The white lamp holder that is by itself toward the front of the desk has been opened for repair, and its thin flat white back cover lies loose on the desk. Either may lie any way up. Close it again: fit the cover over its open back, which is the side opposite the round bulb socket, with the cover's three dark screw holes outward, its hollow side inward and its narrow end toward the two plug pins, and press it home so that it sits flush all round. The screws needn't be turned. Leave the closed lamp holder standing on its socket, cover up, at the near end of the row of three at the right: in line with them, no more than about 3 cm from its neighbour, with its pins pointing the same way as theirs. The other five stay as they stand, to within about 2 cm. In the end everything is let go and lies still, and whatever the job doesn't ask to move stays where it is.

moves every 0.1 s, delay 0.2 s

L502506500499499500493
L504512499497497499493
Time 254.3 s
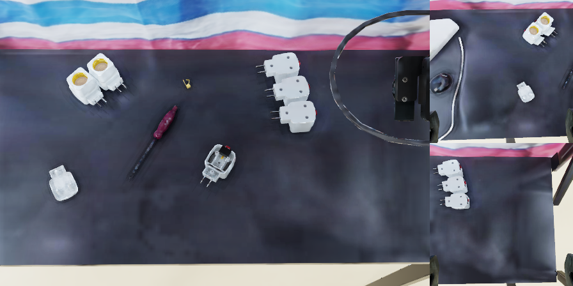C568 R564639325501588547600499500098 L412637322501588548600500497098

L507525499494494499486
L510533498493491498486
L508529499494491499486
L507528499494488499486
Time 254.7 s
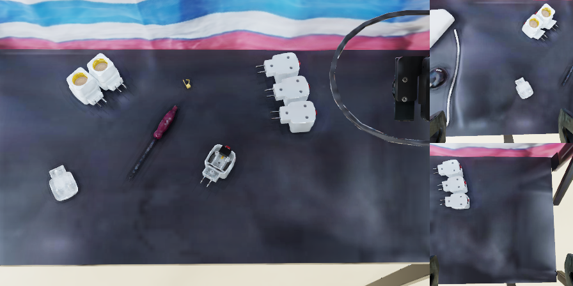C568 R564639325501588547600499500098 L415645321502591541600499499080

L507529501495487499486
L509534500494487499488
L509537499492486498494
L509537500493486498500
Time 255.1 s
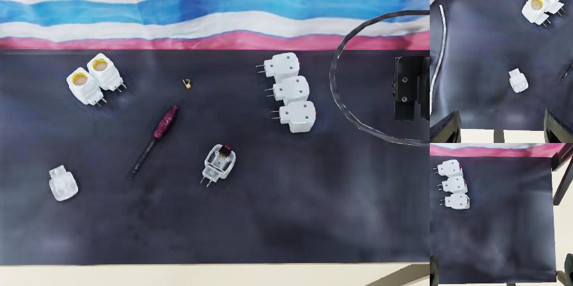C568 R564639325501588547600499500098 L419657320501595532600497507061

L508537501492486499500
L509540501491486499500
L510540501491486499500
L510539501491486499500
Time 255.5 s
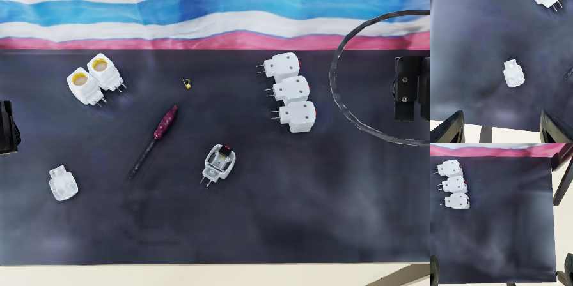C568 R564639325501588547600499500098 L423669320500597523598496518059

L510540500491486499500
L510541500491486499500
L510540499491486499500
L509539498491487499500
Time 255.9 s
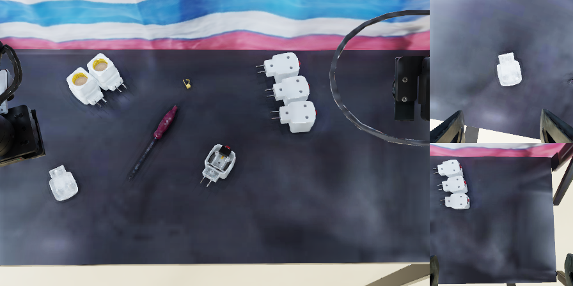C568 R564639325501588547600499500098 L427682320500599512596497529059

L509534499492488498500
L508530498493490498500
L507522498495492498500
L506519497496494499500
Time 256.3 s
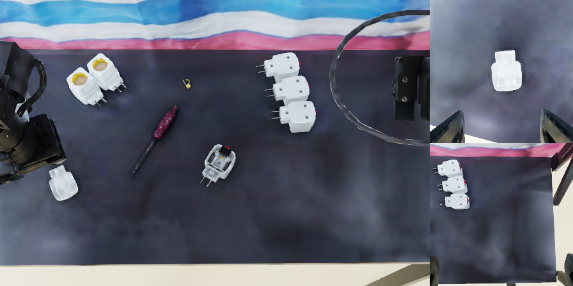C568 R564639325501588547600499500098 L430694320499600503592499539059

L504516496497496499500
L503516495496497499500
L502515494496497499500
L502513495496498499500
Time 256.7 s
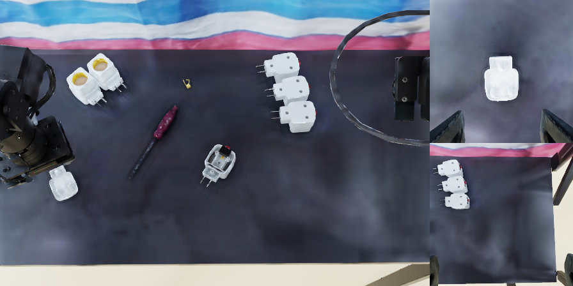C568 R564639325501588547600499500098 L431698321500600503591499542059

L502511494497498500500
L502511494497498500500
L501512493497499500500
L501511493496499500500
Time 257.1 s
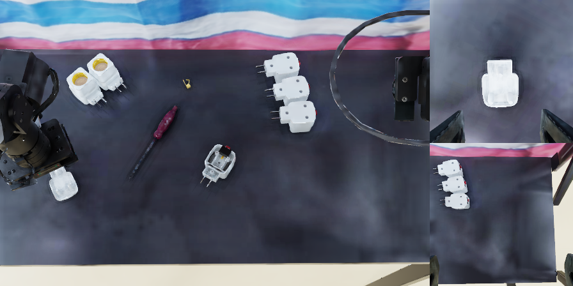C568 R564639325501588547600499500098 L431701321501600503590498544059

L501508493496499500500
L501505494496499500500
L500503493497499500500
L500503493496499500500
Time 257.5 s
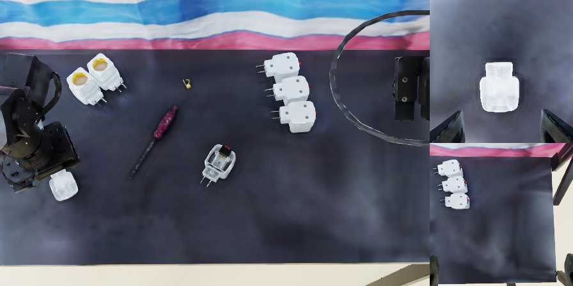C568 R564639325501588547600499500098 L431703321501600502590498544059

L500503492496499500500
L500503492496499500500
L500502493497499500500
L500502494
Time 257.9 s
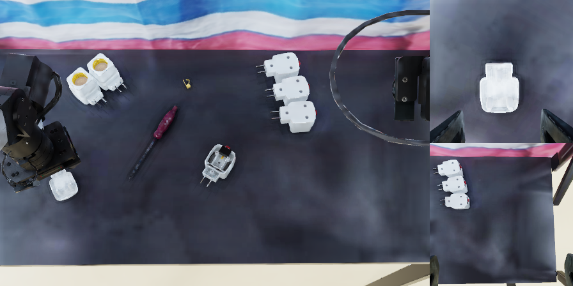C568 R564639325501588547600499500098 L431704321500600502590499544059

L500501496
L500500498
hold
hold
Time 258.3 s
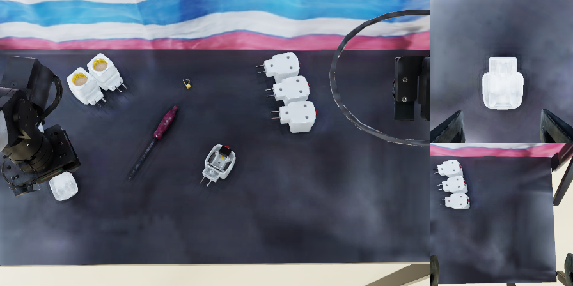C568 R564639325501588547600499500098 L431704319500600499589500545059

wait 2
L501505500
L503510500
L503517500501501500500
L503519502
L503516504
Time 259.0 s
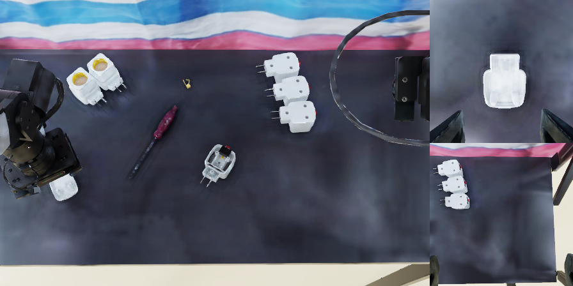C568 R564639325501588547600499500098 L432706318500600498590501544059

L502513507503501500500
L502511508504500500500
L501510508503500500500
L500507506
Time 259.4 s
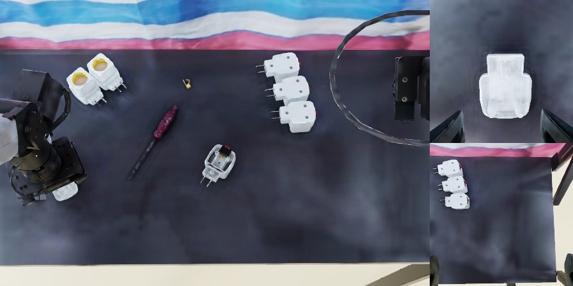C568 R564639325501588547600499500098 L432711317500600497590501544059

L500507506
L500507505
L500508504
L500507505
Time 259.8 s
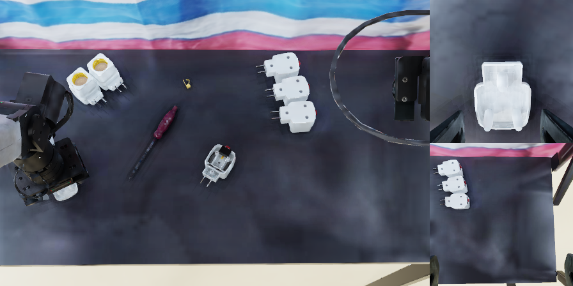C568 R564639325501588547600499500098 L433714317500600498590501544059

L500505505
L500504505
L500503505
L500503504
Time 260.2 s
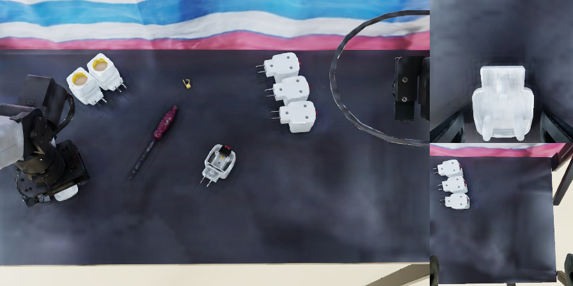C568 R564639325501588547600499500098 L433715317500600498590501544059

L500503504
L500503504
L500503503502500500493
L500503503502500500493
L499503503502500500486
L498503503501500501486
L497503501500500501486
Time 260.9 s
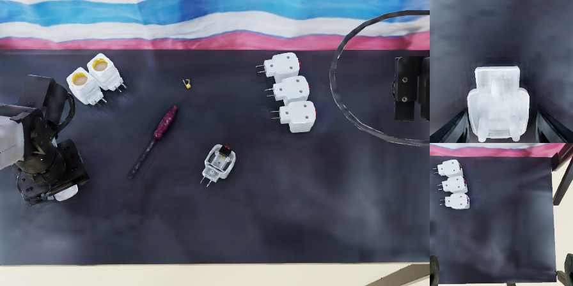C568 R564639325501588547600499500098 L433715318502600499590499544048

L498502500500500501486
L498501500500500501486
L499501500500500501493
L498502500500500501493
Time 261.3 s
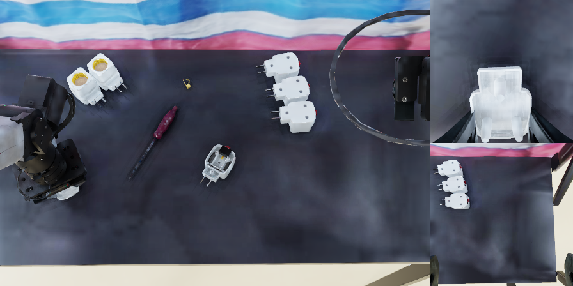C568 R564639325501588547600499500098 L433715318501600499590499544041

L498502500500500501493
L498502500
L498502500
L498501500
L498501500
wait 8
R498501500501500502493 L499496500
R496502501501501504493 L499490500
R490505502503501510486 L499477500
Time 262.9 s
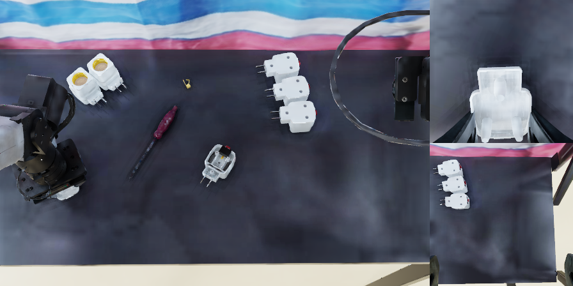C568 R564639325501588547600499500095 L433715318501600499590499544041

R485505503505502515486 L499464502501501500490
R480506504506503520491 L503459504505503498490
R476504507507503523500 L507458507510506497490
R474504509507503525500 L513466506513511494490
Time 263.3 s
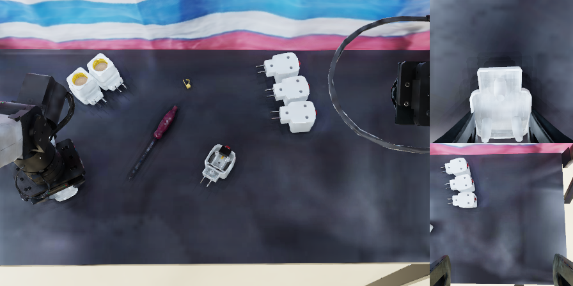C568 R561643324493588548600509499078 L433711318501600498590500544041

R472503510507502526500 L518472506515515492490
R471502511507502527500 L522477506518517490490
R470500511507501528500 L525478508519519489490
R470500512506500528500 L527477512522519488490
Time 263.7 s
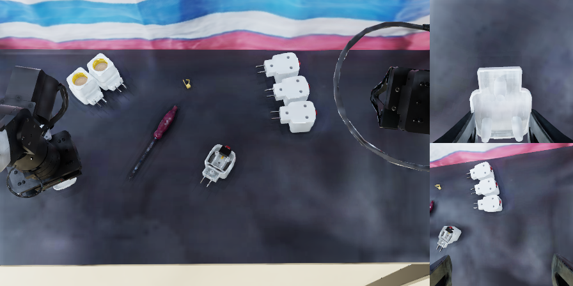C568 R554647325476583551595530497078 L436704318506599510594491534041

R470499512506499528500 L528475516523520488490
R469498512505498528500 L529475515524520488490
R469497511505497528500 L529473516524521488490
R469496510505496528500 L530473516525521487490
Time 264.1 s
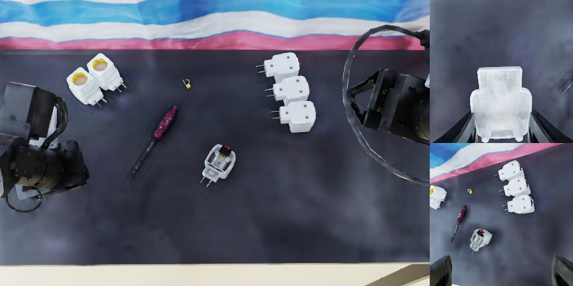C568 R546652326457574552585552496078 L442701319517595525596478516041

R469496510504495528500 L530471517525521487490
R468495510504493528500 L531470517526521487490
R468494510503492528500 L532468517526522487490
R468494510503491527500 L532467517527522486490
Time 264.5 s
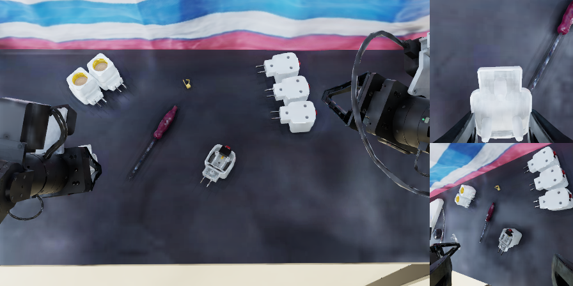C568 R538656328439561550570571498078 L447698320531587537595468496041

R468495509502490527500 L532466517528522486490
R468496509501489526500 L532464516528522486490
R467496508500487525500 L533462516529522486490
R466495507500485524500 L533460516530522486490
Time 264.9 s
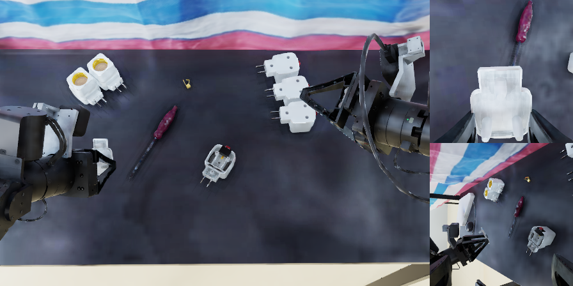C568 R529660330423546544551586499078 L454696322547576545588461474041

R466495505500484523500 L532459515530523486490
R465496502500482522500 L532458514531523486490
R465496501500481522500 L532458514531523486490
R466496501500480520500 L531460512530522486490
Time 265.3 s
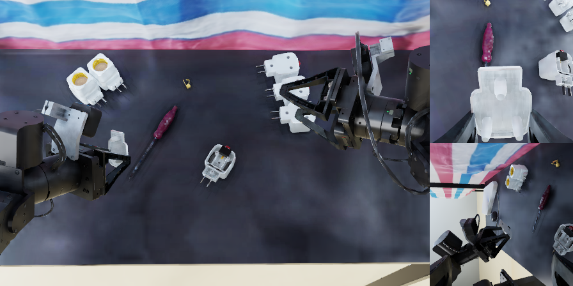C568 R521664333410531532532595498078 L461692324562561549577459452041

R467497500500479519500 L530460511530522486490
R467496498500478517500 L530458511531522486490
R467495498501477516500 L529457509532523486490
R467492499502477514500 L529456508533523486490
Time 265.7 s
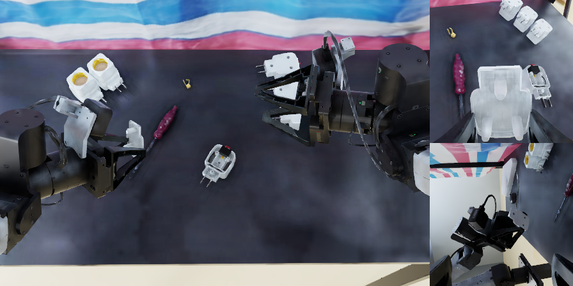C568 R511670334402517514516599494078 L468689327576545547564461433041

R467492500502476513500 L529455506533523486490
R469493498502477510500 L528455504533523487490
R473495497502480508500 L525456503532521488490
R481495495502484505500 L521457502529518489490
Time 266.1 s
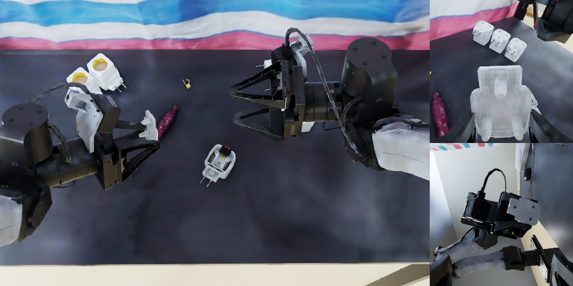C568 R501672336400505493506599492078 L474685330587528540548469418041

R484494494503489504500 L519457503527516490490
R486495494503493503500 L516458503525514491490
R486497495502495502500 L514462503522512492490
R487499497502496501500 L512466502519511493490
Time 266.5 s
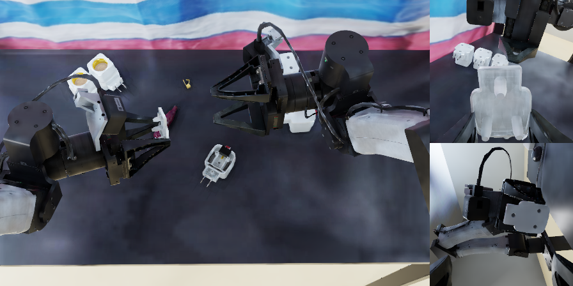C568 R496671335402501481503600492078 L479682330593515532535479409041

R488500499501497501500 L511469501517510494490
R488500499 L511471501516510494490
R488502499 L510472501516509495490
R489502499 L509475501514508495490
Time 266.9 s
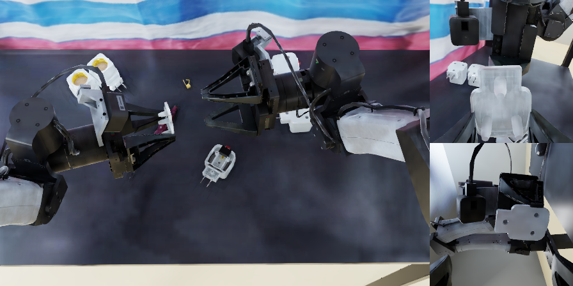C568 R493671333402501478502600493078 L481679331596509528529486405041

R492500501 L507476500512506496490
R495500503 L505478500511505497490
R496500504 L505479500510505497490
R496500503 L504480500509505498490
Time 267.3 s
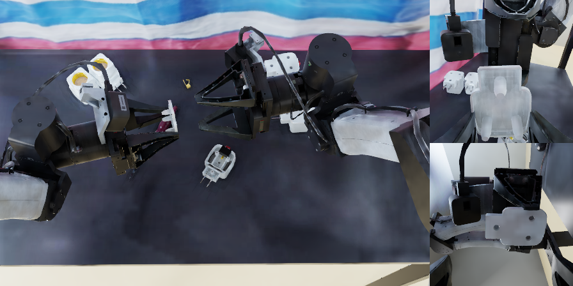C568 R491671332403501476502600492078 L482677331597506525526490404041

R496500503 L504481500509504498490
R496501503 L503484500507503498490
R497501501 L502489499505502499490
L501492499503501499490
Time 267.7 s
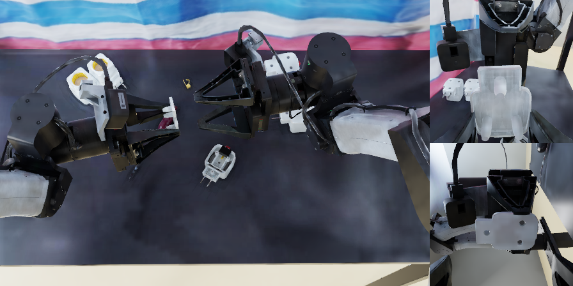C568 R490671333403500477502600493078 L483674331597503523523494403041

L500494500
L500496500
L500497500
hold
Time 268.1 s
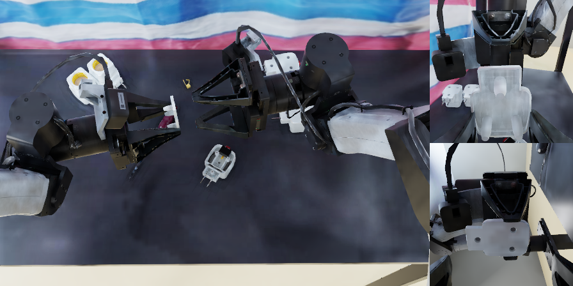C568 R490671333403500477502600494078 L483673331598502521521496402041

hold
hold
hold
hold
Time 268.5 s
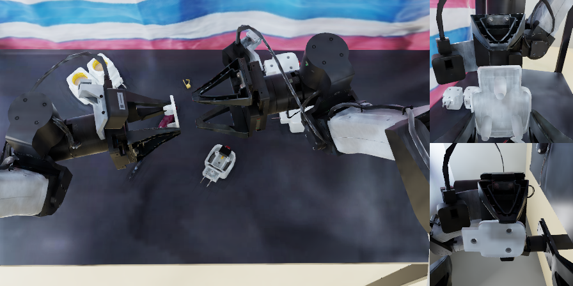C568 R490671333403500477502600494078 L483672331598501521521497402041

R497498499
R494496498500500499500
R490495496499499498500
R488494496
R491492497
R493492498
R494492499
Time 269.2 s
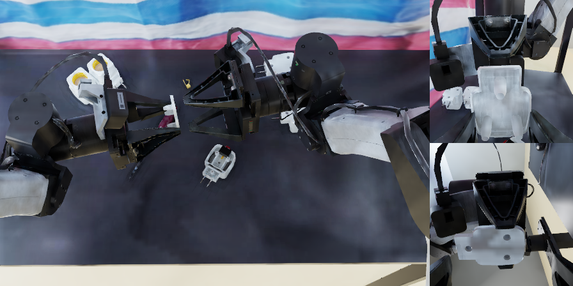C568 R486672331403502475504600491078 L483672331598501521521497402041

R493491499
R492491499
R492492499
R494493500
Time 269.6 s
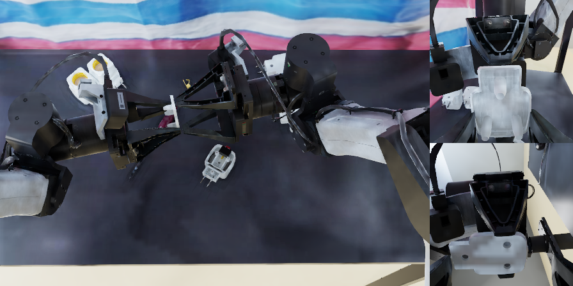C568 R484672331403502476504599491078 L483672331598501521521497402041

R497494500
R499495501
R500496501
R500495500
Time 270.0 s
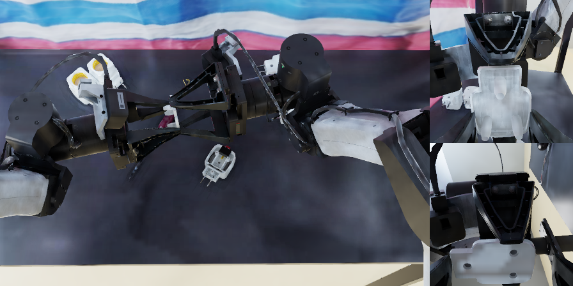C568 R482671331403502476504600491078 L483672331598501521521497402041

R500495500
R500495500501500500493
R500495500502500500493
R500495499502500500486
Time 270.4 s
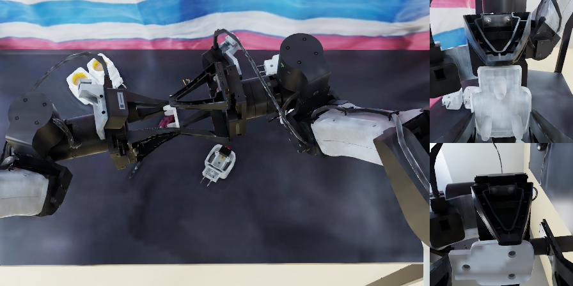C568 R482671331403502476504600491075 L483672331598501521521497402041

R500495499501500501486
R501497499500500500486
R501500499499500500486
R501500499499500500487
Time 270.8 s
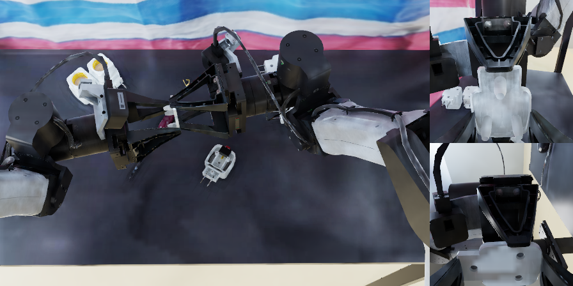C568 R482670331403502477504600493059 L483672331598502521521497402041

R500500499500500500488
R500500499499500500493
R501500499499500500493
R500500499500500500493
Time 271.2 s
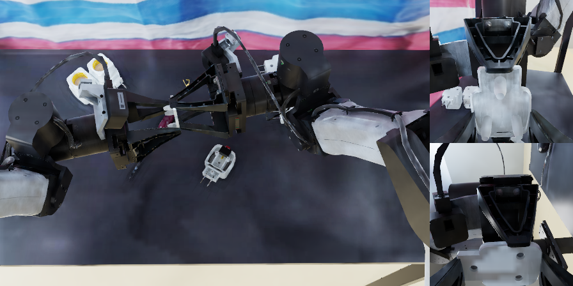C568 R482670331403502477504600493059 L483672331598502521521497402041

hold
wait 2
R501500499500500500514
R501500499500500500507
hold
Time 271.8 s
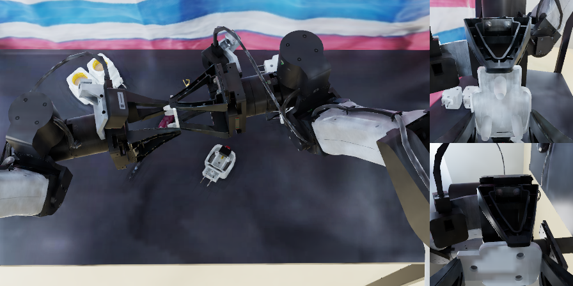C568 R482670331403502477504600493062 L484672331598501521521496402041

hold
hold
hold
hold
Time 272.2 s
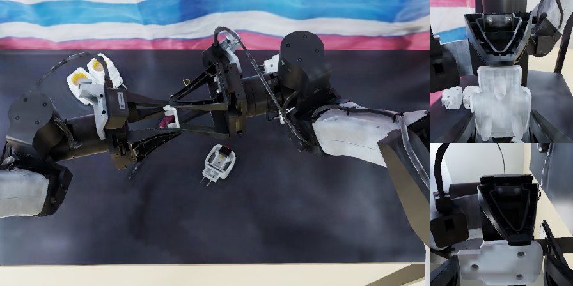C568 R482670331403502477504600493066 L484672331598501521521496402041

R501501500
R502501500
R502501501
R502500501
R502500502
R502500502
R502500502
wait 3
R502500500
hold
hold
R501499501500500500493
R501499501500500500493
R501499501500500500486
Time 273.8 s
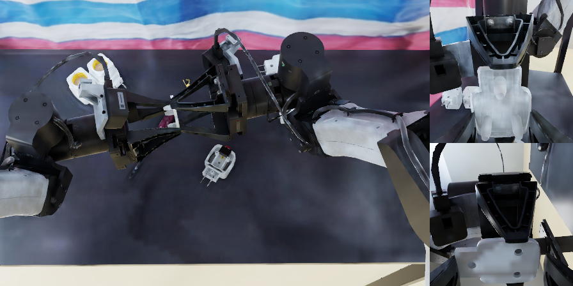C568 R482670330403502476504600492063 L484672331598501521521496402041

R501500501500500500486
R501500501500500500487
R501500501500500500493
R501500501500500500493
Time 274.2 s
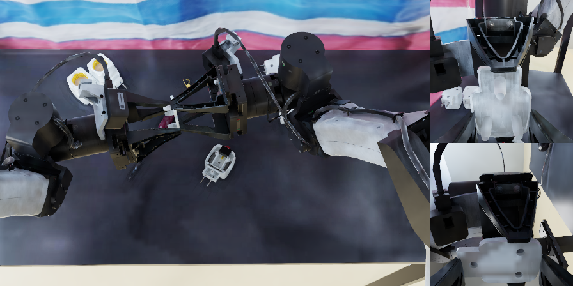C568 R482670330403502476504600493059 L484672331598501521521496402041

R501500501500500500493
hold
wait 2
L500500500500501500517
L500500500500501500517
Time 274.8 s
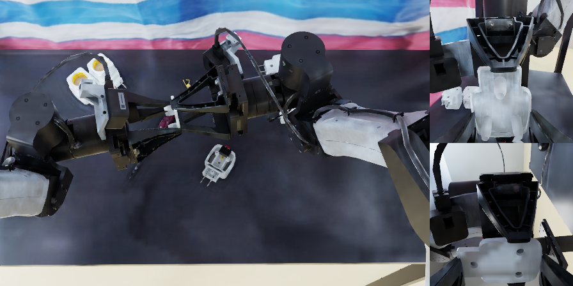C568 R483670330403502476504600493059 L484672331598501521521496402041

L500500500500500500512
hold
R497500499
R498500499
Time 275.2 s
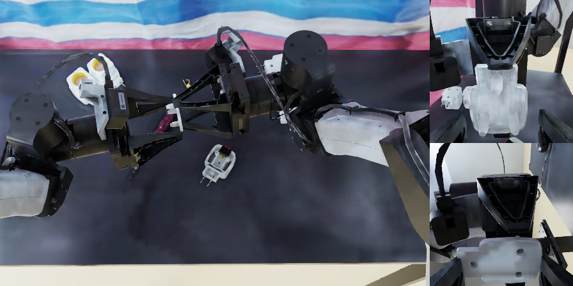C568 R483670331403502477504600493059 L484672331598501521521496402056

R501500500 L494500499
R505500501 L489500498
R507501501501502499490 L476500495
R510503501502504498490 L466499490
R511508500504509494490 L460497489
R510512500507512491490 L461496488502504500500
R508517500509514486490 L461498489502505500500
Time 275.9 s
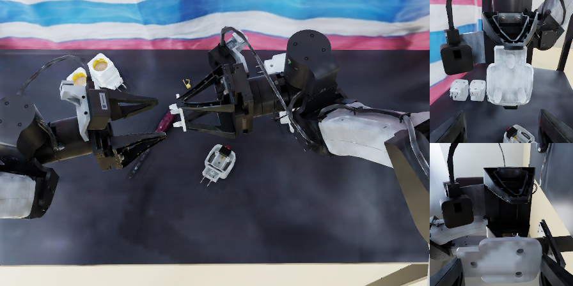C568 R485670330402504478505600495059 L474673331597502525525495403056

R507522502511515482490 L461500489501505500500
R507527501512513477490 L470500489500505500500
R508532499511511474490 L479500489500506500500
R507533496511507472490 L492500489500506500500
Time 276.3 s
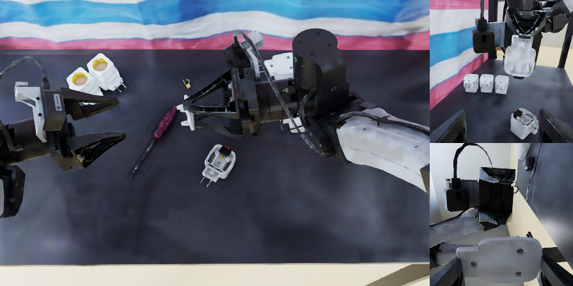C568 R488670332402517494517598506059 L460672331597501526526497404056

R507530497512505471490 L497500492499505500500
R507525498513502471490 L499500494499503500500
R508522498513500471490 L499500496
R509522497512497471490 L499500497
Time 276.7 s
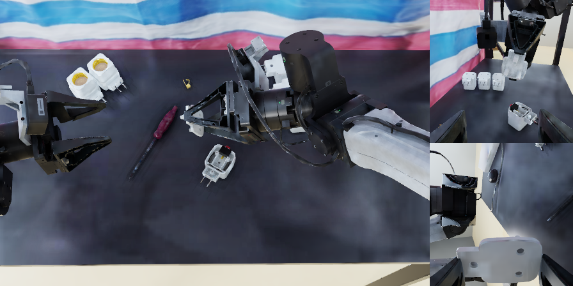C568 R490677331409541503541590516059 L458672329597501522522497403056

R510522495511495471490 L499500498
R511521494510493471490 L499500498
R512523494509491470490
R512525494508490470490
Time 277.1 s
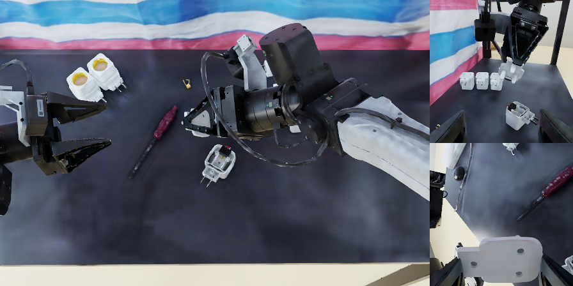C568 R491679331422562507561574530059 L458672329598501521521497402056

R513529493506489469490
R514532492504488469490
R514531492504487469490
R514528492503485470490
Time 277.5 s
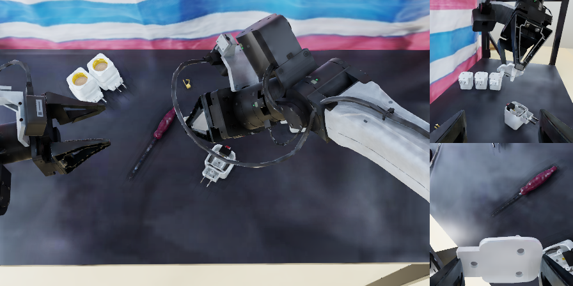C568 R492681330438578508572553544059 L458672328598501521521497402056

R514527491503484471490
R515526491502484471490
R516525490501483471490
R516524491501482471490
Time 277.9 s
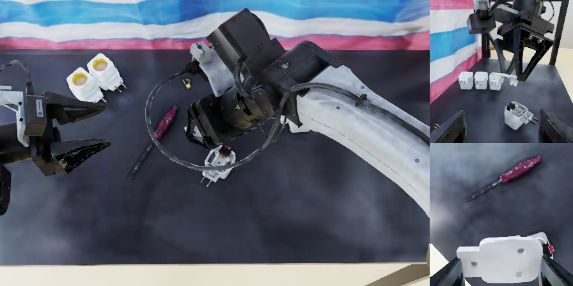C568 R494684330457590506575532558059 L458672328598501521521497402056

R516523491500482471490
R517523490499481471490
R517522489498481472490
R518524489497482474490
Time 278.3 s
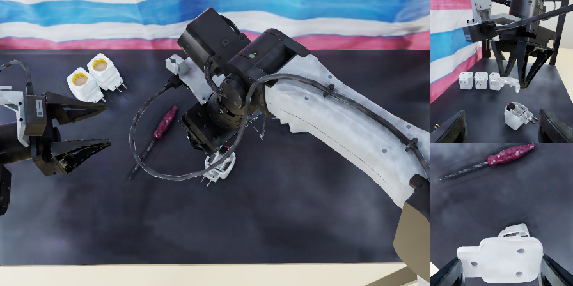C568 R495687330476597505568513572059 L458672328598501521521497402056

R518525489497484475490
R516527491496488480490
R514526492496492485490
R512524493496496489490
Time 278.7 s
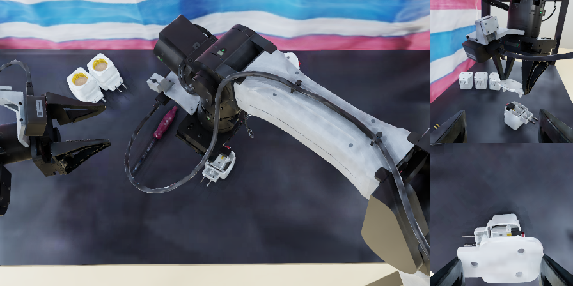C568 R497691329493600503557501582059 L458672328598501521521496402056

R509522493497498491490
R509524492496498492490
R508526492496499492490
R507526492496499493490
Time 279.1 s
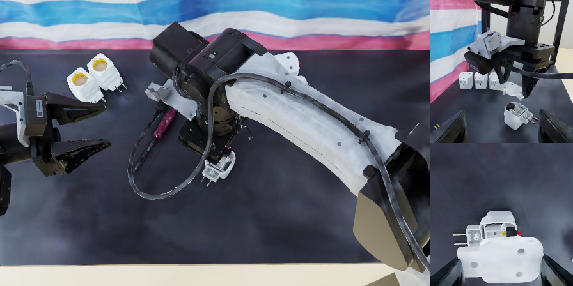C568 R498693329497600503554499584059 L458672328598501521521496402056

R505524493496499494490
R505522493496499494490
R505519493496500494490
R506518493496500494490
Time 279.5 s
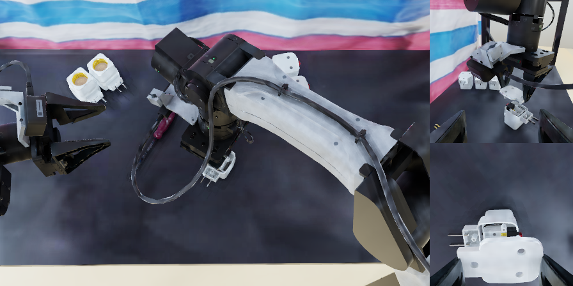C568 R498695329498600503553499585059 L458672328598501521521496402056

R506518492496500493490
R507518492496500493490
R506516492496500494490
R505510494497500496490
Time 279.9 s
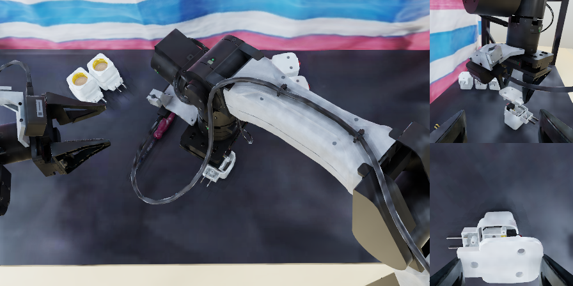C568 R498697328499600503553498585059 L458672328598501521521497402056

R503503498
R502499499
R502499499
hold
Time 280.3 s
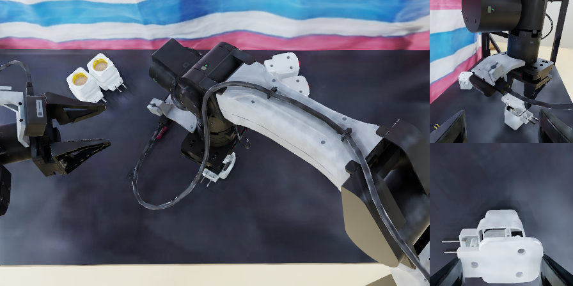C568 R499700327502600500553499585059 L458672328598501521521497402056

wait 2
R500499499
R500500498
R500500496
R500500495
R498499496501500500490
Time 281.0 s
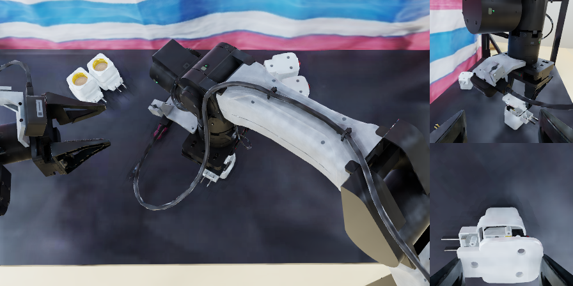C568 R500701326503600499553499585059 L458672328598501521521497402056

R497497497
R496495500503501502490
R497495501503501502490
R496493503503501503490
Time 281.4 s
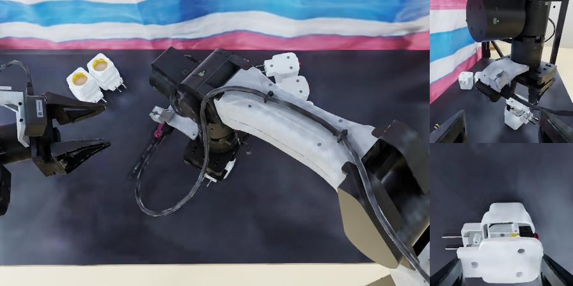C568 R500702324506600498552499585059 L458672328598501521521497402056

R496492503503500503490
R496491503503500503490
R496492502502500503490
R497492502502500502490
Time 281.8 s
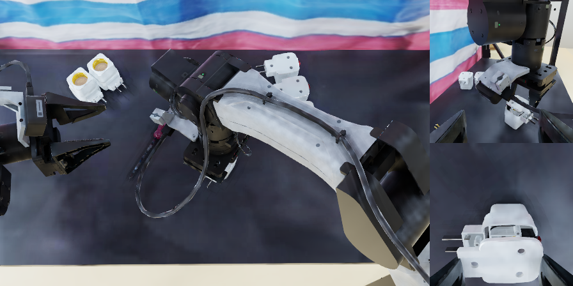C568 R500703325505600499553498585059 L458672328598501521521497402056

R498493501
R498496501
R499498501
hold
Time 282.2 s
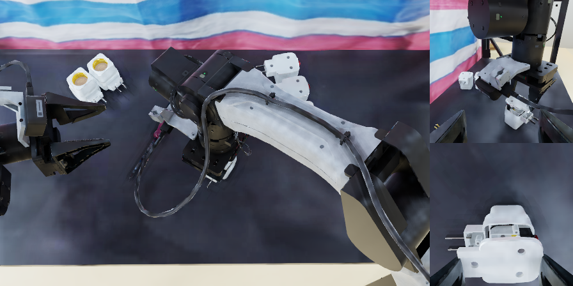C568 R500701325504600500553498585059 L458672328598501521521497402056

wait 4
R499501500
R500504500
R500507500500501500490
R500510500
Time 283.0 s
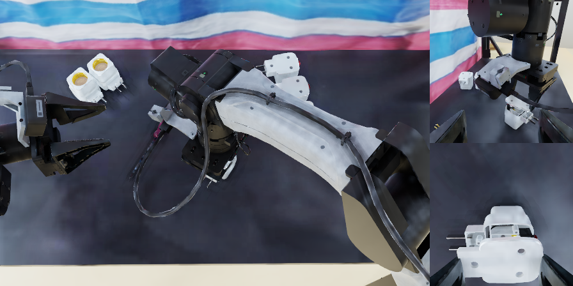C568 R500701325504600500553498585059 L458672328598501521521497402056

R501512499
R502514498
R503514498
R503513498
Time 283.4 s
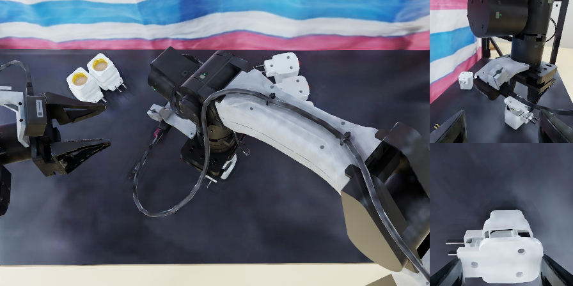C568 R499702326503600501553497585059 L458672328598501521521497402056

R503514498
R503514498
R503513498
R503513497
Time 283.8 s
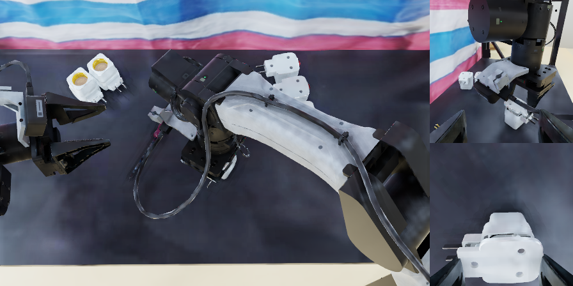C568 R499703325502600501553497585059 L458672328598501521521497402056

R503512497
R503512497
R503510498
R503510497
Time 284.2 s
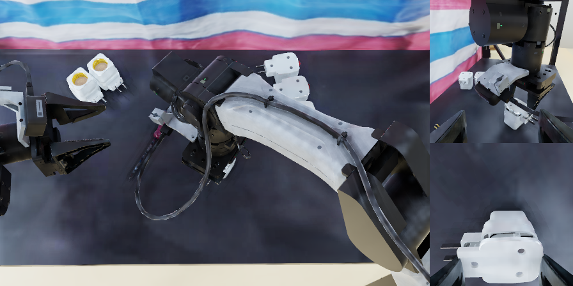C568 R499704325503600501553497585059 L458672328598501521521497402056

R503508497
R503506497
R503501497
R502498498
R502496498
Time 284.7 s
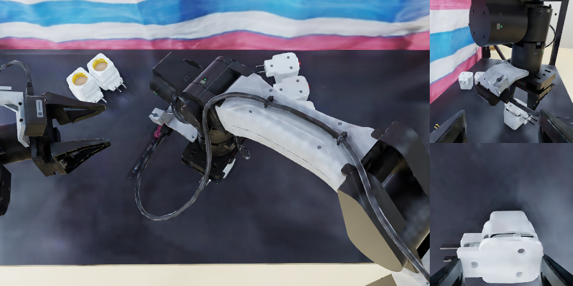C568 R499704325503600501553497585059 L458672328598501521521497402056

R501494499
R501495499
R501497499
R502499498
R501499499
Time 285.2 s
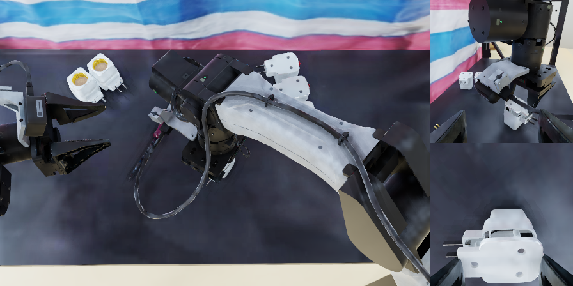C568 R499703325503600501553497585059 L458672328598501521521497402056

R501500499
hold
hold
hold
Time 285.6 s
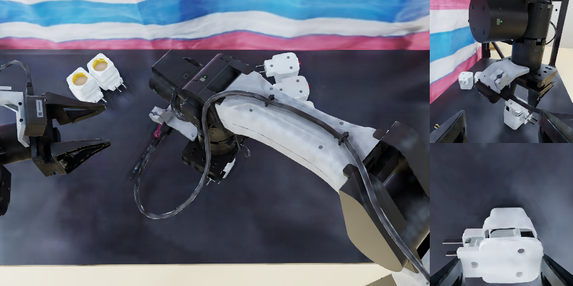C568 R499703325503600501553498585059 L458672328598501521521497402056

hold
hold
hold
hold
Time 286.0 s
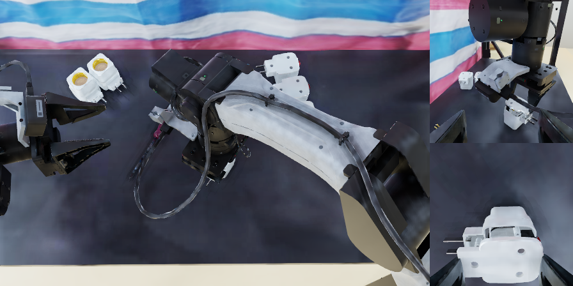C568 R500702325503600501553498585059 L458672328598501521521497402056

R500490500
R500480500
R500482500
R502490498
R505499496
R504500497
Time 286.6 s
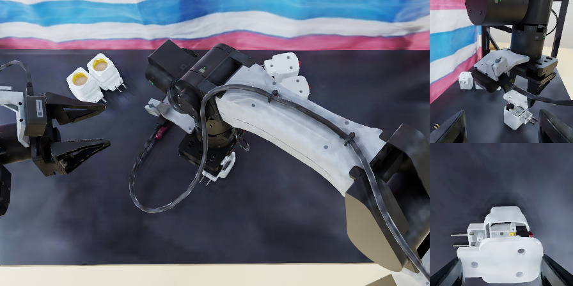C568 R499697326502600502553497584059 L458672328598501521521497402056

R502500498
R502500498
hold
hold
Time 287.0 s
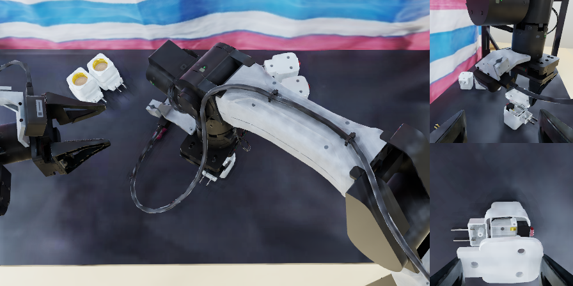C568 R499697325503600501553498584059 L458672328598501521521497402056

R501504499
R501508499
R500512500
R499513501
R498513502
R497514502
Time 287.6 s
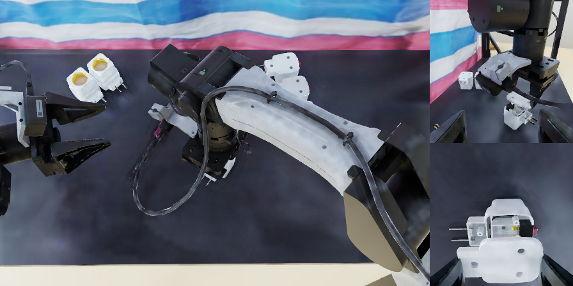C568 R500700325505600500553498585059 L458672328598501521521497402056

R497513502
R497513503
R498514502
R498514502
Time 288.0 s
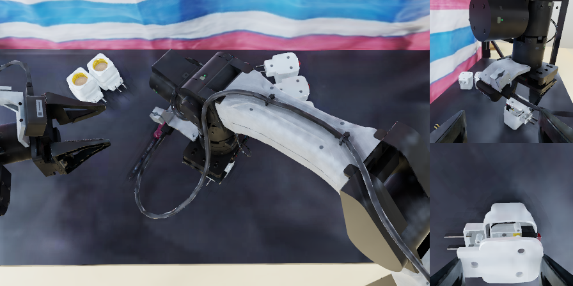C568 R500703325504600500553498584059 L458672328598501521521497402056

R498513502
R498513501
R499511501
R499511500
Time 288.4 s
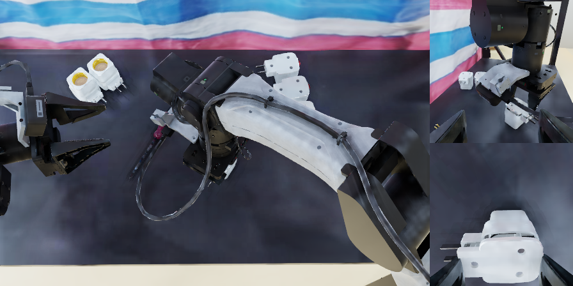C568 R500704325503600501553498584059 L458672328598501521521497402056

R500510500
R500510500
R500507500
R500505500
R500501500
R500497500
R499495501
R499493501
R499494501
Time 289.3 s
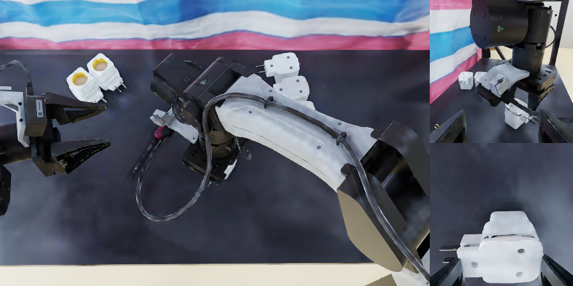C568 R500704325503600501553498584059 L458672328598501521521497402056

R499496501
R498497501
R498497502
R498497502
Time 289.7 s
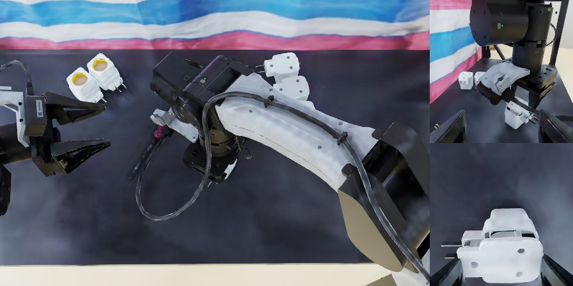C568 R500704325504600500553498584059 L458672328598501521521497402056

R498497502
R498498502
hold
hold
hold
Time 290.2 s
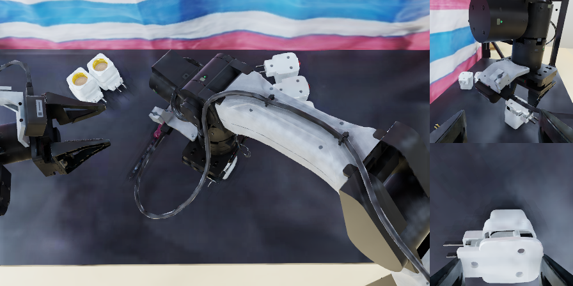C568 R499703325503600501553498584059 L458672328598501521521497402056

hold
hold
hold
hold
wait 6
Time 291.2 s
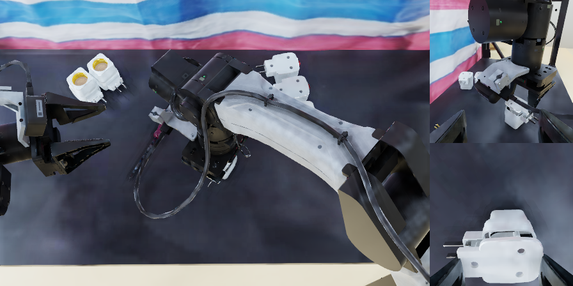C568 R499703325504600501553498584059 L458672328598501521521497402056

hold
R500489500
R500479500
R500480500
R502488498
R505496496
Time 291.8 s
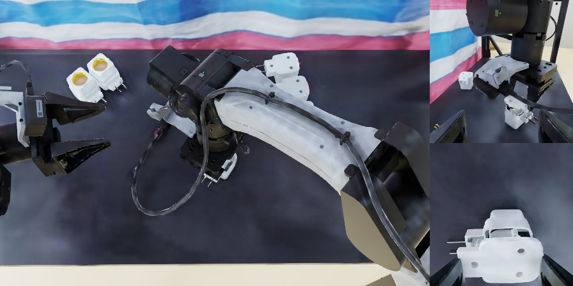C568 R498699326502600502553497584059 L458672328598501521521497402056

R504498496
R503498497
R502498498
R502498498
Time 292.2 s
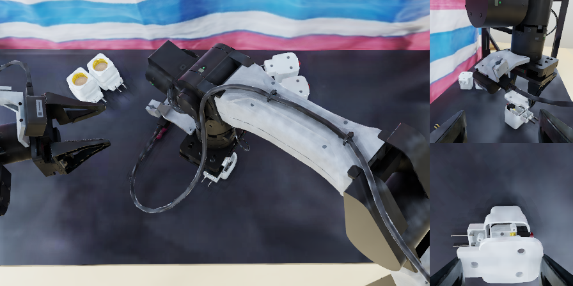C568 R499698326503600501553498584059 L458672328598501521521497402056

R501498499
R501498499
R501498499
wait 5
R500498500
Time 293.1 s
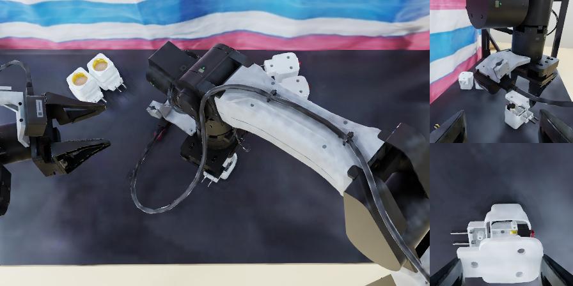C568 R499698325504600500553498584059 L458672328598501521521497402056

R499497500
R499497500
R499498501
hold
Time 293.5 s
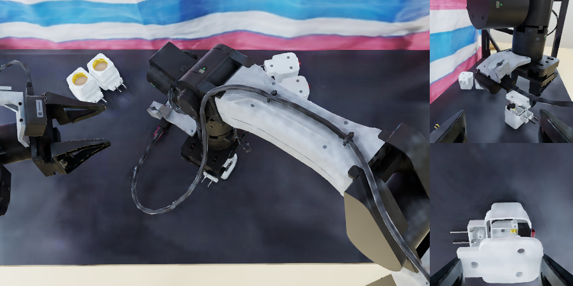C568 R500698325504600500553498584059 L458672328598501521521497402056

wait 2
R500504500501500501490
R500507500
R500511500
R498512502
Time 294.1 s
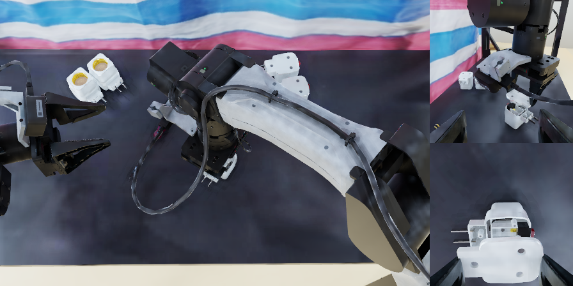C568 R500699324504600500553498584059 L458672328598501521521497402056

R498513502
R497512503
R497511503
R497511503
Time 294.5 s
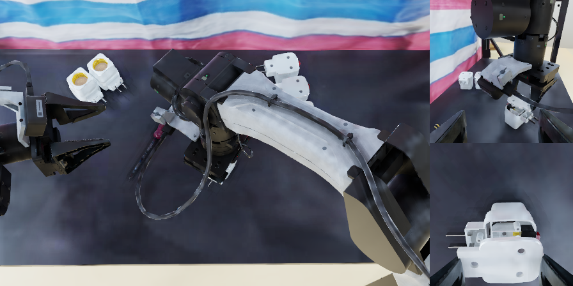C568 R501702324504600500553498584059 L458672328598501521521497402056

R498512502
R498512502
R498511502
R498511502
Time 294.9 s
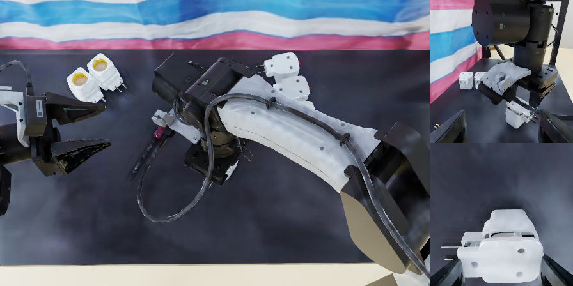C568 R500704324503600501553498584059 L458672328598501521521497402056

R499510501
R500509501
R500509501
R500509501
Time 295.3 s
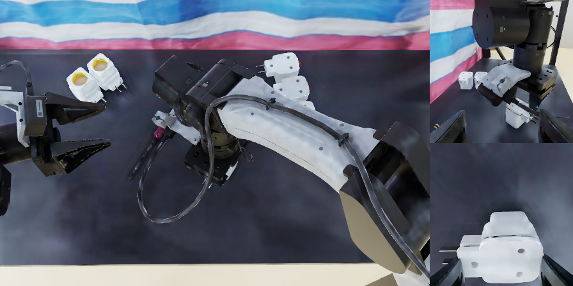C568 R500705324503600501553498584059 L458672328598501521521497402056

R500505501
R499499501
R500495500
R500491501
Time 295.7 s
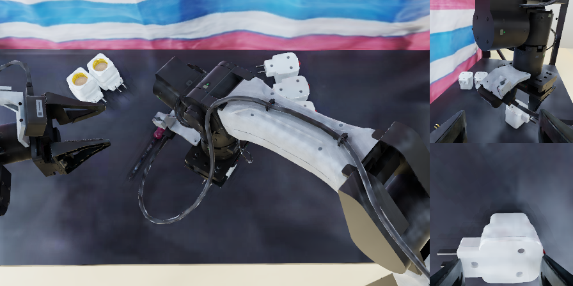C568 R500706324503600501553497584059 L458672328598501521521497402056

R499489501
R499488502
R499490501
R499492501
R499493501
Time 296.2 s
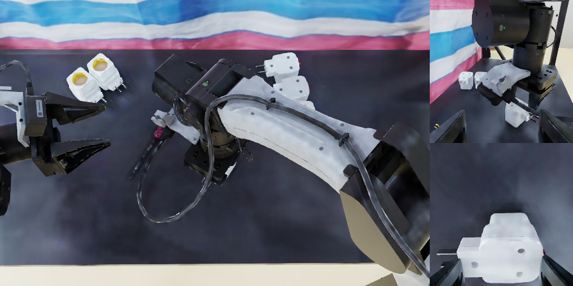C568 R500704325503600501553497584059 L458672328598501521521497402056

R499494501
R499494501
R499494501
R499496501
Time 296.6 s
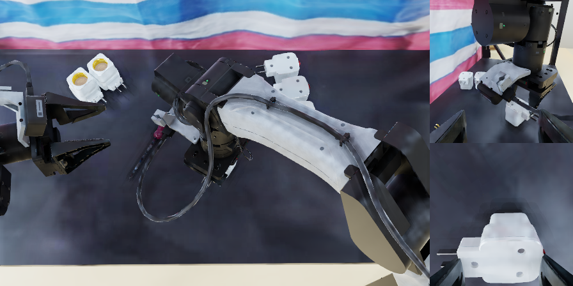C568 R500704325503600501553498584059 L458672328598501521521497402056

R500498500
hold
hold
hold
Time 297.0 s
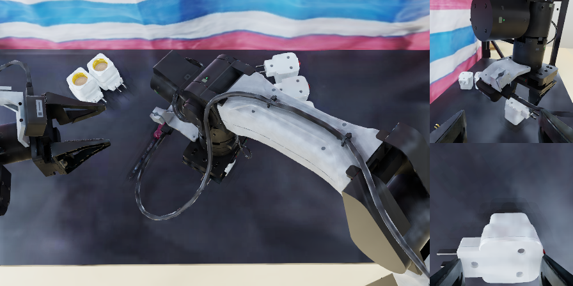C568 R500702325503600501553497584059 L458672328598501521521497402056

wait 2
R500495501
R500490501
R501481501501501500490
R504476500
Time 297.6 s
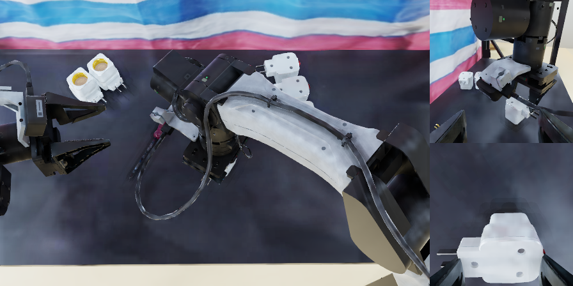C568 R500701325503600501553497584059 L458672328598501521521497402056

R513478500500507499490
R521481500500512499490
R530483500500518499490
R538483503500523500490
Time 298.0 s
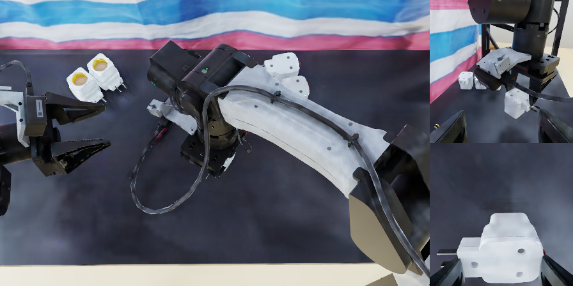C568 R500696325503600501556497583059 L458672328598501521521497402056

R543485504500526500490
R543487504500527500490
R541489503499527499490
R539489502499526499490
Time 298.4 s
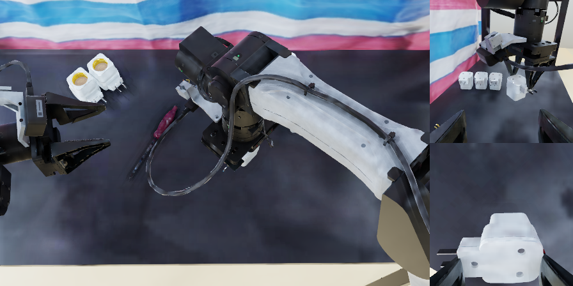C568 R511691327503600501573497568059 L458672328598501521521497402056

R539490501499526499490
R540490500499527500490
R540489500499527500490
R538489500499526500490
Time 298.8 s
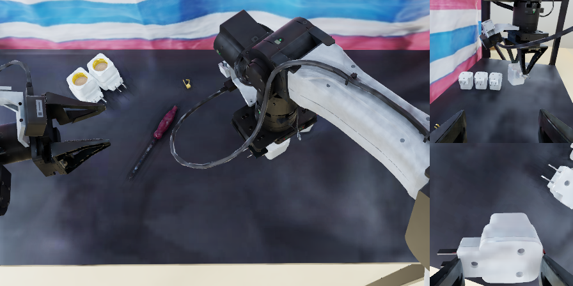C568 R522688328503600499588497547059 L458672328598501521521497402056

R528492498499519500490
R524497497499517500490
R521500497499515500490
R519500498499513500490
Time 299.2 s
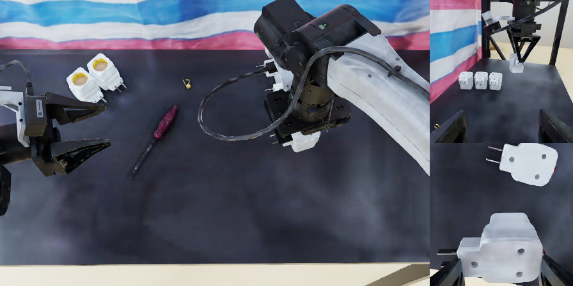C568 R531685330503600499596497527059 L458672328598501521521497402056

R514503501499510500490
R508506501500506500490
R506509501500504500490
R505511502500504500490
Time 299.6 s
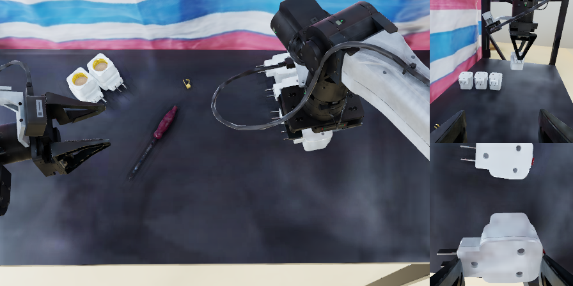C568 R535686330503600498598497518059 L458672328598501521521497402056

R505509503500504500490
R504510504500503500490
R503513504
R503513503
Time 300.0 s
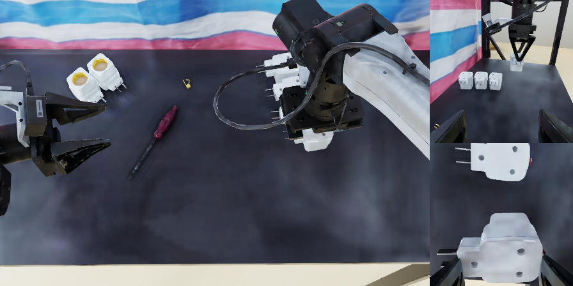C568 R536687331503600499599497516059 L458672328598501521521497402056

R503513502
R504512501
R504512500498502499490
R504512499498502499490
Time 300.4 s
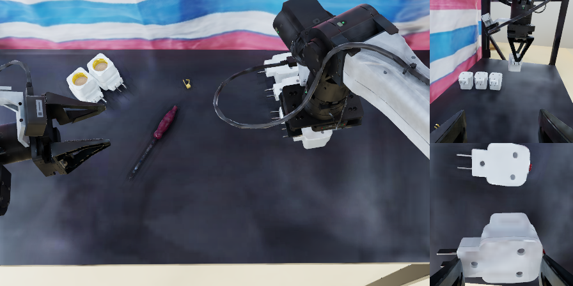C568 R535687332502600500599498516059 L458672328598501521521497402056

R504511499498502499490
R504509499
R502505501
R501502501
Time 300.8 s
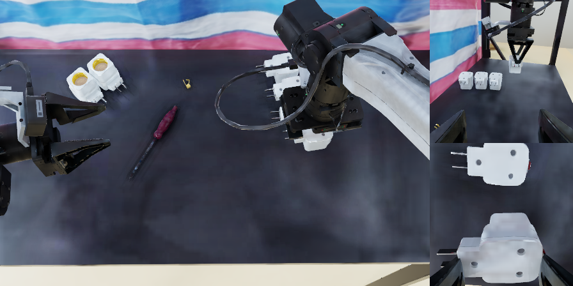C568 R536690332503600498599497515059 L458672328598501521521497402056

hold
hold
hold
hold
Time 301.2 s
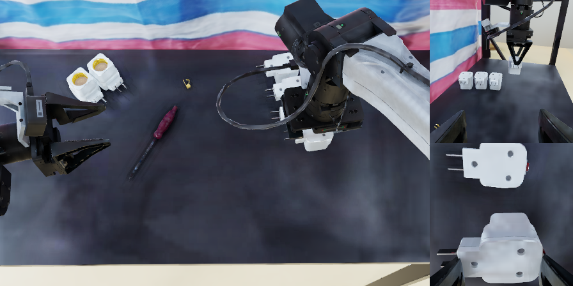C568 R537690332503600498599497514059 L458672328598501521521497402056

R500506500
R500512501
R499521501
R499525503499499500490
R498520504
R497516505
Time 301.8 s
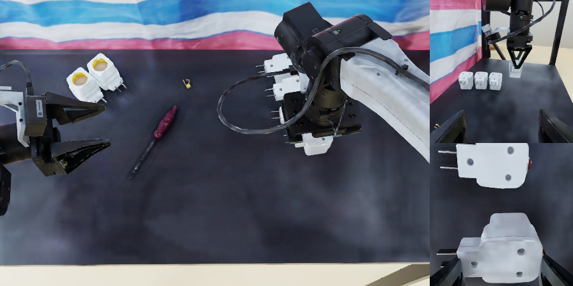C568 R537696331504600496599497514059 L458672328598501521521497402056

R497513505
R498512504
R498512503
R499508502
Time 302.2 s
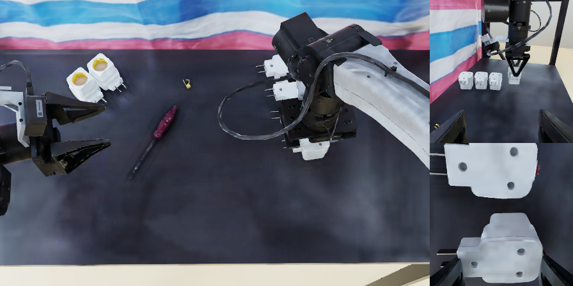C568 R537701332504600496599497514059 L458672328598501521521497402056

R498507502
R498506502
R499508502
R499507501
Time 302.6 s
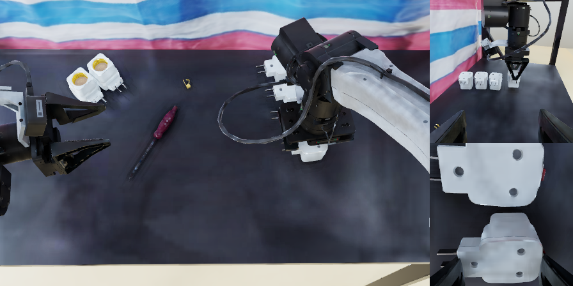C568 R537703332503600497599497514059 L458672328598501521521497402056

R499506501
R499504501
R499502501
R500502500
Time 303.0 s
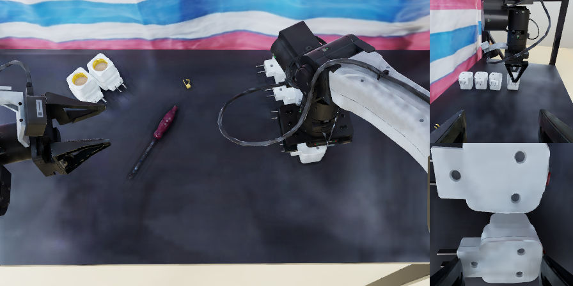C568 R537705332503600497599497514059 L458672328598501521521497402056

hold
hold
hold
hold
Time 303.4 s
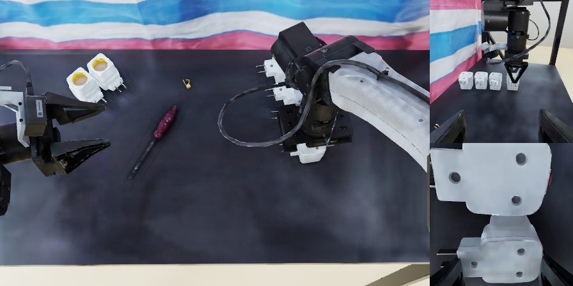C568 R537706332503600497599497514059 L458672328598501521521497402056

R500500500500499501514
R500500500500500500511
R500500500500500500507
hold
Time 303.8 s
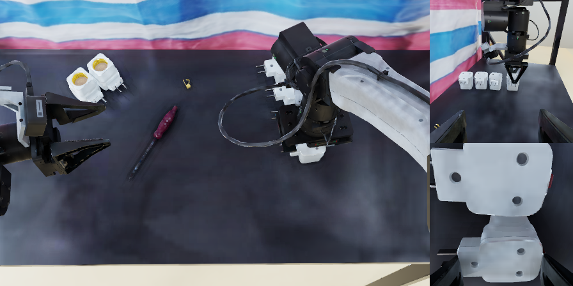C568 R537706332503600497599498514070 L458672328598501521521497402056

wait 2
R499494500
R499488500
R499473500
R498458501
R498451501
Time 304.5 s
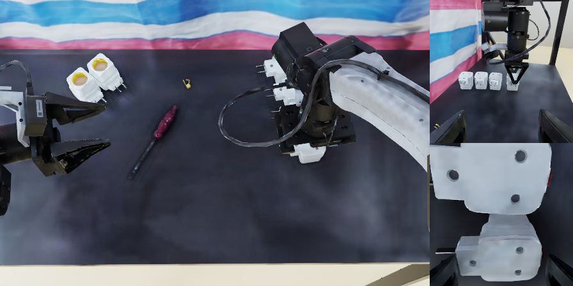C568 R537705332503600496599497514069 L458672328598501521521497402056

R500452498
R502464494
R503473493
R502481494
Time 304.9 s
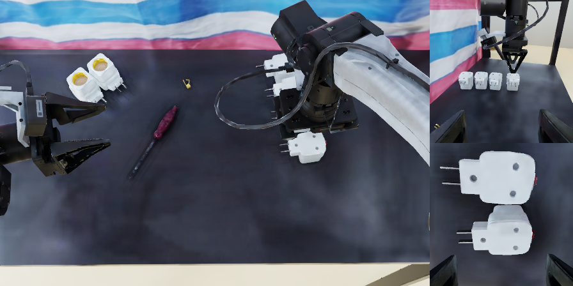C568 R536694334503600497599497514069 L458672328598501521521497402056

R501484496
R499484499
R498485501503500502500
R498485501503500502500
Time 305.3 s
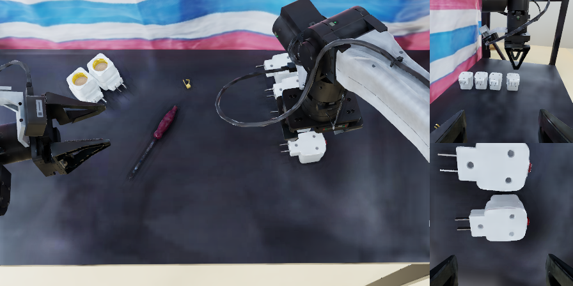C568 R537693332504600494599496514069 L458672328598501521521497402056

R498485501504500502500
R498486501503500502500
R499490500
R499496500
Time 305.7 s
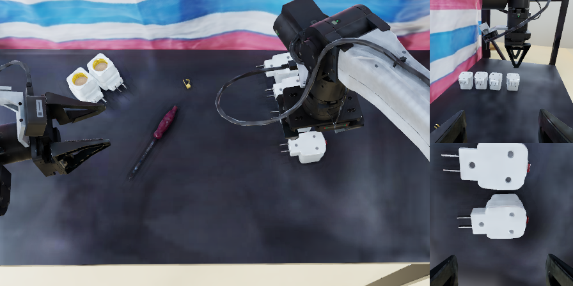C568 R537690333503600497599497514069 L458672328598501521521497402056

hold
R500502499
R500502500
R500502500
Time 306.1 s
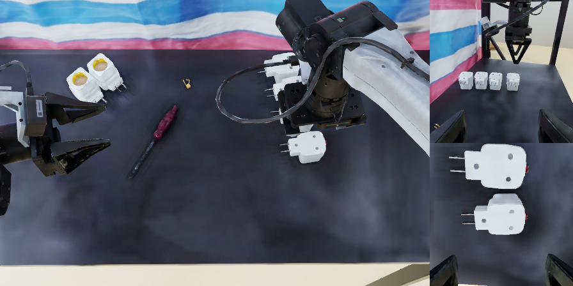C568 R536689333502600497599498514069 L458672328598501521521497402056

R500502500
R500502500
R500502500
R500502500
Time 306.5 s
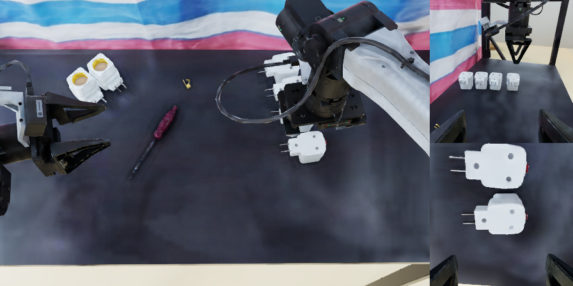C568 R536689333502600497599498514069 L458672328598501521521497402056

R500502500
R500502500
R500502500
R500502500
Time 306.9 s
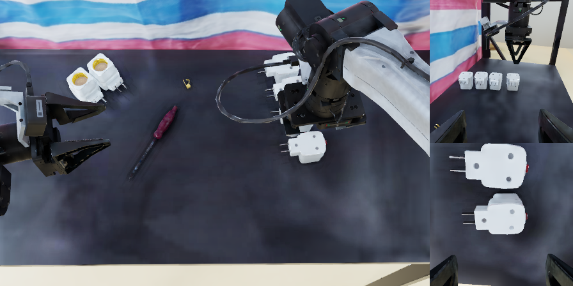C568 R536689333502600497599498514069 L458672328598501521521497402056

R500502500
R500502500
R500502500
hold
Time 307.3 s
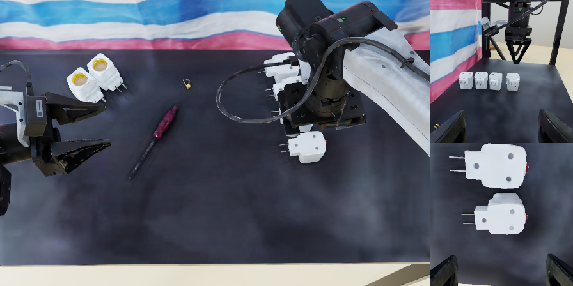C568 R536689333502600497599498514069 L458672328598501521521497402056

done
